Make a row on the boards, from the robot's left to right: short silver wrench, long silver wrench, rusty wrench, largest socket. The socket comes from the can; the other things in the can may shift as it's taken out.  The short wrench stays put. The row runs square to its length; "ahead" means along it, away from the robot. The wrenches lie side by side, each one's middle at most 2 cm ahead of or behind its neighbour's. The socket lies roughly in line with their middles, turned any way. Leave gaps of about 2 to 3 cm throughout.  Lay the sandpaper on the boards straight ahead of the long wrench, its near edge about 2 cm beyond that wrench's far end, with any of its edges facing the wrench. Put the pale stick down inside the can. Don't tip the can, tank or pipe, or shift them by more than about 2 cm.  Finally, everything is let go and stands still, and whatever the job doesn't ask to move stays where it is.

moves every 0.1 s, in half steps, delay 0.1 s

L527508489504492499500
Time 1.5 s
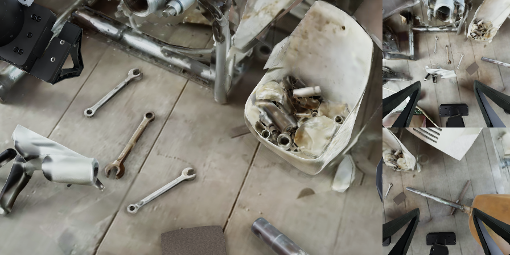C552 R575634310524588540585502447098 L456633380525588540586499449098

L553514477510486497500
L567516468515480496500
L565508472521470494500
L560504483523460494500
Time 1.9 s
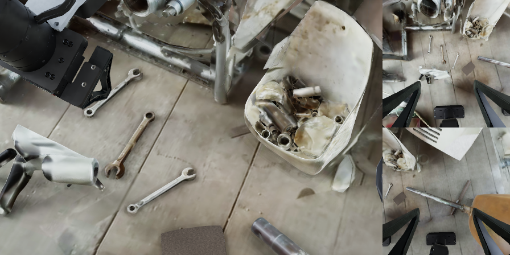C552 R575634310524588540585502447098 L466637374525588541586500448098

L557508489523458494500
L555516493523456494500
L551522493525454493500
L548524496525456493500
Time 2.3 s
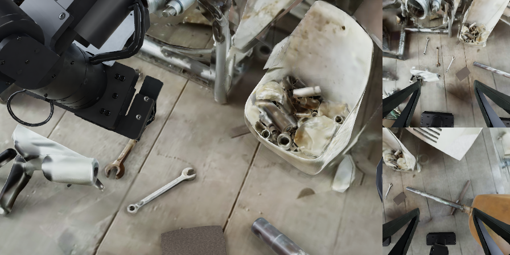C552 R575634310524588540585502447098 L478641368521584550590503457098

L544534498525456493500
L541544501525456493500
L537548499525458493500
L532554503527458492500
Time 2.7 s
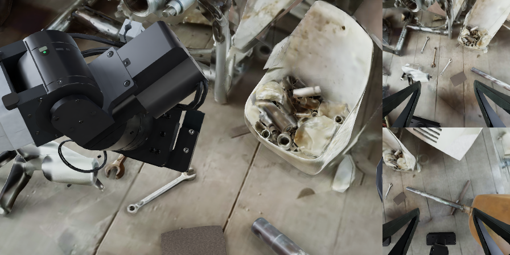C552 R575634310524588540585502447098 L487650364514580558595505470098

L526558505528460491500
L522558506528462491500
L518560506529464492500
L516562508529464492500
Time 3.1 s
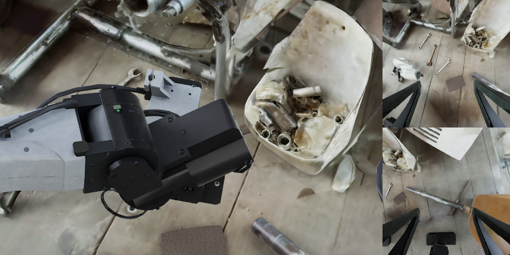C552 R575634310524588540585502447098 L493662361506575566599506485098

L512564509529466492500
L509566508528468493500
L508566507529468492500
L508552507527472492500
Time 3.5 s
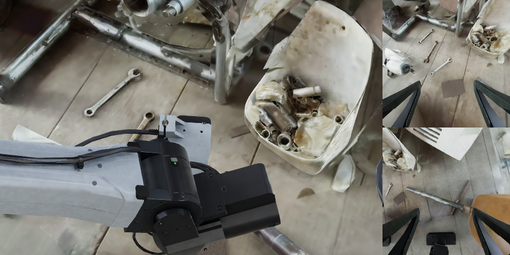C552 R575634310524588540585502447098 L496675361497569573600505500098

L506554505525476493500
L504552505523478494500
L502548503522482498500
L500544503518488501500
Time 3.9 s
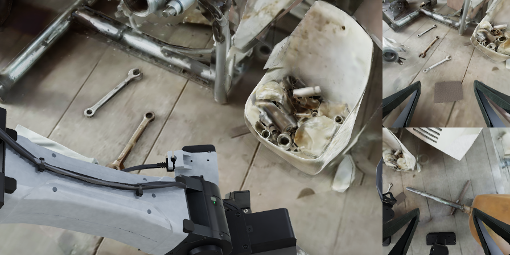C552 R575634310524588540585502447098 L499687360491564576599501511098

L498534504514494502500
L497526505512496503500
L497522505511498504500
L495518504512500506500
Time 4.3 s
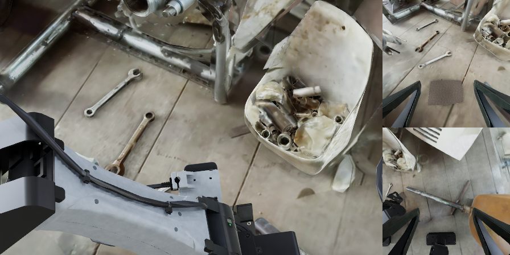C552 R575634310524588540585502447098 L500694360489562577599498515098

L492516503511500507500
L492512503510500510500
L492512503510500510500
L492512503510500510500
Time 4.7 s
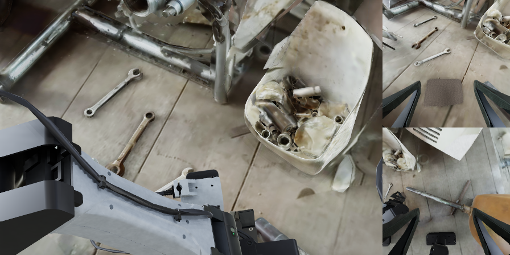C552 R575634310524588540585502447098 L501698360490562578599497516098

L491508502510502510500
L488504504510502510500
L485498504509500511500
L487496505509500511500
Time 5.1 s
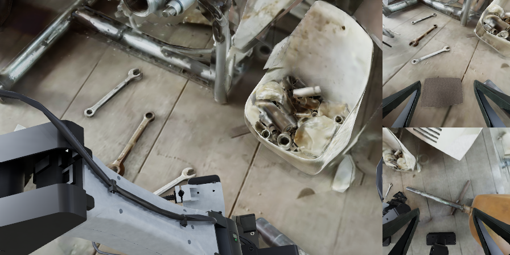C552 R575634310524588540585502447098 L501700359490562578599496516098

L487494505510500513500
L487494505510500513500
L488494504509500511500
L491492502506500508500
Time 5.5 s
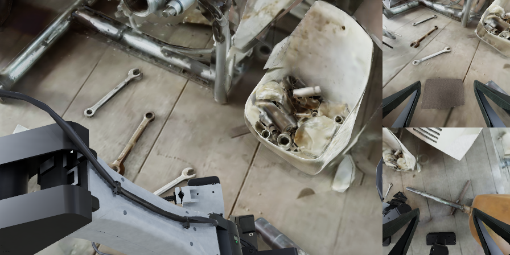C552 R575634310524588540585502447098 L500700360489560579599498516098

L496492501
L498496501
hold
hold
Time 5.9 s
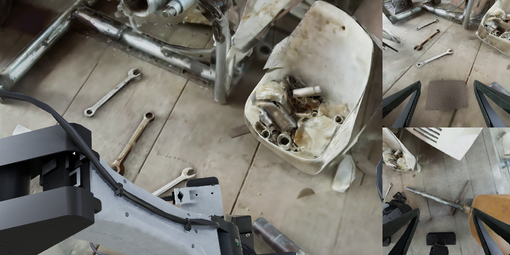C552 R575634310524588540585502447098 L499699360487558581599501516098

hold
hold
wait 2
L505516494497506505500
L510528490496508511500
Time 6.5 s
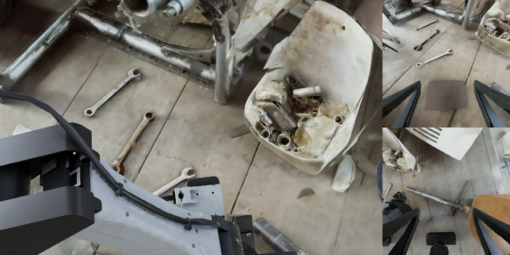C552 R575634310524588540585502447098 L499699360487558581599501516098

L513534487497510512500
L511532489496508508500
L508526494497506502500
L508520497
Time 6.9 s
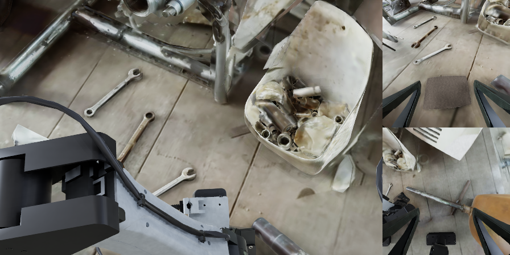C552 R575634310524588540585502447098 L500704359486557581599507512098

L504522499
L500524497
L499526498
L496526498
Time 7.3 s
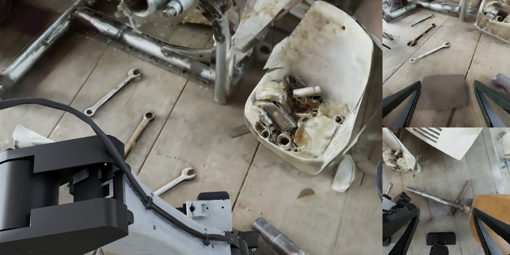C552 R575634310524588540585502447098 L502706359487558581599506512098

L495522497
L492516496
L492512496
L492512496
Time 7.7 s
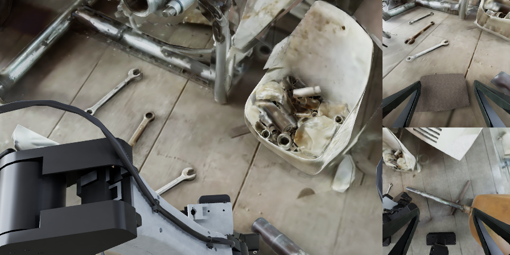C552 R575634310524588540585502447098 L502707359487558581599505512098

L492512496
L492512496
L492510496
L496506498
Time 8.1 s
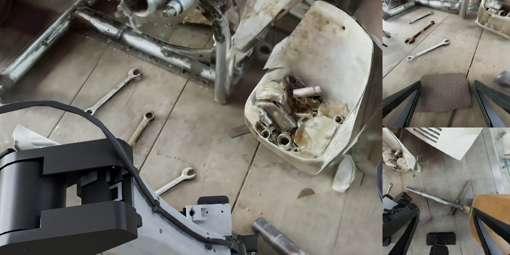C552 R575634310524588540585502447098 L501708359487558581599506511098

L499504498
L499504498
L498504497
L498504497
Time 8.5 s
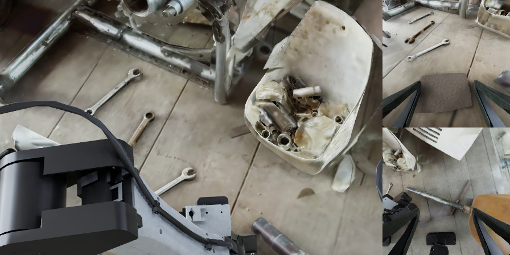C552 R575634310524588540585502447098 L501708359488557581599506511098

L498504497
L498504497
L498504497
L498504497
L498504497
L498504497
L489504496
L484502495
L478502494
L474500495
L475500494
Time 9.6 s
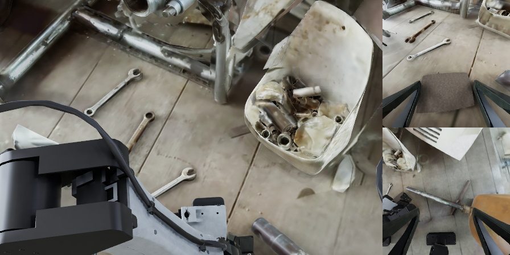C552 R575634310524588540585502447098 L500709359489558581599504511098

L479502496
L484502495498496501500
L485506494499492496500
L484508492500488490500
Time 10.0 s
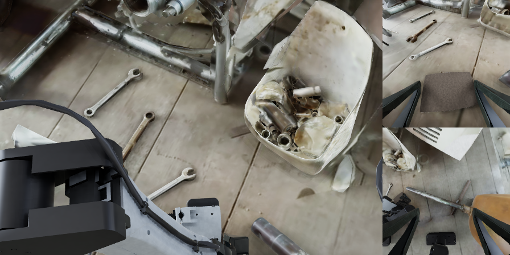C552 R575634310524588540585502447098 L499709358489558581599504511098

L485508494501490492500
L489506496501492494500
L490504497
L490504497
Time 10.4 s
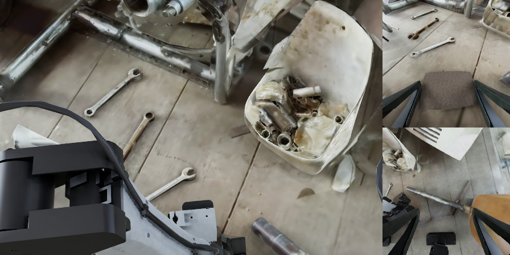C552 R575634310524588540585502447098 L498709358489558581599500513098

L490504497
L490504497
L492504499
L494504499
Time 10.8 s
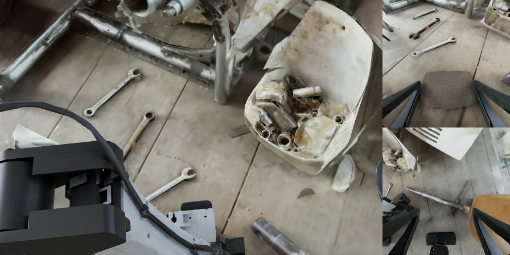C552 R575634310524588540585502447098 L497709357488558581599500514098

L497504500
hold
hold
hold
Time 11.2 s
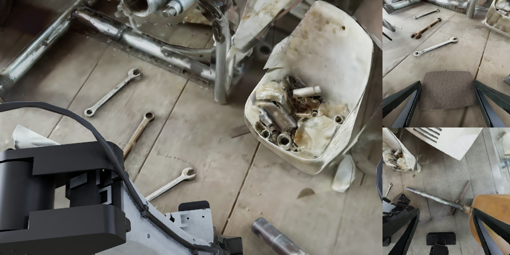C552 R575634310524588540585502447098 L497709357488558581599500515098

hold
hold
hold
L503502500498500501495
L503502500498500501495
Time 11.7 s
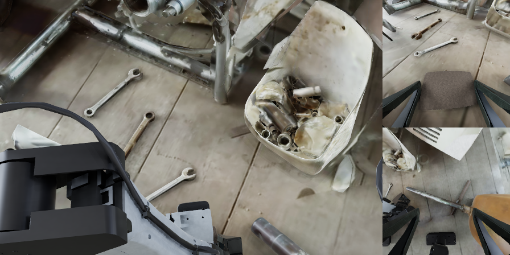C552 R575634310524588540585502447098 L496709357487557581599500515098

L503502500497500500492
L504502499497502500492
L504502499497502500492
L506502498497502500495
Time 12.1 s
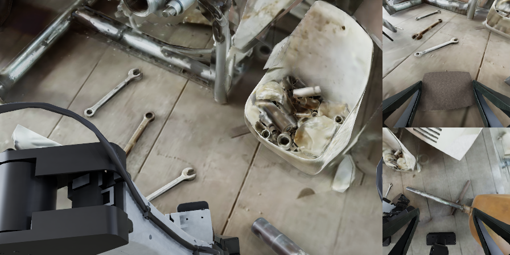C552 R575634310524588540585502447098 L496709357487557581599500516093

L504502499497502500495
L504502499497502500506
L506502498
L506496498
L506490498
L504482499
L506474498
L506474498
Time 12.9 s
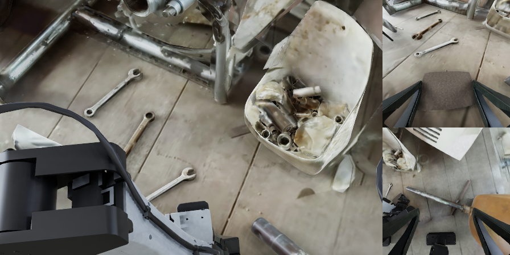C552 R575634310524588540585502447098 L496709357487557581599500516093

L504476499
L503476500
L503476500
L503476500
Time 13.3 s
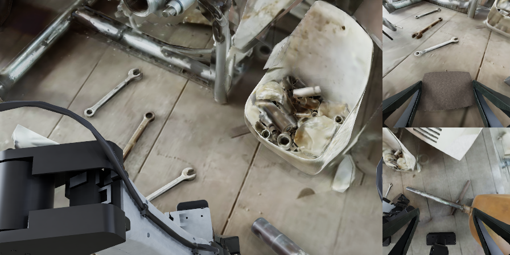C552 R575634310524588540585502447098 L496709357487558580599500516093

L503476500
L504476502
L504478505
L506480508509500498500
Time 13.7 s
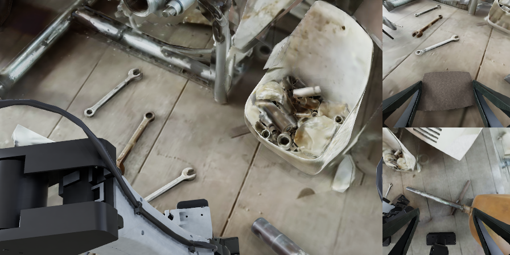C552 R575634310524588540585502447098 L496709356487561578599502516093

L507482509510500497500
L509484508509500495500
L507486509509500495500
L505486509509500495500
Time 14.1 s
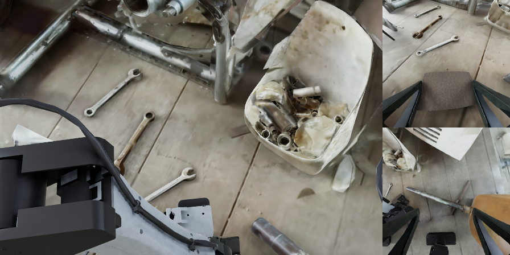C552 R575634310524588540585502447098 L496708356486561578599503515093

L505490506508500497500
L504494505505500496500
L502498503
hold
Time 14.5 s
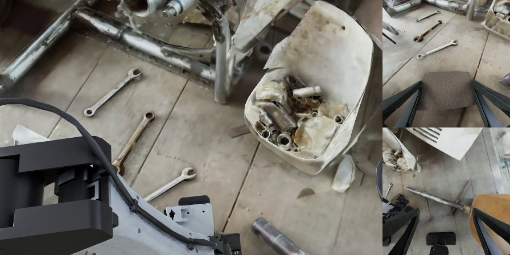C552 R575634310524588540585502447098 L496706357487559580599502515093

hold
hold
hold
hold
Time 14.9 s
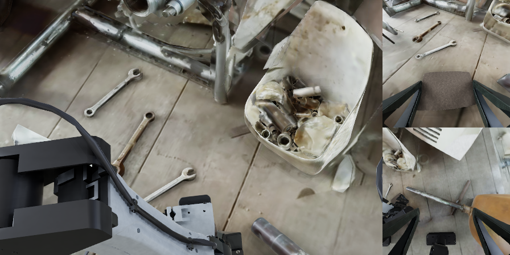C552 R575634310524588540585502447098 L497706357488558580599500515093

L497502500
L496502498
L496502498
L496504498
L496460498
L496418498
L505408509501514502500
L515418519501530502500
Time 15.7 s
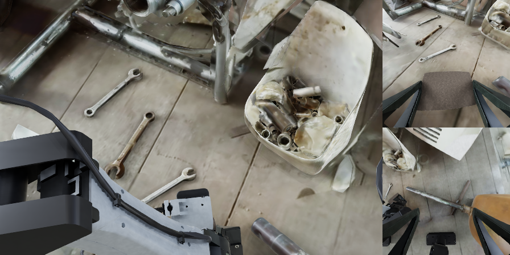C552 R575634310524588540585502447098 L497699357489558580599498515093

L517450532502542509500
L525470542501548512500
L542482551502552509500
L558486548499558506500
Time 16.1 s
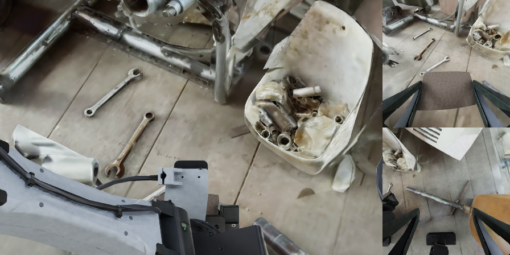C552 R575634310524588540585502447098 L497690362502557582600499498093

L568492548500562503500
L575492548499564498500
L580494547499566496500
L581492546502568493500
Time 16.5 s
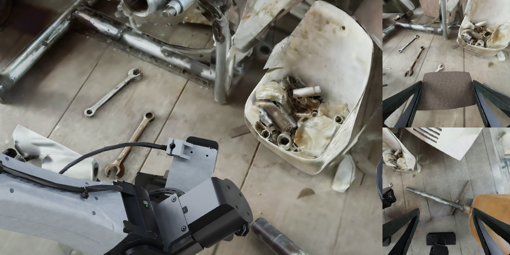C552 R575634310524588540585502447098 L500690371518559579597503476093

L583490544503570490500
L584490543503570490500
L583496542503570490500
L584506539504572492500
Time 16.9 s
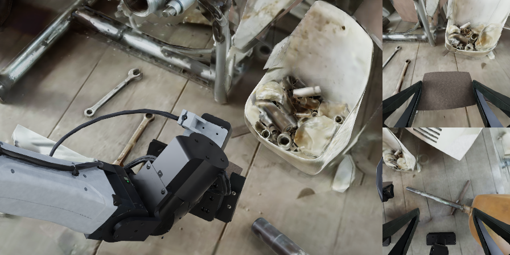C552 R575634310524588540585502447098 L506690379537560571588502453093

L583510534504572489500
L582504530506568485500
L574492521508556484500
L568490513509544483500
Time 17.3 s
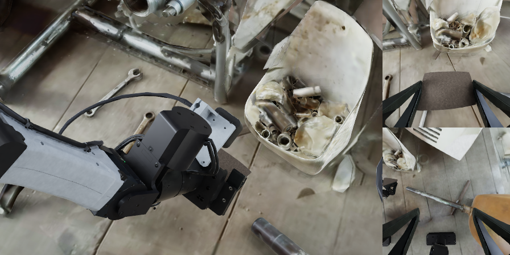C552 R575634310524588540585502447098 L510697385551563558574502432093

L560490509509534483500
L551494511508526484500
L544496514506520485500
L541492516508516484500
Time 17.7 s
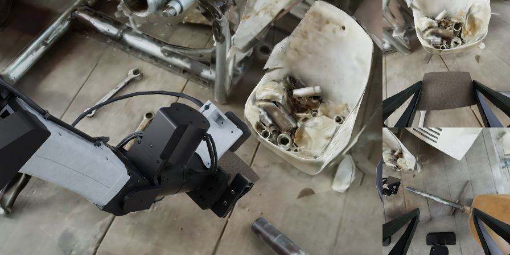C552 R575634310524588540585502447098 L514700386559563551565501424093

L539490518508516484500
L538490516508514484500
L536490517507514487500
L537486514507512487500
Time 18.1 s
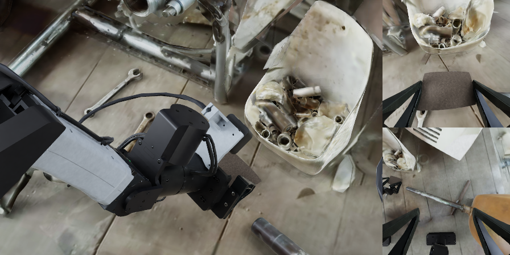C552 R575634310524588540585502447098 L515702386560562550563501423093

L534482514507512487500
L531480511506510485500
L530480509506510485500
L529482511506510488500
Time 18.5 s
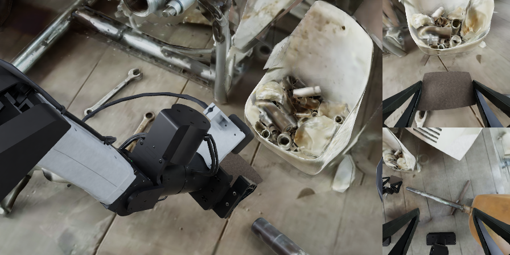C552 R575634310524588540585502447098 L516703387561561550562501422093

L527484509506510488500
L525484509504508489500
L516486505504506492500
L511490504503504495500
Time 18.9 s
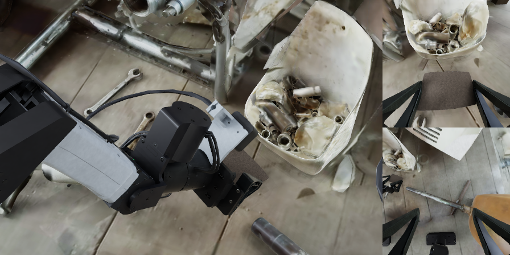C552 R575634310524588540585502447098 L518701388565558549560500420093

L506494501
hold
hold
hold
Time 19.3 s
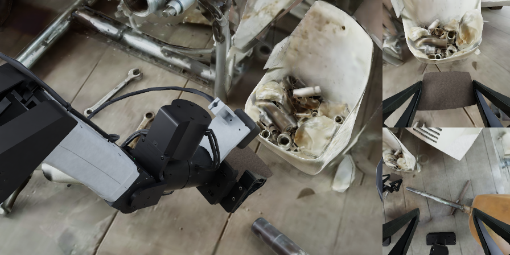C552 R575634310524588540585502447098 L519700388567556548559500419093

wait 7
L497516500
L497528500498498501500
L497534500
L497524500
L498514501
L500512500
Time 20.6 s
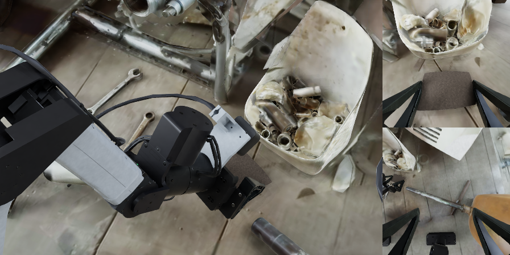C552 R575634310524588540585502447098 L519705388566558548559499419093

L498518497
L495520497
L495520497
L495520497
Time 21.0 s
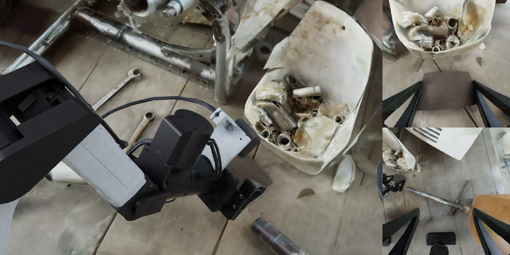C552 R575634310524588540585502447098 L520707389567557548559499419093

L494518495
L492512493
L492508493
L494506495
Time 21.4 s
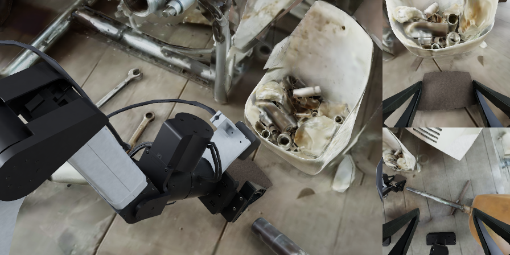C552 R575634310524588540585502447098 L520708389567557548559500419093

L492508496
L491508495
L492508496
L495506497
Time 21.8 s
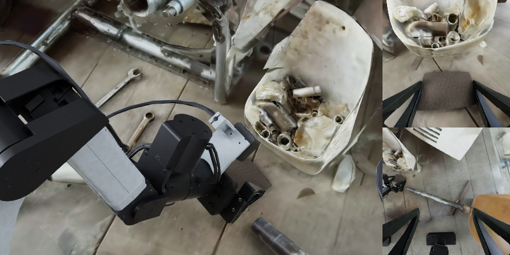C552 R575634310524588540585502447098 L519708388567557548559500419093

hold
hold
hold
L498500501500498500514
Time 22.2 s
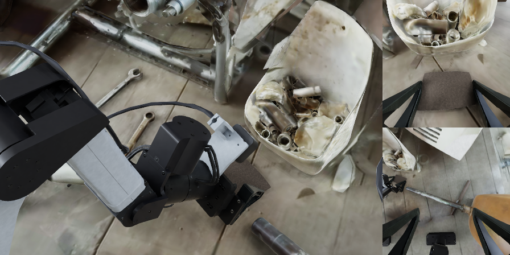C552 R575634310524588540585502447098 L519709388567557548559500419093

L500500500500498500506
L500500500500498500505
hold
hold
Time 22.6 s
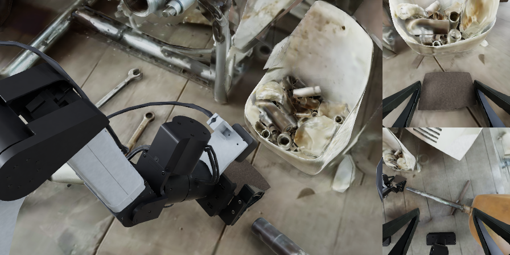C552 R575634310524588540585502447098 L519709388566556549560500420098

hold
L500492500
L500482500
L500462500
L500442500
L474430502495492506500
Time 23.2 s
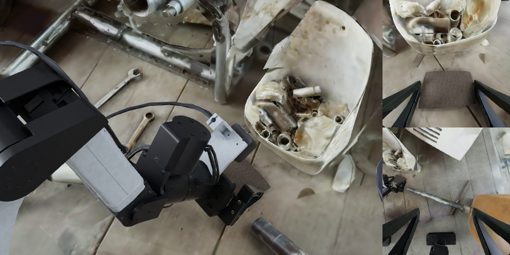C552 R575634310524588540585502447098 L518708388566558549560499420098

L448432508489482511500
L444452506487482515500
L431470519484482518500
L421482526482486519500
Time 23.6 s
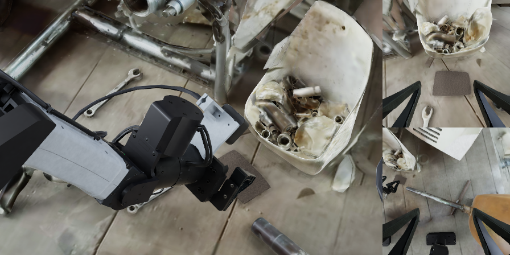C552 R575634310524588540585502447098 L513699389561561551565499424098

L421478532484488518500
L427470539487496515500
L438468541487504513500
L439472545489508511500
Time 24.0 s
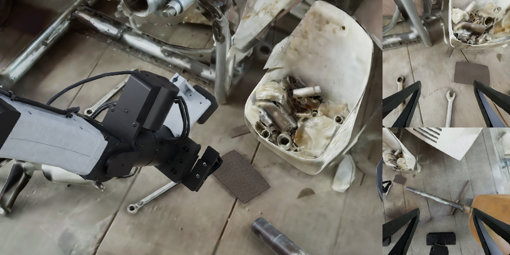C552 R575634310524588540585502447098 L499698396549570552573500431098

L460478524491512507500
L459486519494510505500
L455492520494508502500
L443490534497504500500
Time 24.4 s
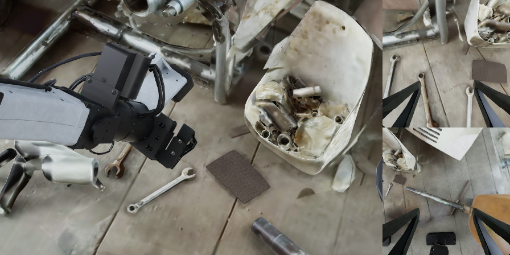C552 R575634310524588540585502447098 L490697402545574549574500433098

L459486532
L463490531503504498500
L462498532502502496500
L448504541505498494500
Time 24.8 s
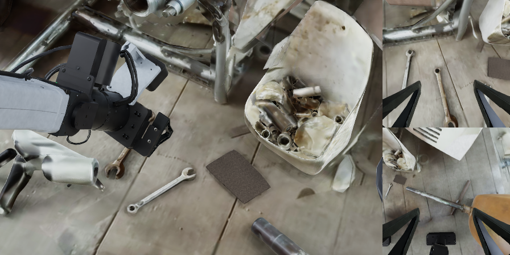C552 R575634310524588540585502447098 L480698408543575551577500436098

L460498536505498494500
L472496545506504495500
L479496554503508498500
L476496567503508498500
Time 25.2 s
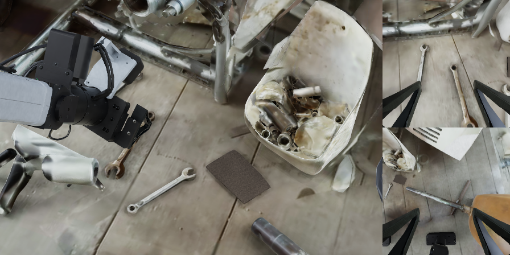C552 R575634310524588540585502447098 L471701414540575553580499440098

L479488557503506498500
L487488545500508497500
L497490535497510500500
L500494536496510498500
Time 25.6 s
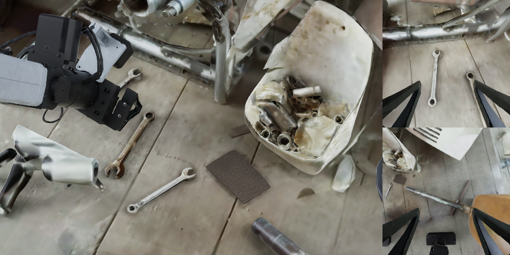C552 R575634310524588540585502447098 L467701424540574555581500441098

L497494528496508498500
L499494521496508498500
L500494516496508498500
L502494516496508498500
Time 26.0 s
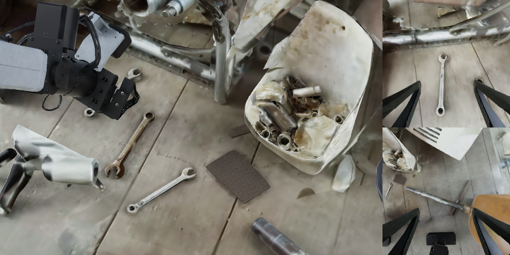C552 R575634310524588540585502447098 L465702429539575554580500441098

L501492514496508498500
L500492516496508498500
L501492514496508498500
L502492509496506498500
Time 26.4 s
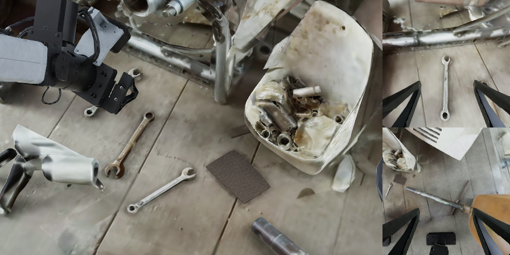C552 R575634310524588540585502447098 L465702432539575553580500440098

L505494503498506497500
L506492498498506497500
L507492499499506498500
L506492498499506498500
L504492499499506498500
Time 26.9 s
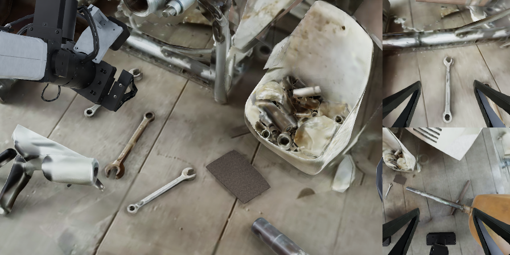C552 R575634310524588540585502447098 L464702433539576553580500440098

L506492501499506498500
L504492502
L503496500
hold
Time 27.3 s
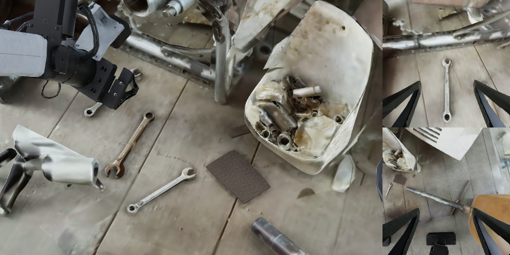C552 R575634310524588540585502447098 L465701433541575551579499438098

hold
hold
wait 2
L498514501500502500495
L498526501500502500495
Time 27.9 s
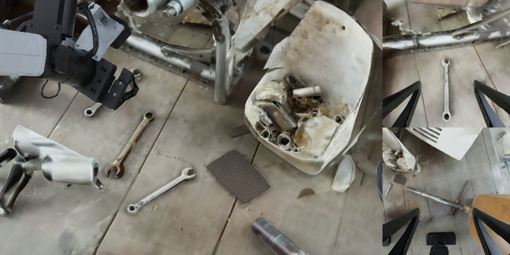C552 R575634310524588540585502447098 L465701432541576551578499438097

L498532501502504499492
L500522503502502499492
L501516502503502498492
L502516499502502499492
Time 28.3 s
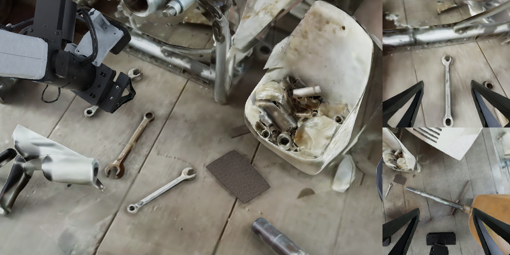C552 R575634310524588540585502447098 L465705433542576550578498437086

L502522499502502499492
L502526496502500499492
L501528494502500499492
L501524494502500499492
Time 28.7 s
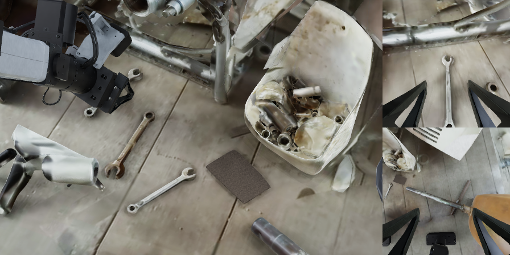C552 R575634310524588540585502447098 L465707433542576550578498437075

L500516497502500499492
L500510497503500500492
L500506497500500500492
L499506496500500500492
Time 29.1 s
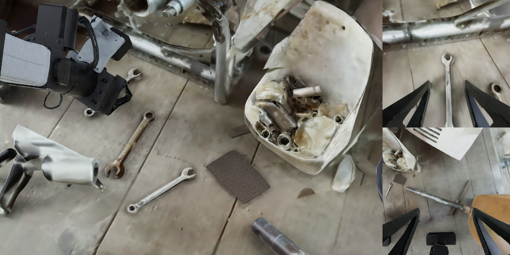C552 R575634310524588540585502447098 L465709433542575550577498437063

L501506494500500500492
L501508494500500500492
L501506494500500500492
L499506496500500500492
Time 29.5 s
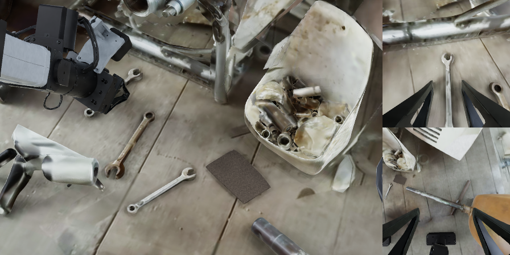C552 R575634310524588540585502447098 L465709433542575550577498437051

L502502499500500500492
L500502500500500500492
L502500499500500500493
L500502497
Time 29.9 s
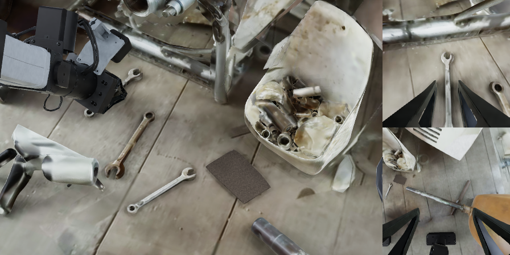C552 R575634310524588540585502447098 L465709433542575550577499437039

L499502498
L500500497
L500500497
L500502497498500501494
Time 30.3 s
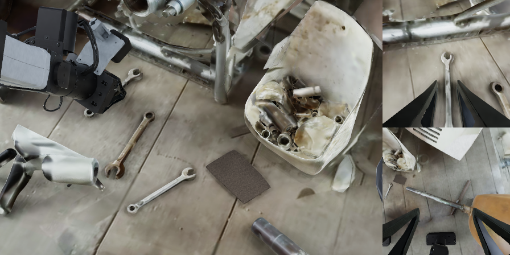C552 R575634310524588540585502447098 L465709433543575551577499437037

L500500497498500501494
L500500497498500501488
L500500497498500501488
L499500498498500501488
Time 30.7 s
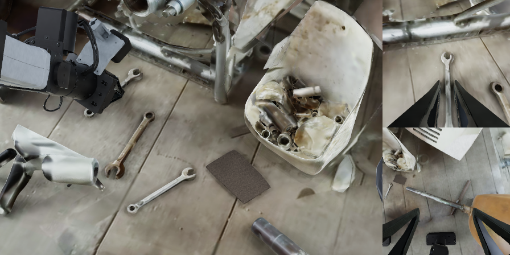C552 R575634310524588540585502447098 L465709433543575551577499437024

L499500498498500501489
L499500498498500501490
L499500498498500501493
L499500498498498501494
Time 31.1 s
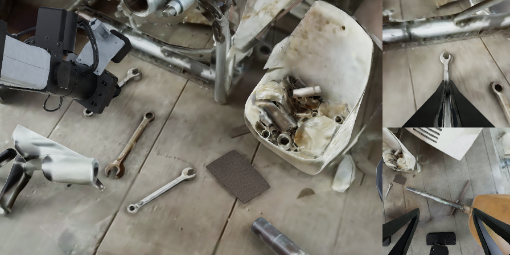C552 R575634310524588540585502447098 L465709433542575551577499437011

L499500498498498501495
L499500498498498501495
L497500500498498501504
hold
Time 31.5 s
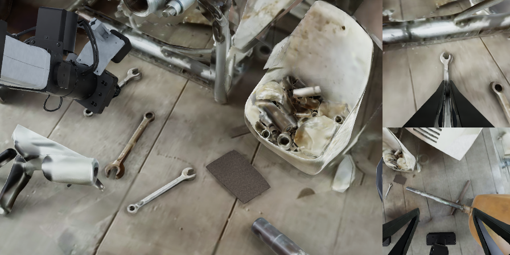C552 R575634310524588540585502447098 L465709433542575551577499437010

hold
hold
L497472500
L497442500
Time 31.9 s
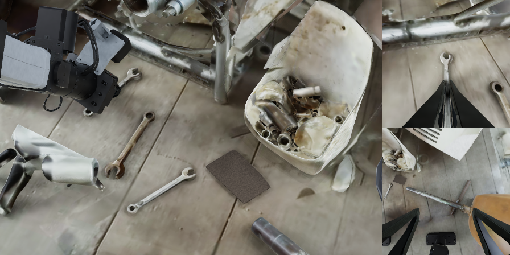C552 R575634310524588540585502447098 L465709433542575550577499437010

L509438473502502499500
L523436454508506497500
L534440440513508495500
L550452433511510494500
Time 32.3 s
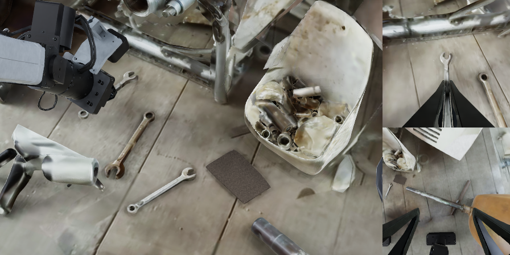C552 R575634310524588540585502447098 L464705426541579547577497437010

L559458439511508494500
L559456446513506495500
L564458452515506493500
L568458457515506493500
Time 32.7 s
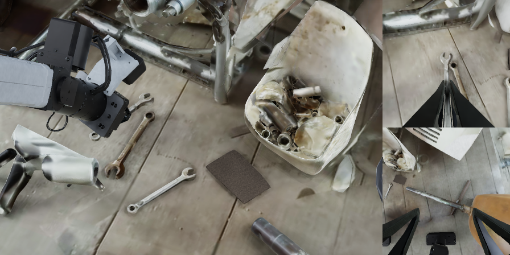C552 R575634310524588540585502447098 L472703412543580542574496433010

L573458463517504492500
L575460467517504492500
L575460467515504491500
L577460468517504489500
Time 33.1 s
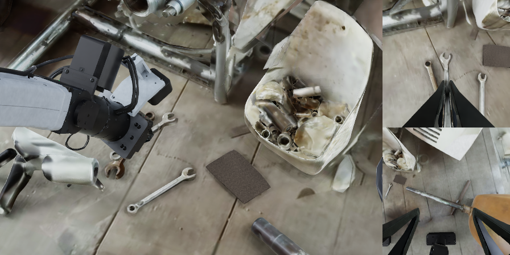C552 R575634310524588540585502447098 L483702401544581540570497429010

L572464462517506489500
L567466456516506488500
L563466454516506488500
L553468448516504488500
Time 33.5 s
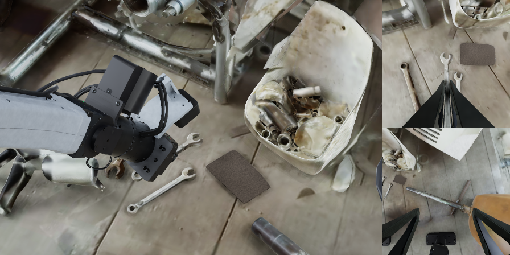C552 R575634310524588540585501447098 L492701390545581537566498425010

L544468446516504485500
L535470447515504486500
L529470469513502485500
L520476484515500483500
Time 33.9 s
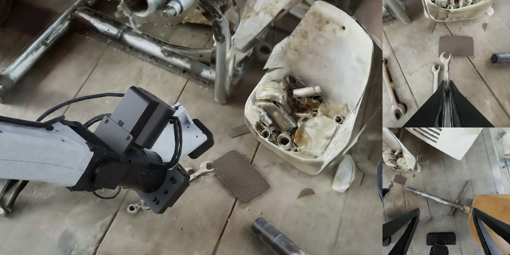C552 R575634310524588540585501447098 L496702377547581535562498421010

L509484493515500483500
L505488491513500485500
L512482496513502485500
L518474501515502483500
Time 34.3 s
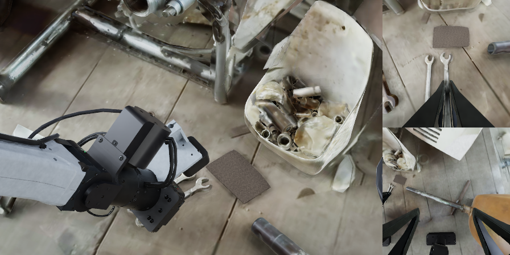C552 R575634310524588540585501447098 L494705372546582534562498421010

L519472505515502483500
L518474504515502483500
L516478505515502483500
L517478502513502485500
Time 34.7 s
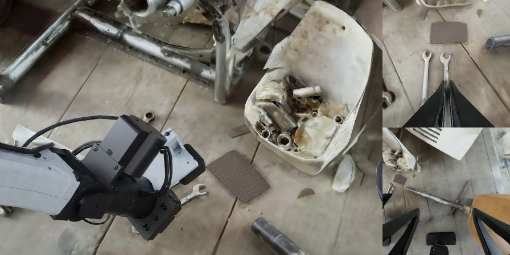C552 R575634310524588540585501447098 L493706370547581535561498421010

L519476505513502485500
L524470512515502483500
L525468516515502483500
L525468516513502485500
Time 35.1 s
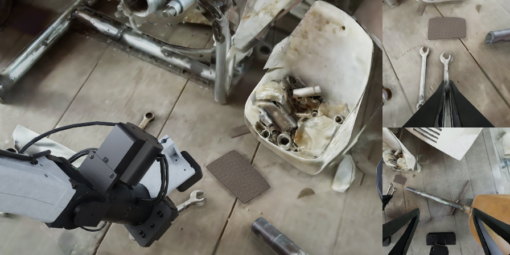C552 R575634310524588540585501447098 L492707368547581534561498420010

L525468516513502485500
L524470514513502485500
L521472514512502486500
L517480512509502488500
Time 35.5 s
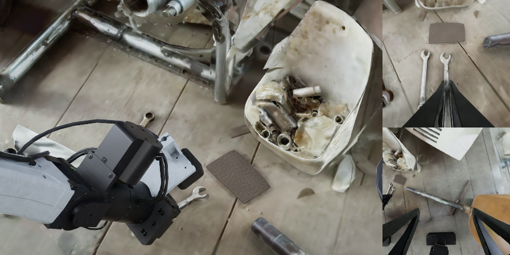C552 R575634310524588540585501447098 L493705369550579537560499420010

L512486509507500492500
L506492505
hold
hold
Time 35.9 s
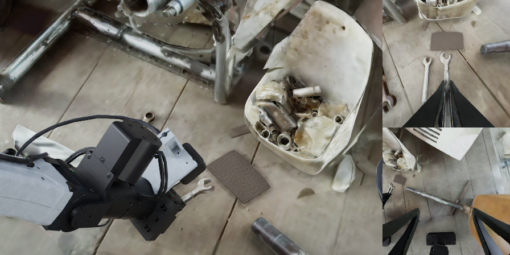C552 R575634310524588540585501447098 L495703371553575539560500420011

hold
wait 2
L500512497
L500520497
L502524496
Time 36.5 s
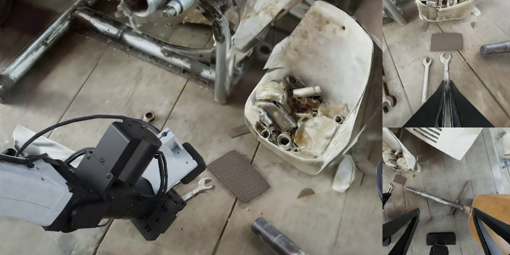C552 R575634310524588540585501447098 L495703371553575540560500420011

L500522497
L500522500
L501522502
L500528503
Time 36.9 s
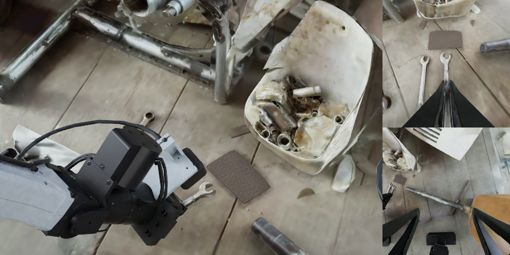C552 R575634310524588540585501447098 L495705370554574539560499420011

L498530501
L498524501
L498514501
L500510503
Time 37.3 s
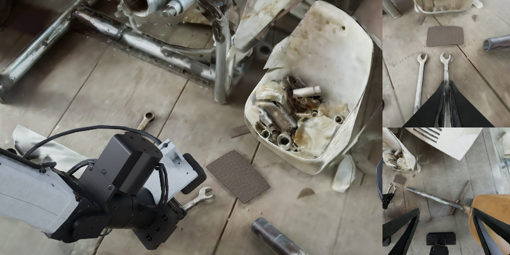C552 R575634310524588540585501447098 L495708370554575539560499420011

L498510501
L498510501
L497512500
L497512500
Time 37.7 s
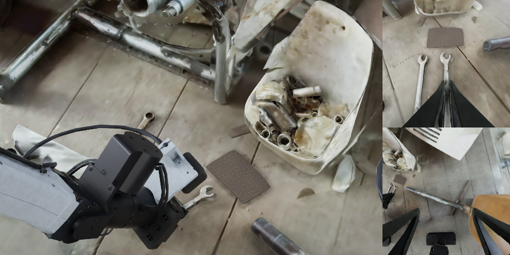C552 R575634310524588540585501447098 L495708370554574540560499420011

L497506500
hold
hold
hold
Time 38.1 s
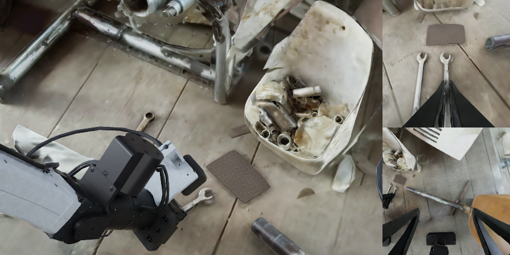C552 R575634310524588540585501447098 L495709370553575539560499420011

L500500500498500501526
L500500500498500501526
L500500500498500501516
hold
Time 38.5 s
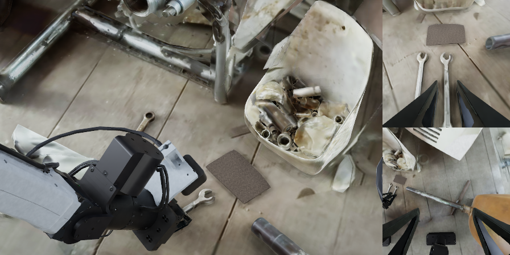C552 R575634310524588540585501447098 L495709370553575539560499420035

hold
hold
L501456502
L501414502
L506410518495490504500
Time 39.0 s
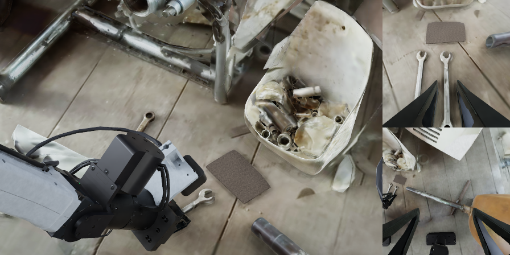C552 R575634310524588540585501447098 L495707370552576538560499420035

L507436528487480513500
L489490534474470525500
L473518537467464533500
L456524544469460532500
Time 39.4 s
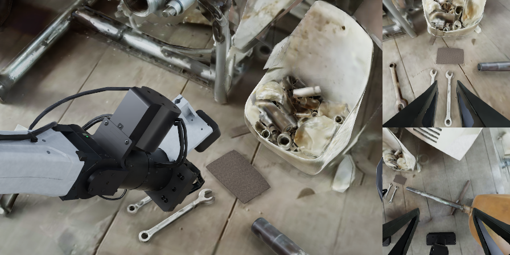C552 R575634310524588540585501447098 L500693377548578541567498425035

L447520556471458528500
L434522562471456525500
L431524561473456524500
L426528555476464518500
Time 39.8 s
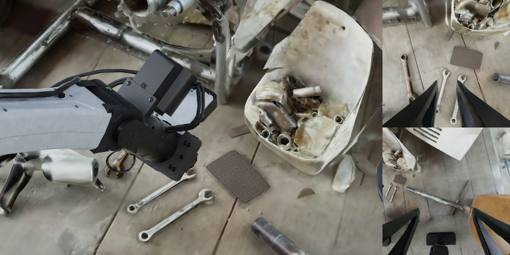C552 R575634310524588540585501447098 L495694387531587538580497441035

L424530549481472515500
L425528543484480512500
L450520527489488509500
L463516521492494506500
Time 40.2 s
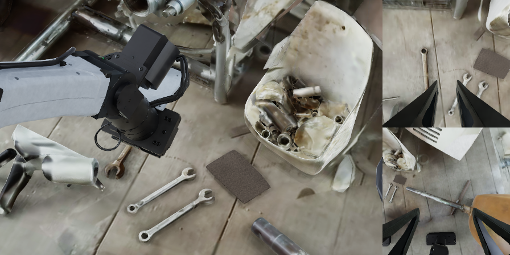C552 R575634310524588540585501447098 L484697396519592535589498455035

L468516517494498505500
L468516520494498505500
L468516520492498503500
L474514515494500502500
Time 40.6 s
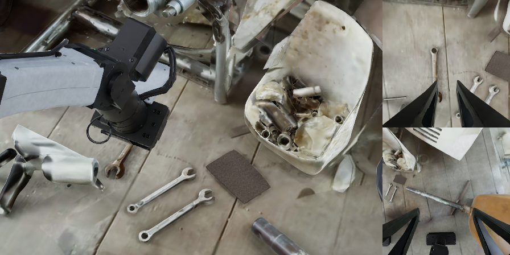C552 R575634310524588540585501447098 L480699400516593534591499459035

L479512512
L482512509
L485512509496502501500
L486510511
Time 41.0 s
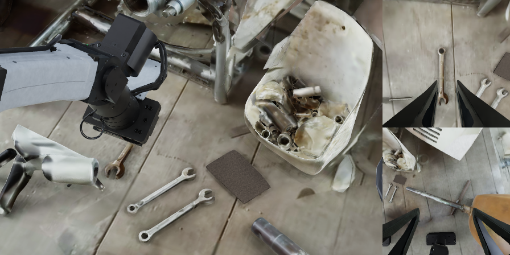C552 R575634310524588540585501447098 L476700402514593533592500460035

L487508510
L491506507
L494506505
L497506502
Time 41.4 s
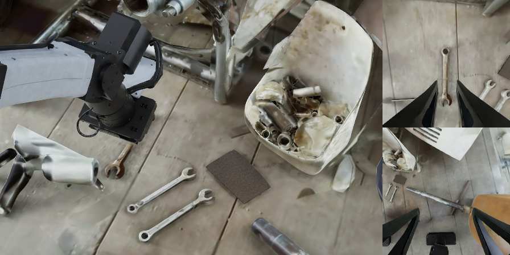C552 R575634310524588540585501447098 L475701403514593533592500460035

L497506502
L497506502
L497506502
L498506501
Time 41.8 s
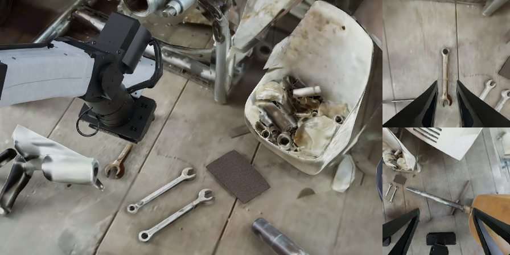C552 R575634310524588540585501447098 L475701403514593532592500460035

hold
hold
hold
hold
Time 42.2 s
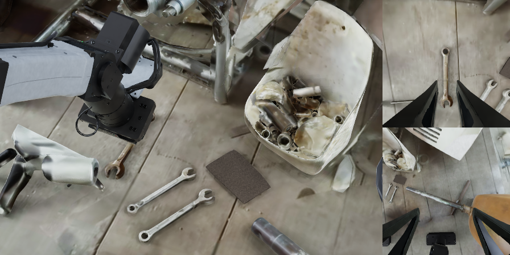C552 R575634310524588540585501447098 L475701403515594532591499459035

hold
L497514500498498501507
L494526499498500501507
L493532501
L496524501
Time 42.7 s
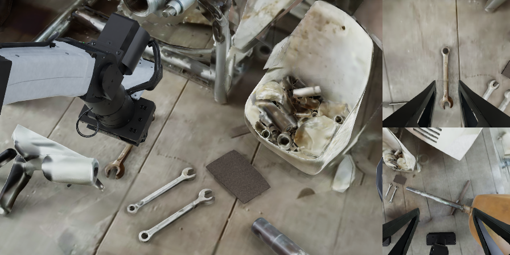C552 R575634310524588540585501447098 L474703404515594531591499459042

L498524497
L498526494
L497530492
L495532491
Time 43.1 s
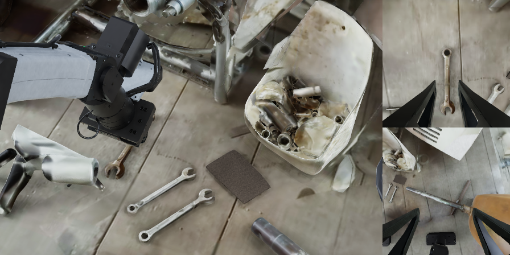C552 R575634310524588540585501447098 L474705405515594531591499459042

L497532492
L497528492
L497522492
L497516492
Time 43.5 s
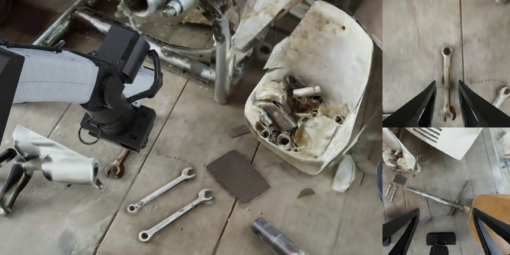C552 R575634310524588540585501447098 L474708404515594531591499459042

L497512492
L495512491
L497512490
L496512488
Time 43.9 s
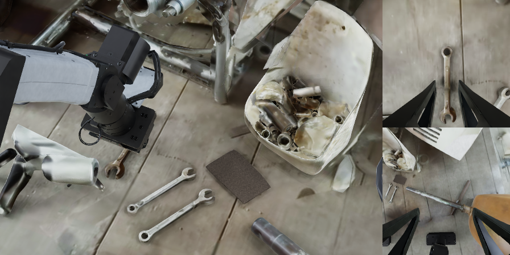C552 R575634310524588540585501447098 L474709405515594532591499459042

L495510491
L499504496
hold
hold
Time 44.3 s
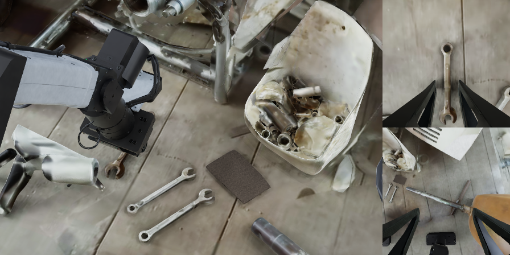C552 R575634310524588540585501447098 L474710404515594531591499459042

hold
L500502497498500501494
L499502498498500501494
L499502498498500501488
L500502497498500501488
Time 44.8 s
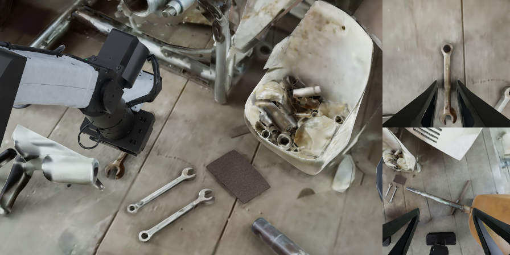C552 R575634310524588540585501447098 L474710404515594531591499459035

L500502497498500501488
L500502497497500500488
L499502498497498500488
L500502497497500500490
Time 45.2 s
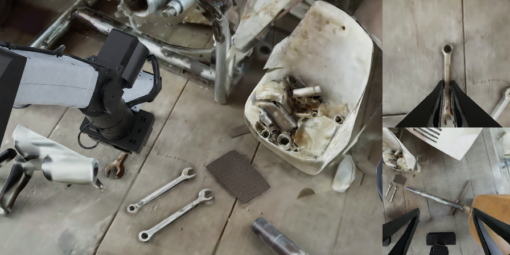C552 R575634310524588540585501447098 L474710404514594532591500459016

L500502497499500498492
L500502497499500498493
L500502497497500500495
L500502497497500500495
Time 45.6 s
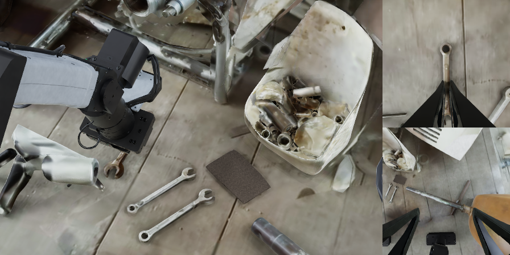C552 R575634310524588540585501447098 L474710404514594532591500459012

L500502497499500498504
hold
hold
hold
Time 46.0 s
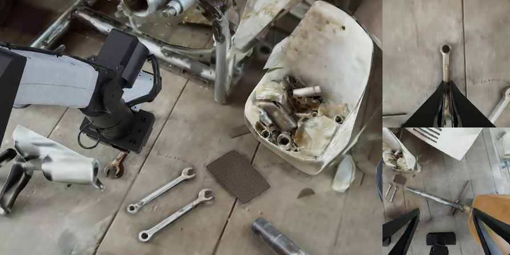C552 R575634310524588540585501447098 L474710404514594531591500459012

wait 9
L500458497
L500418497
L524410482500508500500
L545410470507516499500
L563420461512522499500
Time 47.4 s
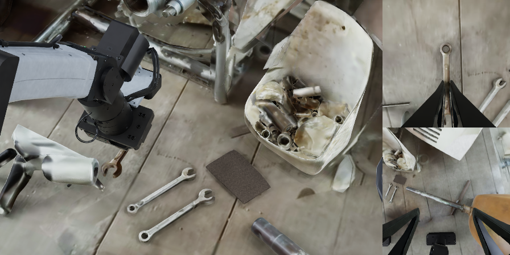C552 R575634310524588540585501447098 L474705401514596526591498458012

L552440472512518499500
L546450472512518496500
L547452469513520495500
L558450457516524495500
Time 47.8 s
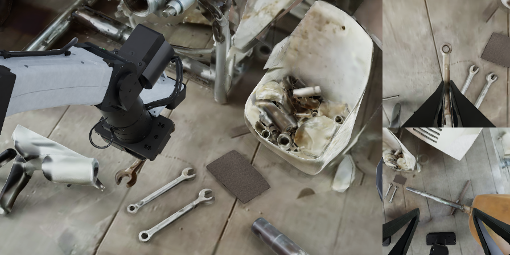C552 R575634310524588540585501447098 L482701393517596522585497448012

L549456465516520495500
L543464461513522495500
L537470456513522495500
L543472444513526495500
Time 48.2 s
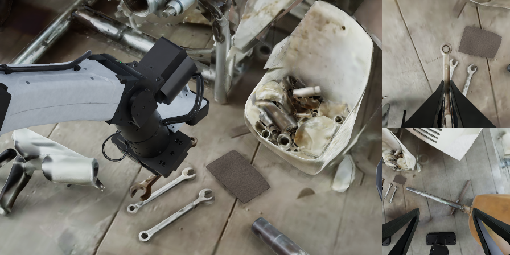C552 R575634310524588540585501447098 L490700384520596520578497438012

L539468459515520493500
L540468461515520493500
L538472458517520492500
L538476448515520493500
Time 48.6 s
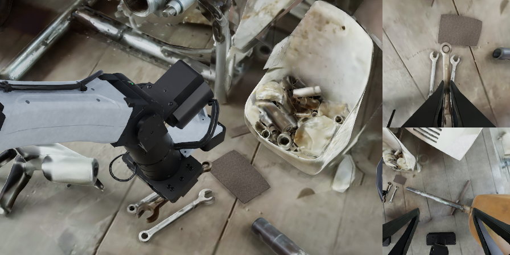C552 R575634310524588540585501447098 L494700374522596517570497429012

L533474461515516491500
L530478479517510489500
L525486490517504489500
L525490490517502489500
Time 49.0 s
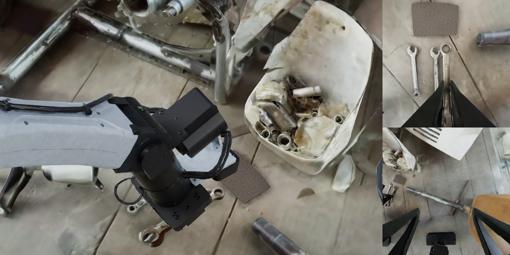C552 R575634310524588540585501447098 L497702364523596514563496422012

L528488493517502489500
L526486500516500488500
L525482509517498489500
L523482510517498489500
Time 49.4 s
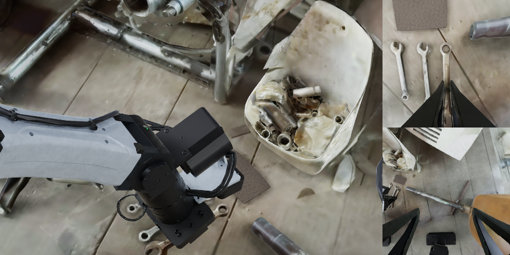C552 R575634310524588540585501447098 L499704359523596513560496420012

L522482508517498489500
L519486508515498491500
L519486508515498491500
L518482514517498492500
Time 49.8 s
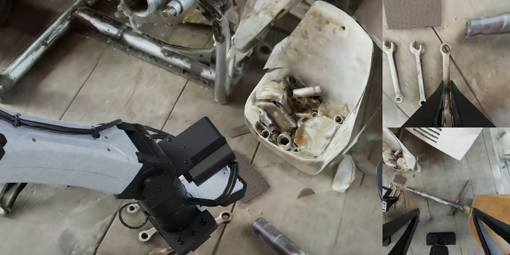C552 R575634310524588540585501447098 L500706357524596512559495420012

L516480518517496492500
L514480522517496492500
L513480520517496492500
L513480520517498492500
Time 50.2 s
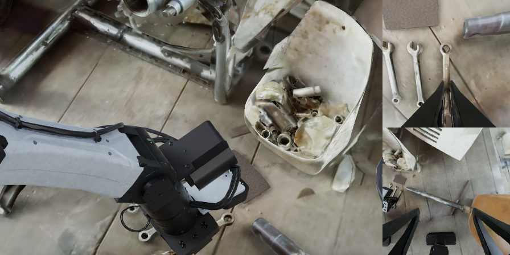C552 R575634310524588540585501447098 L501706356525596513559495420012

L512480519515498493500
L512478519512498493500
L509480515509498493500
L507484509506498495500
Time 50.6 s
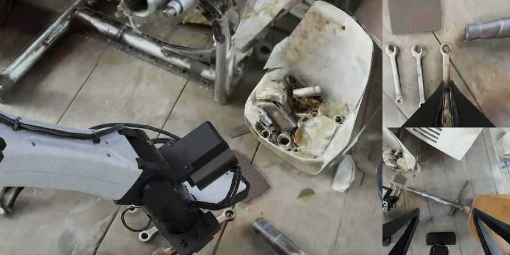C552 R575634310524588540585501447098 L501705358526595517560498420012

L504492505
hold
hold
hold
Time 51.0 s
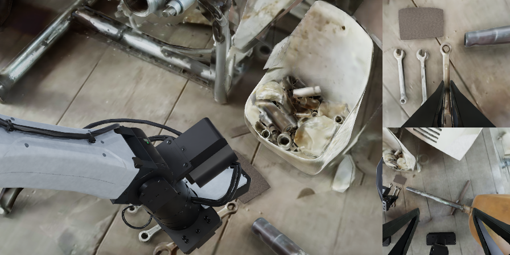C552 R575634310524588540585501447098 L502703359528594520560499420012

L500510497
L503518498
L502524496
L500524497
L498528497
L498532497
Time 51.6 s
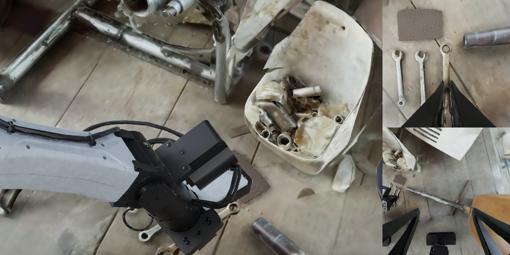C552 R575634310524588540585501447098 L503704359529593521560499420012

L496536495
L496536495
L498530497
L499522498
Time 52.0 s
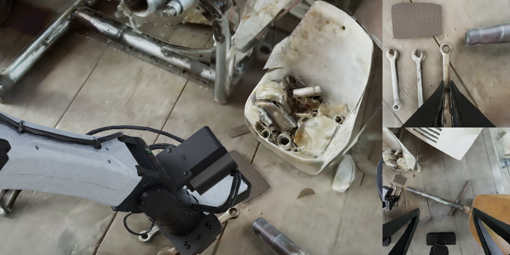C552 R575634310524588540585501447098 L503707359529594520560499420012

L499518498
L496516498
L495518497
L494518495
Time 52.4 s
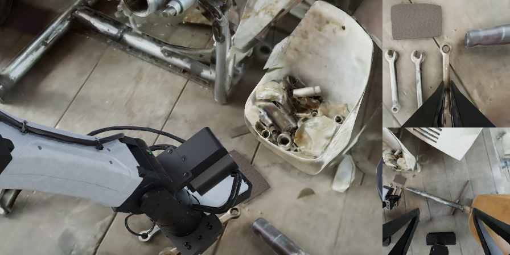C552 R575634310524588540585501447098 L503707359529593521560499420012

L495516497
L495510497
L499504498
hold
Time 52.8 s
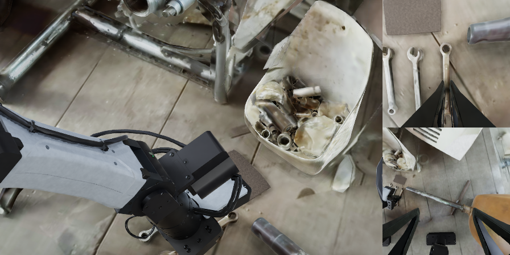C552 R575634310524588540585501447098 L503709359528594520560499420012

hold
L500500500500500500533
L500500500500500500533
L499500498500500500520
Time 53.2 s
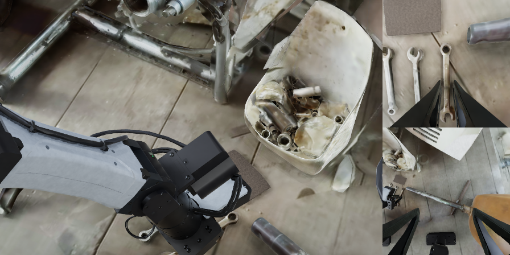C552 R575634310524588540585501447098 L503709359528594520560499420034

hold
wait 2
L498454501
L498410501
L504394512501484494500
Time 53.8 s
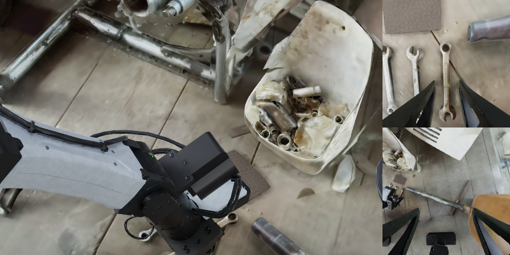C552 R575634310524588540585501447098 L502708358526595519560499420044

L511394524501468489500
L503432533497454490500
L498460542494448492500
L501468553495444491500
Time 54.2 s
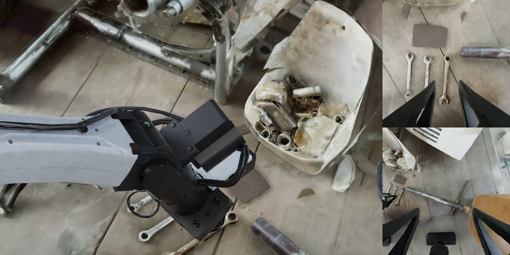C552 R575634310524588540585501447098 L505695361530593523570496429044

L505470565496442488500
L507472571496440488500
L507474571496440488500
L509472569497440487500
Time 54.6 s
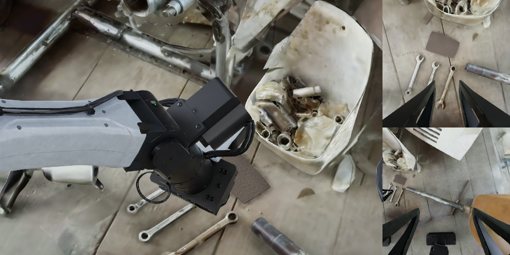C552 R575634310524588540585501447098 L507691369528592529586490450044

L509472569499440488500
L507474571499440488500
L507474571499440488500
L507476568496440488500
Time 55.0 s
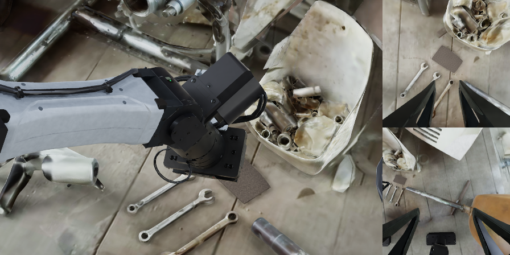C552 R575634310524588540585501447098 L510688379525590535595483475044

L510478565496438488500
L516480563497438490500
L518482559497438490500
L523486553497438490500
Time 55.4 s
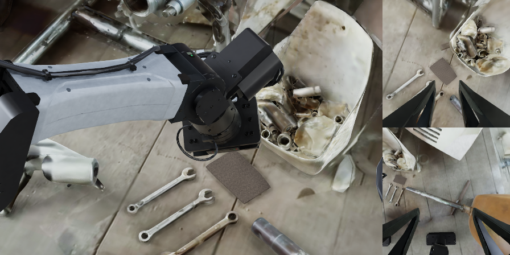C552 R575634310524588540585501447098 L515685388521589540597476503044

L526488546497440490500
L527492537497442492500
L524494534497444492500
L524498524496448495500
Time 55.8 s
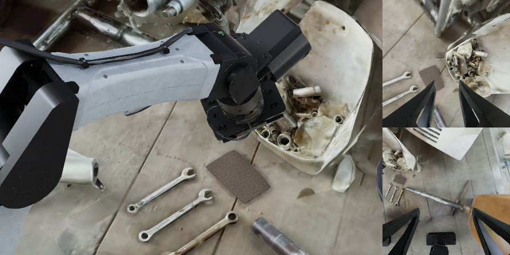C552 R575634310524588540585501447098 L521684396516589543590469530044

L523502520496452495500
L520506520496460498500
L515510519498468501500
L507508515498478504500
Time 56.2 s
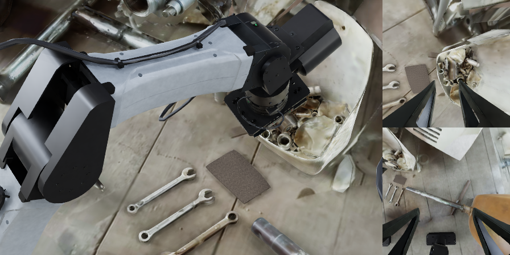C552 R575634310524588540585501447098 L528684400512589545580465548044

L501510512499486506500
L500510510499492506500
L500510510501494507500
L501510512501496507500
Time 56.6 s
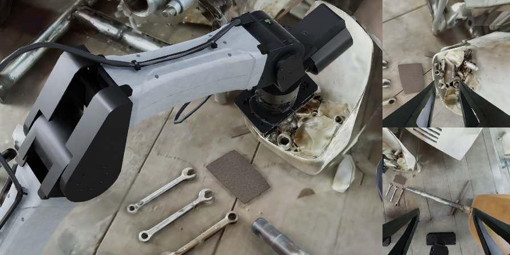C552 R575634310524588540585501447098 L530686402509589545577465554044

L503510513501498507500
L503510510501498507500
L500508510501498507500
L495506506501498507500
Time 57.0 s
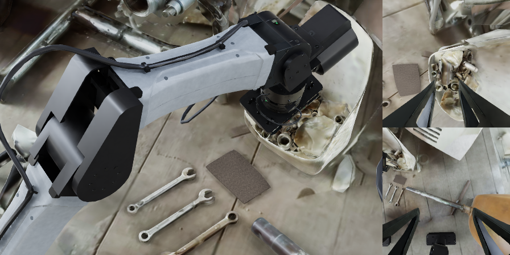C552 R575634310524588540585501447098 L532687403509589545576465555044

L492502503501500507500
L490500503502500506500
L491500505
L492500503
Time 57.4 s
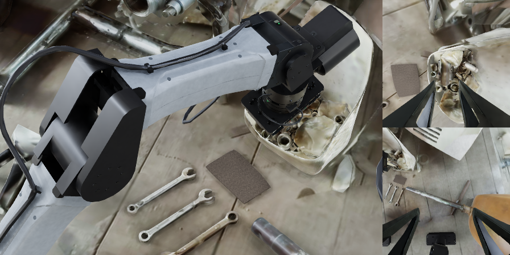C552 R575634310524588540585501447098 L533688403508589545576465555044

L492500503
L494500502
L496500501
hold
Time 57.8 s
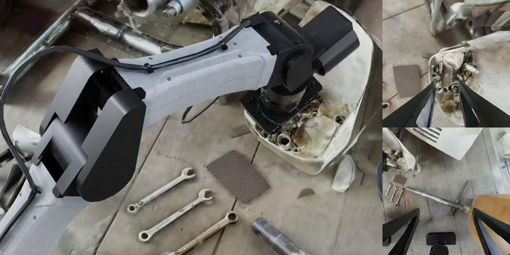C552 R575634310524588540585501447098 L532688404506589545576466555044

hold
hold
L504514505500502500494
L505528506498504501494
L506536511
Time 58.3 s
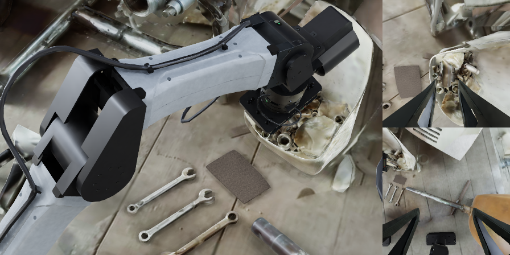C552 R575634310524588540585501447098 L532688404506589545577467555040

L506538511
L506534511499504498500
L503524508
L502524506
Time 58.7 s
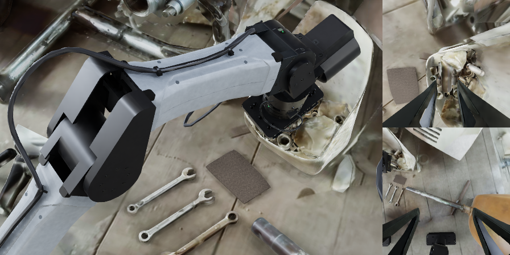C552 R575634310524588540585501447098 L533692405506589546578468553038

L502528506
L501532507
L498534507
L498532507
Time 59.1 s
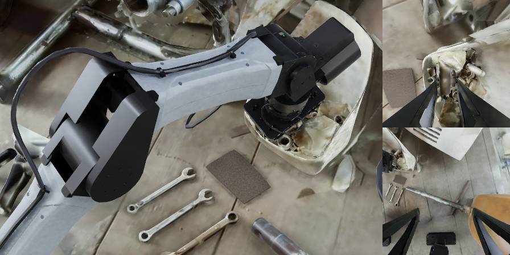C552 R575634310524588540585501447098 L534694405507588546579467552038

L497524505
L495520506
L495516504
L494516502
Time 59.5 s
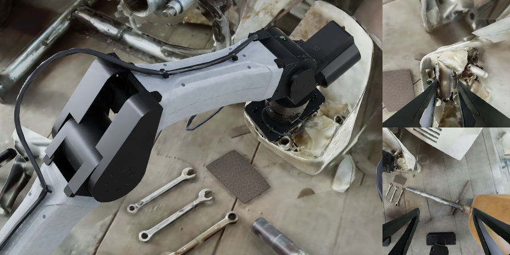C552 R575634310524588540585501447098 L534696406507588546579467551038

L494516502
L494516502
L496516501
L499512496
L503508495
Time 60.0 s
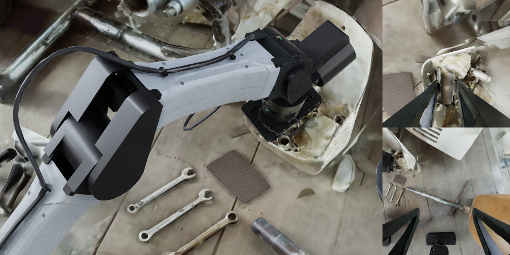C552 R575634310524588540585501447098 L533697407506589546579467552038

L506504495
L505502496
L505502496
L505502496
L503502498
L503502498
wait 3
L502502499500500497494
L502502499500500497494
L503500500500500497488
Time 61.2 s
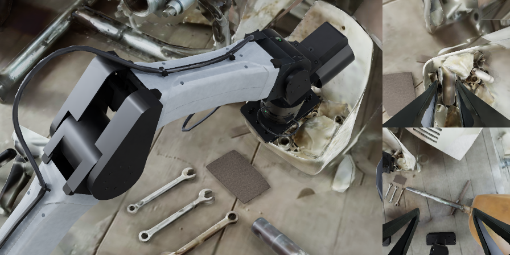C552 R575634310524588540585501447098 L532698407506589545579468553035

L507498502500500497488
L508498504500500497488
L511498504501500494488
L509498505502500496488
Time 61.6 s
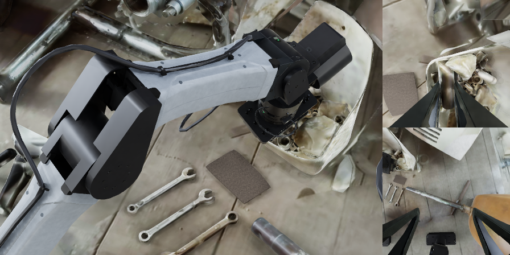C552 R575634310524588540585501447098 L531698406505589545579469553025

L511498504502500496494
L511498504502500496494
L509496505502500496494
L509496505502500496504
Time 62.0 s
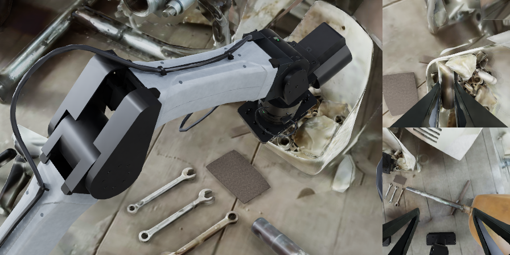C552 R575634310524588540585501447098 L531698406505589544579469553024

L511492504
L510488503
L510478500
L510472497
L509472498
L509472498
L509472498
L509472498
L509472498
L509472498
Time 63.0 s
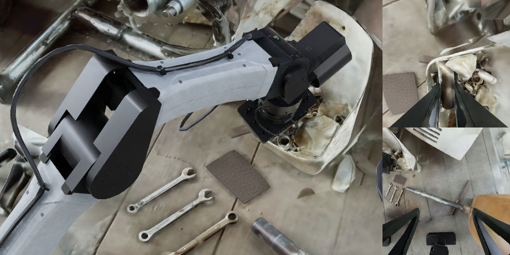C552 R575634310524588540585501447098 L531698406506590544579469553024

L508476501
L504482502
L494488502
L488492507504496502500
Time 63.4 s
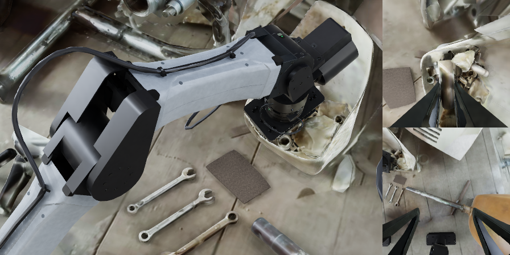C552 R575634310524588540585501447098 L535696405509590543579467552024

L486492508502496503500
L486492508502496503500
L488492507
L489492506
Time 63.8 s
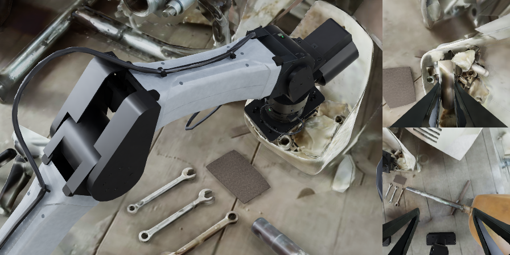C552 R575634310524588540585501447098 L534696405509590543579467552024

L492492503
L494494502
L496494501
L498494501
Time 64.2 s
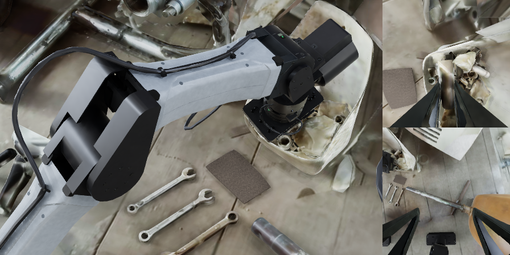C552 R575634310524588540585501447098 L534696405507590544579468553024

L500494500
L500494500
L500494500
L500494500
L500494500
L500496500
hold
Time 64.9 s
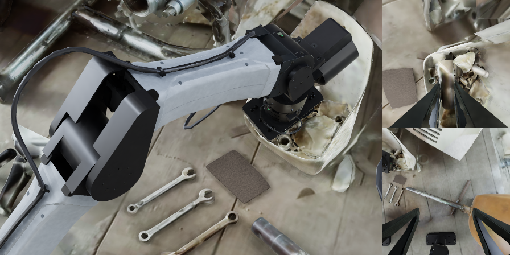C552 R575634310524588540585501447098 L533695405507589544579468553024

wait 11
L501480494
L501460489
L500436480
L499410476
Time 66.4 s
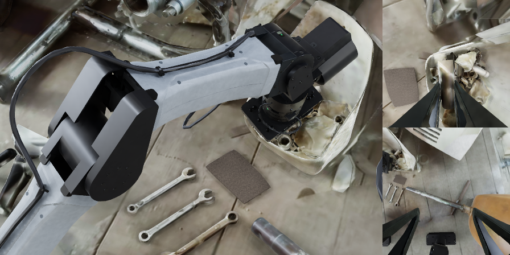C552 R575634310524588540585501447098 L533694405506590544579469553024

L489408473503512500500
L483420465504526505500
L478448459503534510500
L476476456501540514500
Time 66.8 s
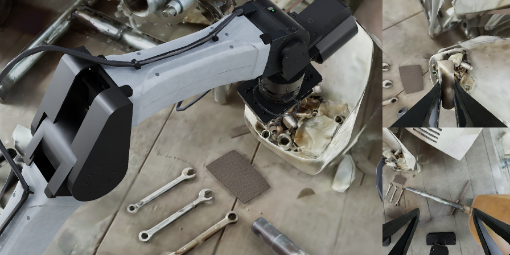C552 R575634310524588540585501447098 L530680402509589546580466550024

L481498456498542514500
L485504458499544511500
L488504456499548508500
L490500455501550507500
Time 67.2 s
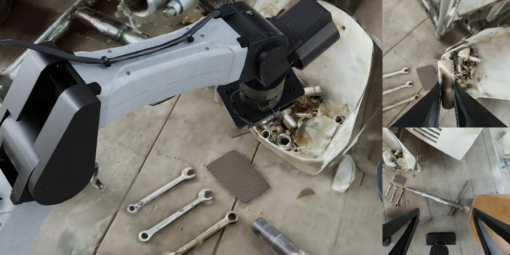C552 R575634310524588540585501447098 L523679396509590544589474536024

L490500452502554506500
L491504449502558506500
L491510443501560507500
L496514440501562507500
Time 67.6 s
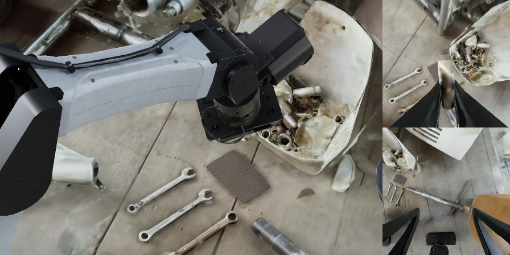C552 R575634310524588540585501447098 L517680389513590541597479516024

L502518438501564507500
L505520435501564507500
L510524434501564507500
L512526435501564507500
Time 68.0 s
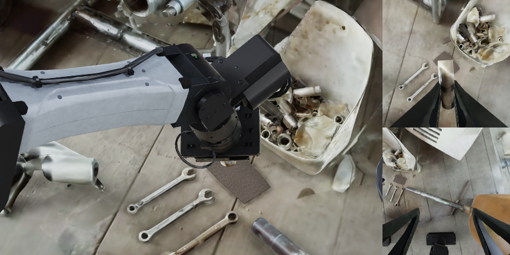C552 R575634310524588540585501447098 L512683380518591537598485490024

L512528435501564507500
L512528435501564507500
L514528433501564507500
L514528433501564507500
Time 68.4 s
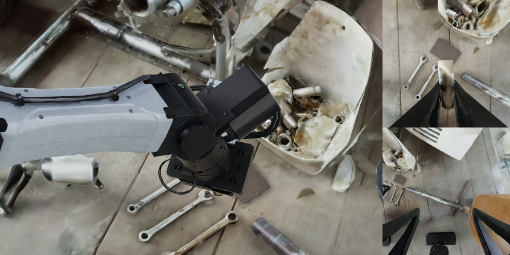C552 R575634310524588540585501447098 L510688370521592532593492463024

L513528432499564506500
L510530431498562507500
L508532433499562508500
L510532434499562508500
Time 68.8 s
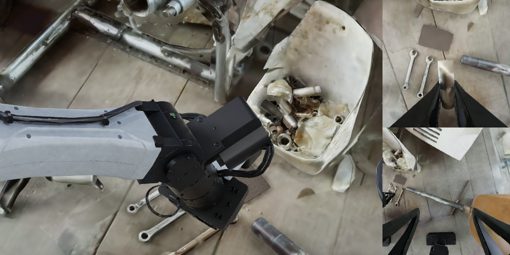C552 R575634310524588540585501447098 L508693361523594526579497439024

L512524450498548504500
L511524459497532500500
L512524463498520497500
L510526461496516495500
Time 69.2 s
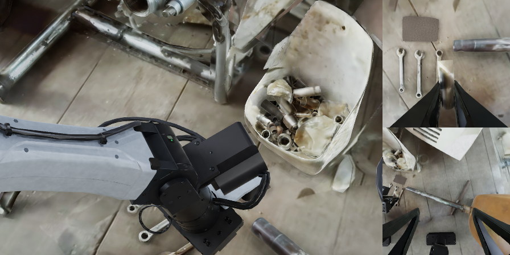C552 R575634310524588540585501447098 L507697354523595522566501425024

L511524466496514495500
L512518473496510495500
L514514476496510495500
L514512476496508495500
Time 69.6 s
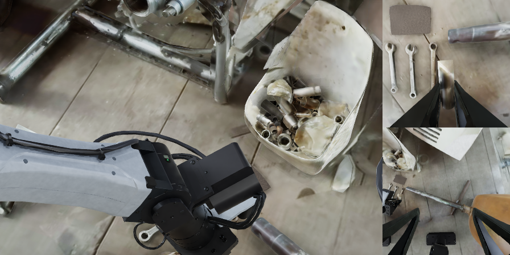C552 R575634310524588540585501447098 L506700350524595521564501423024

L512514476496508495500
L509516475496508495500
L510514480498506497500
L512508483498506497500
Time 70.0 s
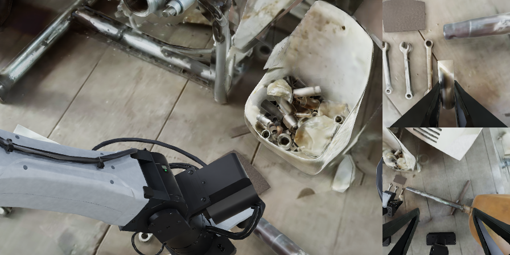C552 R575634310524588540585501447098 L505702348524595521562501421024

L516504488498504497500
L513504490
L511504491
L511504491
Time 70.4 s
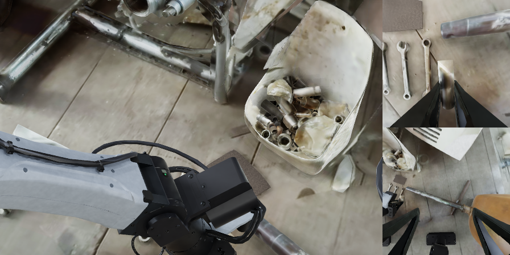C552 R575634310524588540585501447098 L506702348525595521561501421024

L508504491
L507506492
L503506495
L502506496
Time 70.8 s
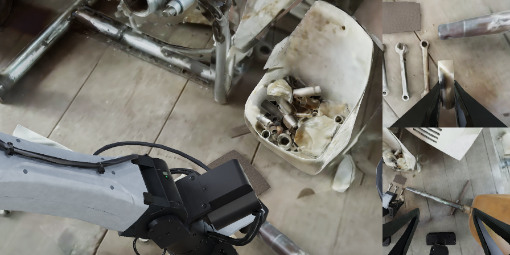C552 R575634310524588540585501447098 L507702347526594521561501420024

L502506496
L500506497
L500504500
hold
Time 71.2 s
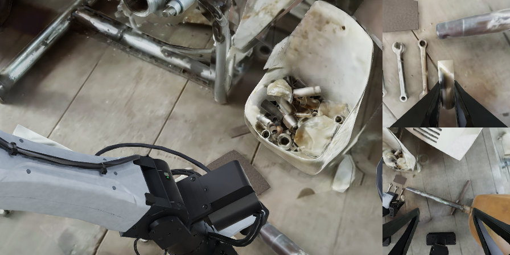C552 R575634310524588540585501447098 L507703346526595519560500420024

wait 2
L503508500
L504516502
L506520501
L503516500
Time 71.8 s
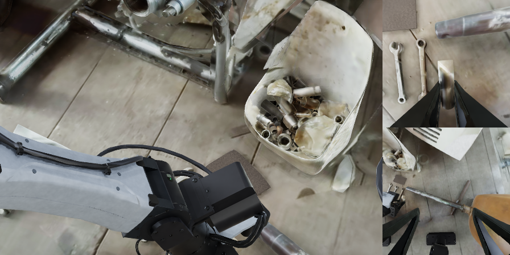C552 R575634310524588540585501447098 L507704347526595519560500420024

L500516500
L499518498
L496524498
L495526497
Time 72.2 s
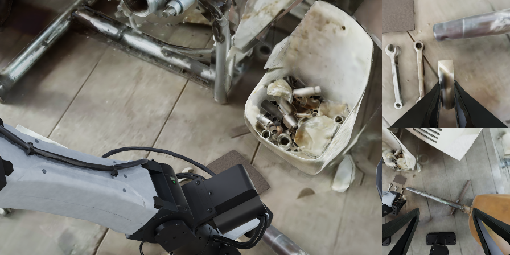C552 R575634310524588540585501447098 L509706347527594519560499420024

L493520498
L495514497
L495508497
L493508498
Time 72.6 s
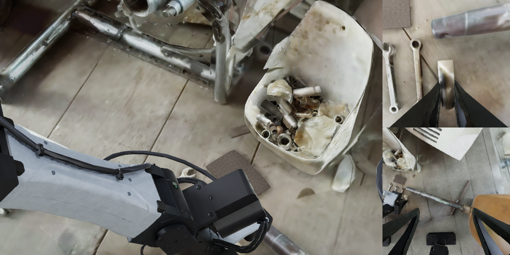C552 R575634310524588540585501447098 L509708347527594519560499420024

L492508496
L490508497
L492506496
L496504498
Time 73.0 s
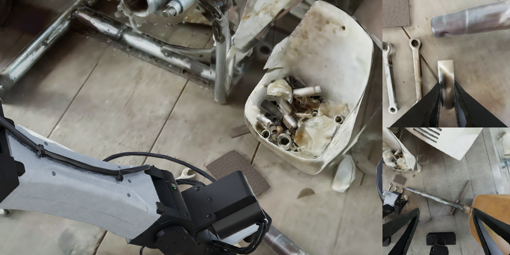C552 R575634310524588540585501447098 L508709347526594519560499420024

hold
hold
hold
L498500501500500500522
L498500501500500500522
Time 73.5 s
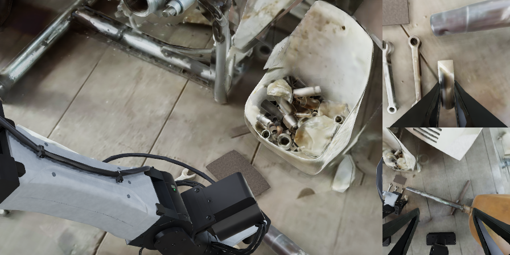C552 R575634310524588540585501447098 L508709346526595519560499420028

L498500501500500500515
hold
L496502501
L496502501
L497456500
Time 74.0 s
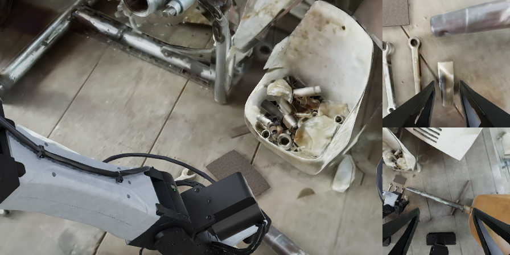C552 R575634310524588540585501447098 L508709346527594519560499420046

L498410501
L484398522498494501500
L473402547499488498500
L447434559497484505500
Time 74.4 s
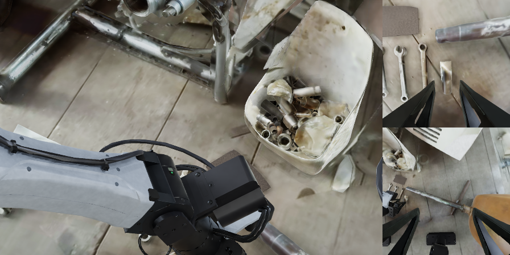C552 R575634310524588540585501447098 L508699348528594520561499421046

L432464563493486511500
L438472561492488509500
L445470563494490505500
L468470543
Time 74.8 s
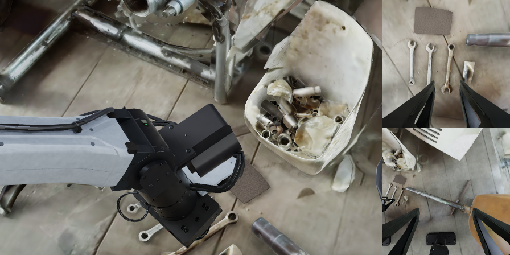C552 R575634310524588540585501447098 L498695359520596520571500429046

L470472543497498500500
L467472551497496500500
L459472565496492501500
L469476552
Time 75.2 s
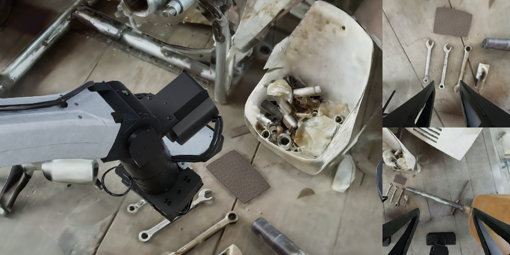C552 R575634310524588540585501447098 L491693368518596520575500434046

L469486547496496501500
L464492548492496503500
L455492563492492503500
L468488550496494501500
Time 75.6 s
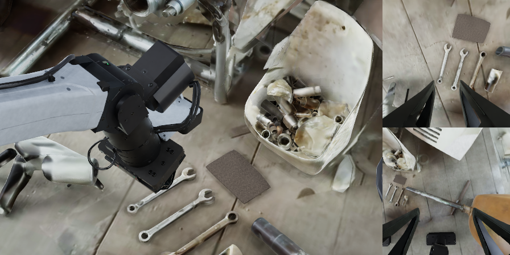C552 R575634310524588540585501447098 L485691377515597519580500439046

L464492545496496501500
L459496545494496502500
L449498558493494501500
L460498544496496501500
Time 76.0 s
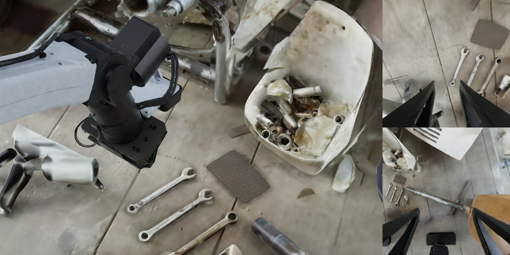C552 R575634310524588540585501447098 L478692386512597519583500445046

L460500539496496501500
L458502540494496499500
L445506553494494499500
L455502543494494499500
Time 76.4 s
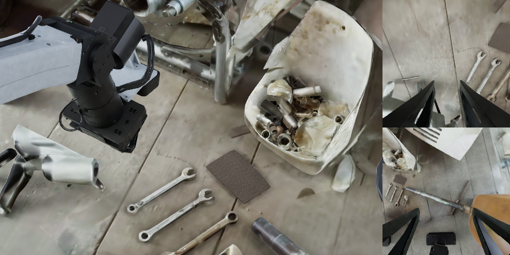C552 R575634310524588540585501447098 L469693393510598518587500450046

L458504540496496501500
L458504543494496499500
L447508552494494499500
L455504540496494498500
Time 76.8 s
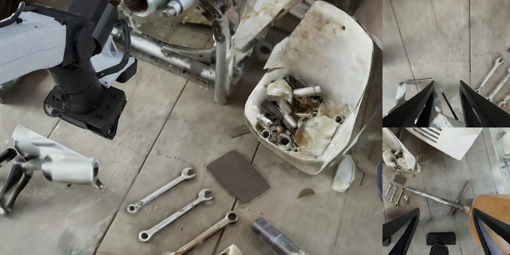C552 R575634310524588540585501447098 L461695400508598516589500455046

L458508530493496501500
L463508524490498500500
L463510527488496501500
L464510518488496501500
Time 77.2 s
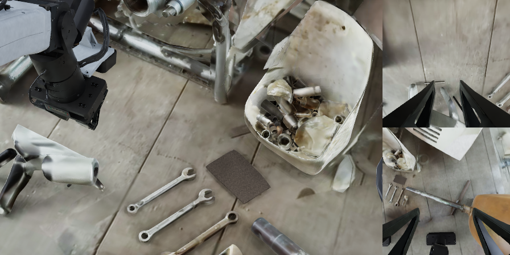C552 R575634310524588540585501447098 L453697406506599514592500460046

L471508508478498507500
L476508498466500511500
L482506496470500511500
L478508482466500511500
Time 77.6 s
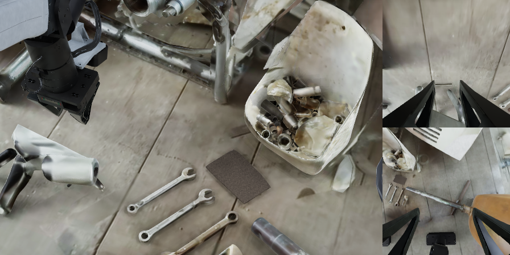C552 R575634310524588540585501447098 L450699410504600506593499462046

L474506467463498514500
L475506474463498514500
L475508471463498514500
L473508465461496515500
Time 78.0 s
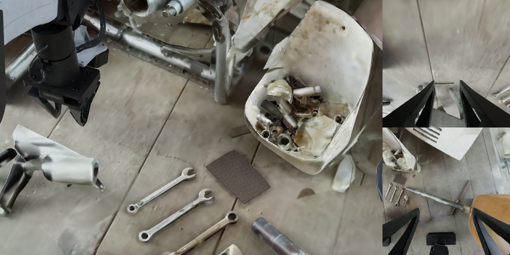C552 R575634310524588540585501447098 L449702409499600492593498463046

L475506464460496516500
L477500467467496513500
L481496469476496511500
L483492472483498508500
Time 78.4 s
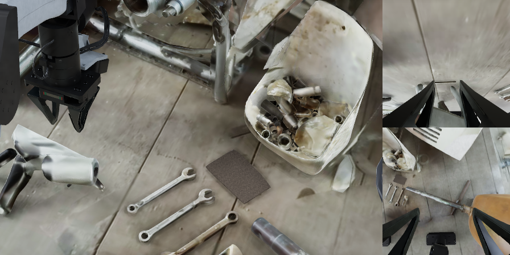C552 R575634310524588540585501447098 L447704408494598479593498464046

L487490480487498505500
L489492486491498505500
L490492487491498505500
L490496487492498503500
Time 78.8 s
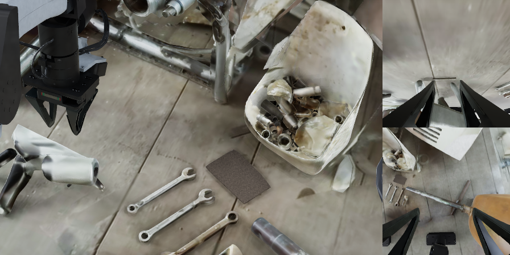C552 R575634310524588540585501447098 L446703406492597476593499464046

L493498491494498502500
L495500494
hold
hold
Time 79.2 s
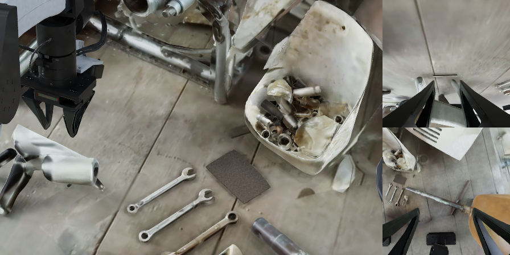C552 R575634310524588540585501447098 L445703404491596472594499465046

hold
hold
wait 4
L496512495500498500522
L491520489498496501522
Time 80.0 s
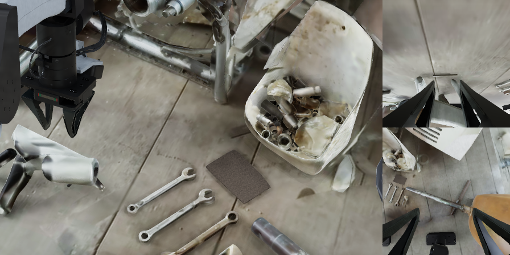C552 R575634310524588540585501447098 L445703404491596472594499465051

L488528484497494500511
L489528483
L493524488
L498520491
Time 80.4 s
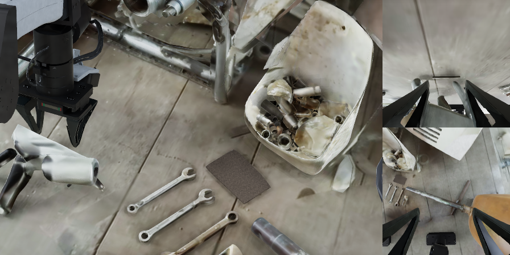C552 R575634310524588540585501447098 L443706402491595470594499467067

L498518491
L499518493
L498516494
L499510496
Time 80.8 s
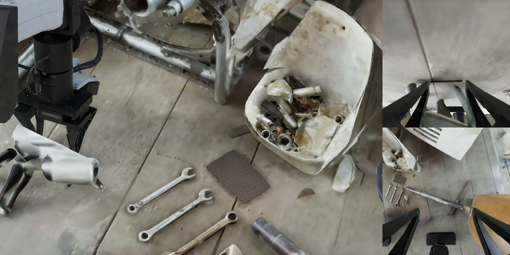C552 R575634310524588540585501447098 L443709401491595469594498467067

L499504498
hold
hold
hold
hold
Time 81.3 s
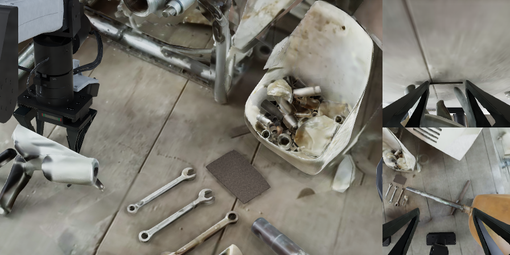C552 R575634310524588540585501447098 L443710401491595470594499467067

hold
hold
hold
hold
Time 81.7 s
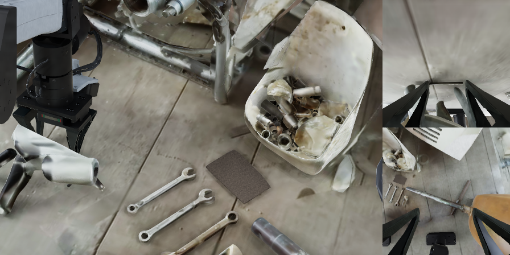C552 R575634310524588540585501447098 L443710401491595471594499467067

hold
hold
L499502498500500500495
L499502498500500500495
L500502497498500501494
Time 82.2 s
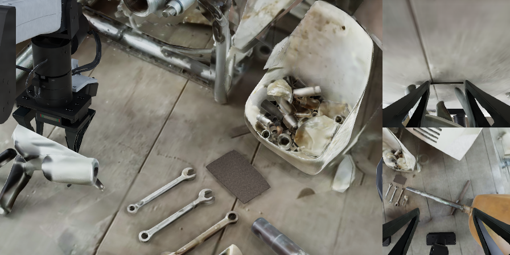C552 R575634310524588540585501447098 L442710401491595472595499467064

L503502498498500501494
L505502496497500500494
L505502496497502500494
L505502496497502500494
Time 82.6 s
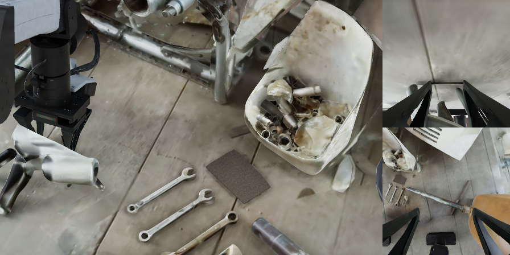C552 R575634310524588540585501447098 L442710401491596472595500468057

L505502496497502500495
L505502496497500500495
L503502498497500500507
hold
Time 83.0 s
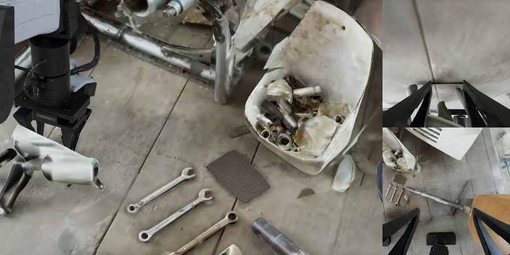C552 R575634310524588540585501447098 L442710401491596472595500468057

L502496499
L501490502
L504482505
L505474509
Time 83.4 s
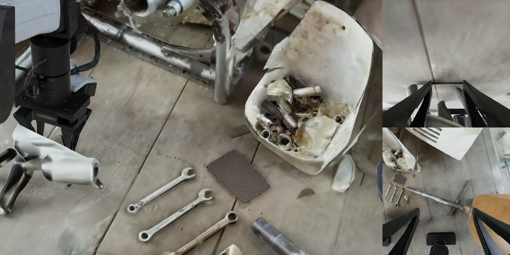C552 R575634310524588540585501447098 L442710401491595471595499468057

L505474509
L502476509
L501482504
L501484504
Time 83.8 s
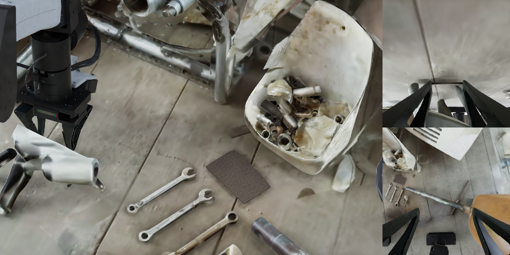C552 R575634310524588540585501447098 L442709401491595470595498468057

L501484504
L501486507
L501488507
L501488504
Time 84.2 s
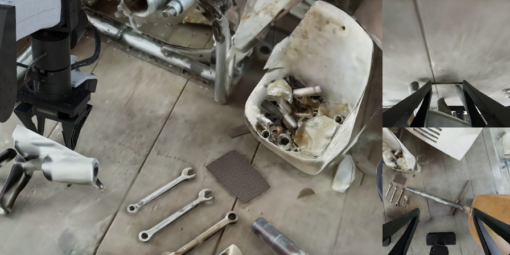C552 R575634310524588540585501447098 L442708401491595469595498468057

L500492503
L500494500
L498494501
L500494503
L500494503
L501494502
L501494502
L501494502
L501494502
L500494503
L500496503
hold
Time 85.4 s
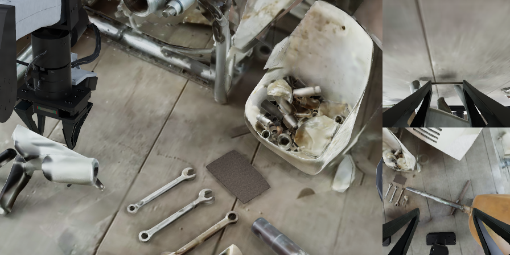C552 R575634310524588540585501447098 L443707402491595470595498468057

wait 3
L507484512509502498500
L514468525516504495500
L520462535530506489500
L523464546542508485500
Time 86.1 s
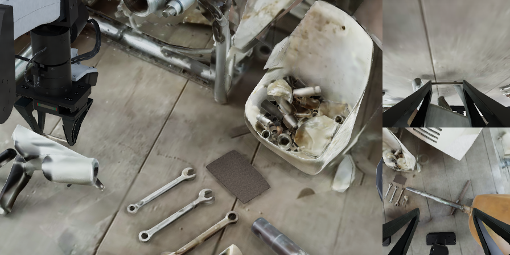C552 R575634310524588540585501447098 L443704403492596474595499467057

L528476536548510480500
L537492527548512477500
L544502521550516476500
L549502527553516474500
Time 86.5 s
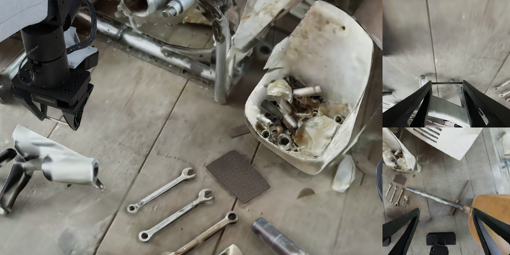C552 R575634310524588540585501447098 L446698405498600495594500465057

L565494518547518476500
L581486513542520480500
L588484505536522482500
L590486495529520482500
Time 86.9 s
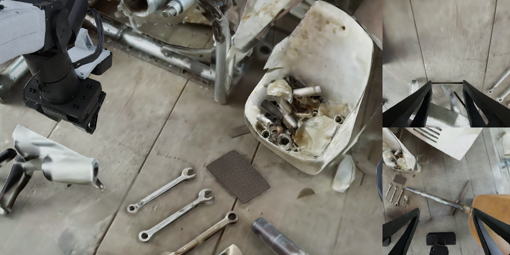C552 R575634310524588540585501447098 L455695402507599514590500456057

L587486491525516483500
L587486488525516483500
L566492494519510485500
L566490497515514486500
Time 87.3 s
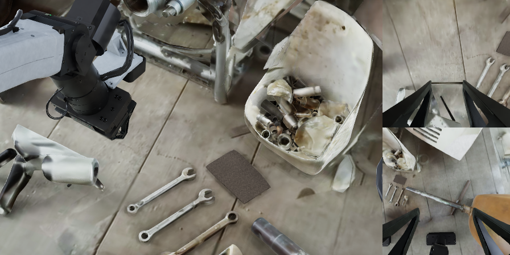C552 R575634310524588540585501447098 L468692398515596524584500446057

L573488499513516487500
L586484494511522489500
L573486496511518489500
L575478505512518486500
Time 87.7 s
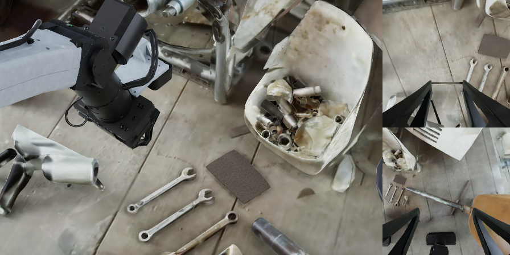C552 R575634310524588540585501447098 L478690394520595525579500438057

L580472511513520485500
L597466511516524485500
L583476509513522487500
L581488513509518488500
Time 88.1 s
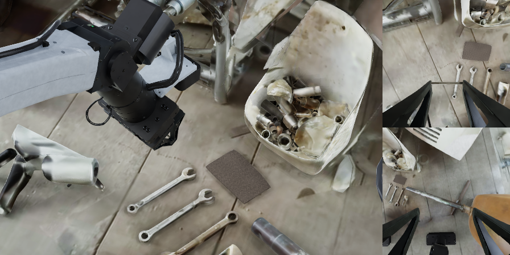C552 R575634310524588540585501447098 L489686392527593527572499430057

L583496519505516491500
L598498522505518494500
L582506514503514495500
L578512518502510496500
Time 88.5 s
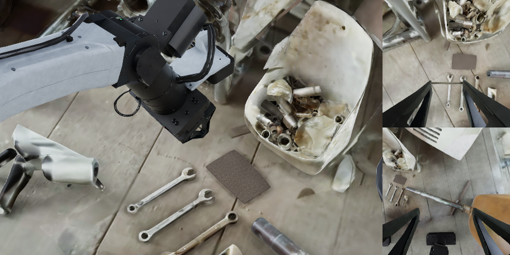C552 R575634310524588540585501447098 L501682393532590528565500424057

L577518527
L590518537
L590522537499502498500
L577526534500502500500
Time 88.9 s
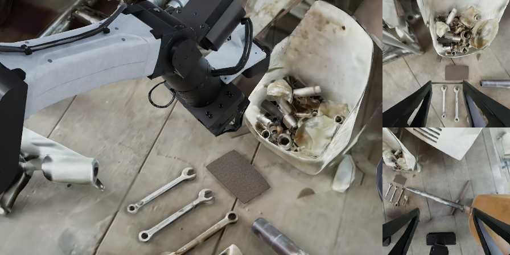C552 R575634310524588540585501447098 L513681396535590526562499421057

L565530538
L561534539
L559540543
L554544544
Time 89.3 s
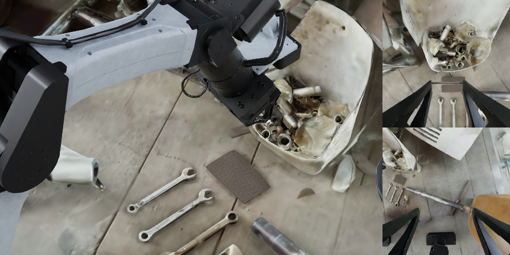C552 R575634310524588540585501447098 L524681400536590526561498421057

L536542533
L525552526
L520556522
L524558524
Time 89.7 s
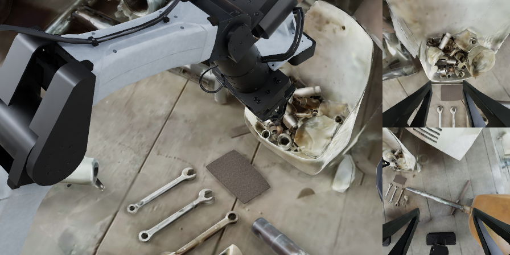C552 R575634310524588540585501447098 L528684403536590525561498421057

L525556526
L525550526
L525542526
L525540526505500496500
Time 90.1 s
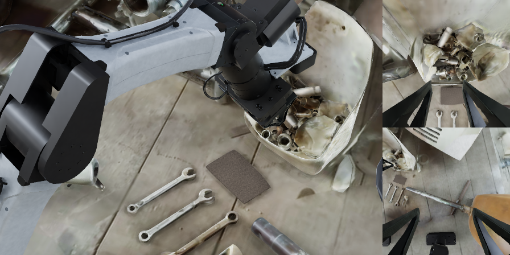C552 R575634310524588540585501447098 L529689404534591523561498421057

L525540526505500496500
L524544524505500496500
L523540523505500496500
L519536521505500496500
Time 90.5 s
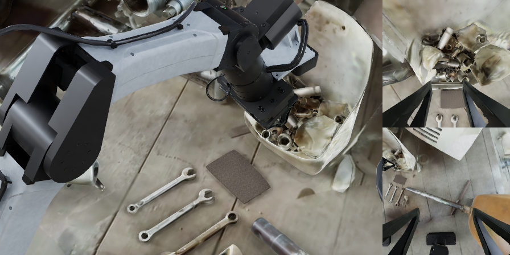C552 R575634310524588540585501447098 L530691405534591524561498421057

L518534519
L516534518
L515534516
L515534516
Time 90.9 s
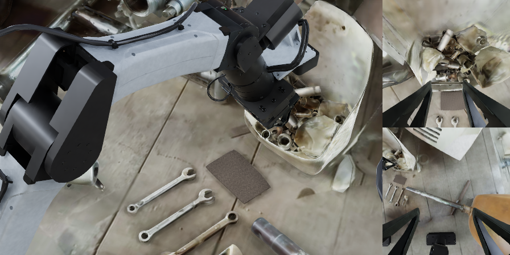C552 R575634310524588540585501447098 L531691406535591524561498421057

L513530513
L507518509
L505502506
L504496505
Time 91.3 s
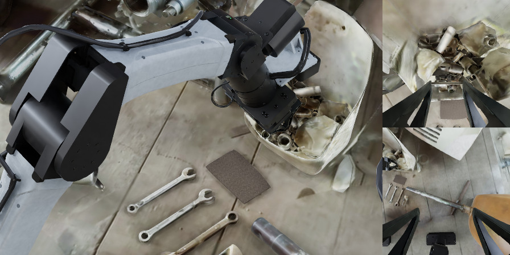C552 R575634310524588540585501447098 L532696407535590525561498421057

hold
hold
hold
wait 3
L499500498500500500514
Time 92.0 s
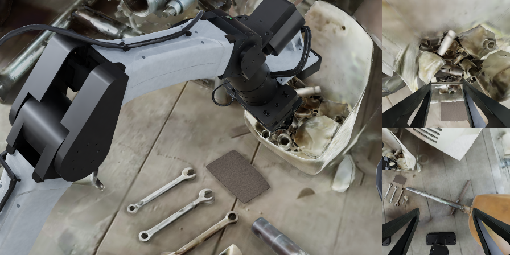C552 R575634310524588540585501447098 L533695408536590526561498421057

L498500497500500500509
hold
L493500501
L493500501
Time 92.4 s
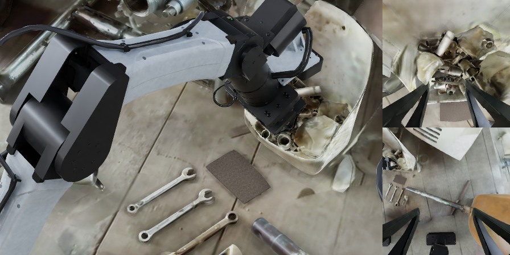C552 R575634310524588540585501447098 L533695407536590526561498421066

L496498501
hold
L495478497
L494458495
L486434488
L478410482
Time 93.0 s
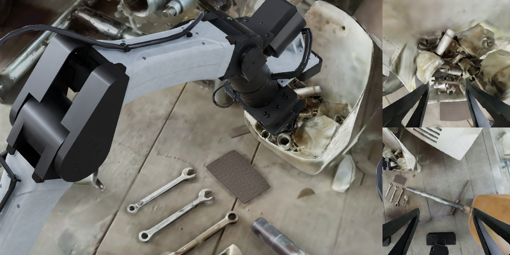C552 R575634310524588540585501447098 L532696407535590525561498421066

L474402477
L473404473506500495500
L469424466505500496500
L462450458
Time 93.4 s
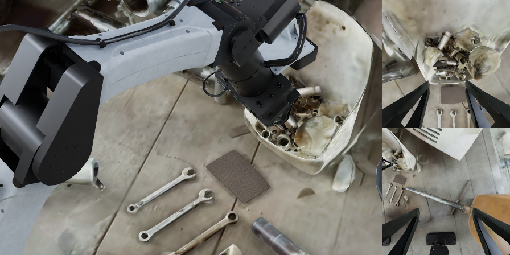C552 R575634310524588540585501447098 L528684403535590526561499421066

L460468455
L462470454
L462464448
L464458441
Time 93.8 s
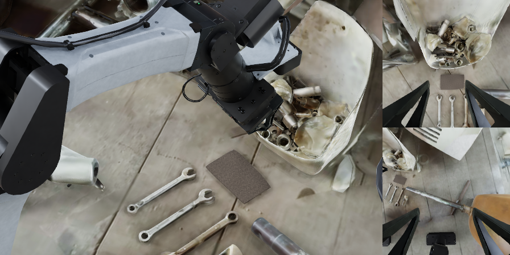C552 R575634310524588540585501447098 L521681396533591525561499421066

L464456434503500495500
L465460436503500495500
L471464444505500494500
L485472468505498494500
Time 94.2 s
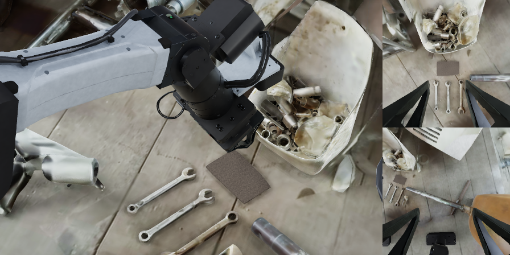C552 R575634310524588540585501447098 L513677385533591524561499421066

L490476475503498495500
L494480479503498495500
L490482475
L490478475
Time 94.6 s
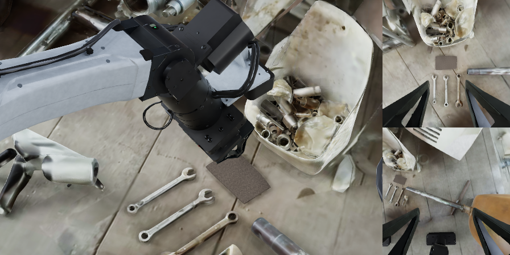C552 R575634310524588540585501447098 L510676381533591525561499421066

L494476482503500495500
L495478484
L495482484
L494484482
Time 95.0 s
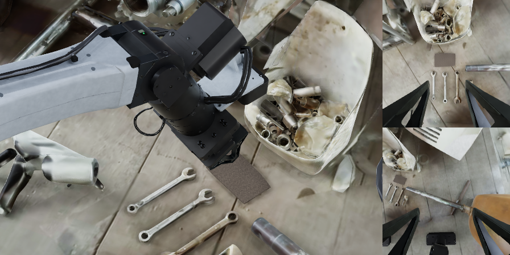C552 R575634310524588540585501447098 L508675378534591525561499421066

L494484482
L496484485
L499488488
L499490493
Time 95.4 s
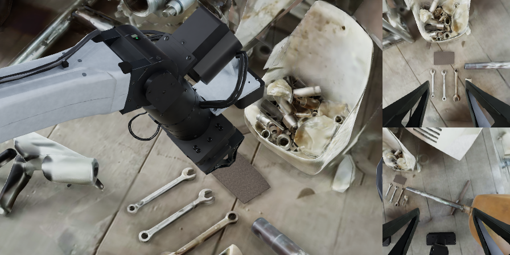C552 R575634310524588540585501447098 L507674376535590526561499421066

L501490494
L502490496
L502488496
L502490496
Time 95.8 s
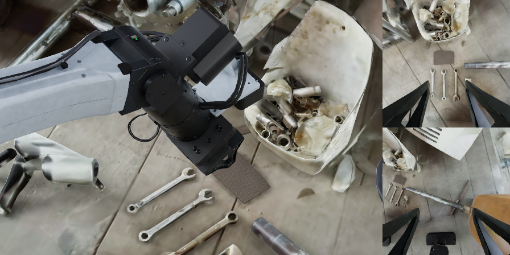C552 R575634310524588540585501447098 L507674375534590526561499421066

L500490497
L500494500
hold
hold
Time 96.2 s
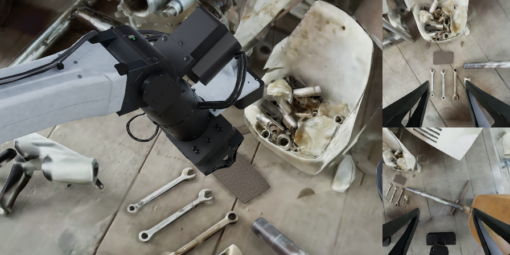C552 R575634310524588540585501447098 L507673375535590526561499421066

hold
hold
hold
hold
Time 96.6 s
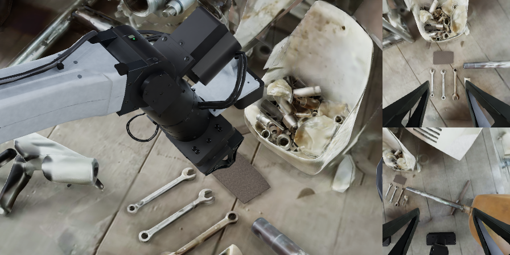C552 R575634310524588540585501447098 L507673375535590526561499421066

hold
hold
hold
hold
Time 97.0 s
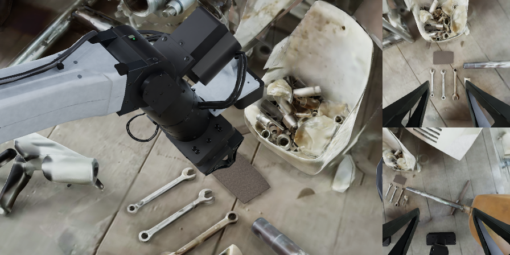C552 R575634310524588540585501447098 L507673375535590526561499421066

hold
hold
hold
hold
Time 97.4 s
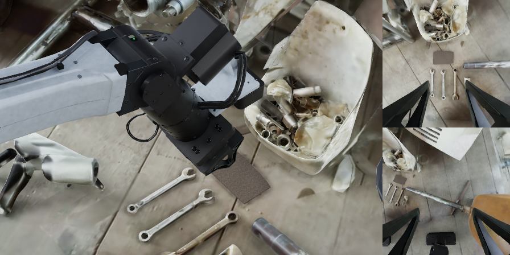C552 R575634310524588540585501447098 L507673375535590526561499421066

done
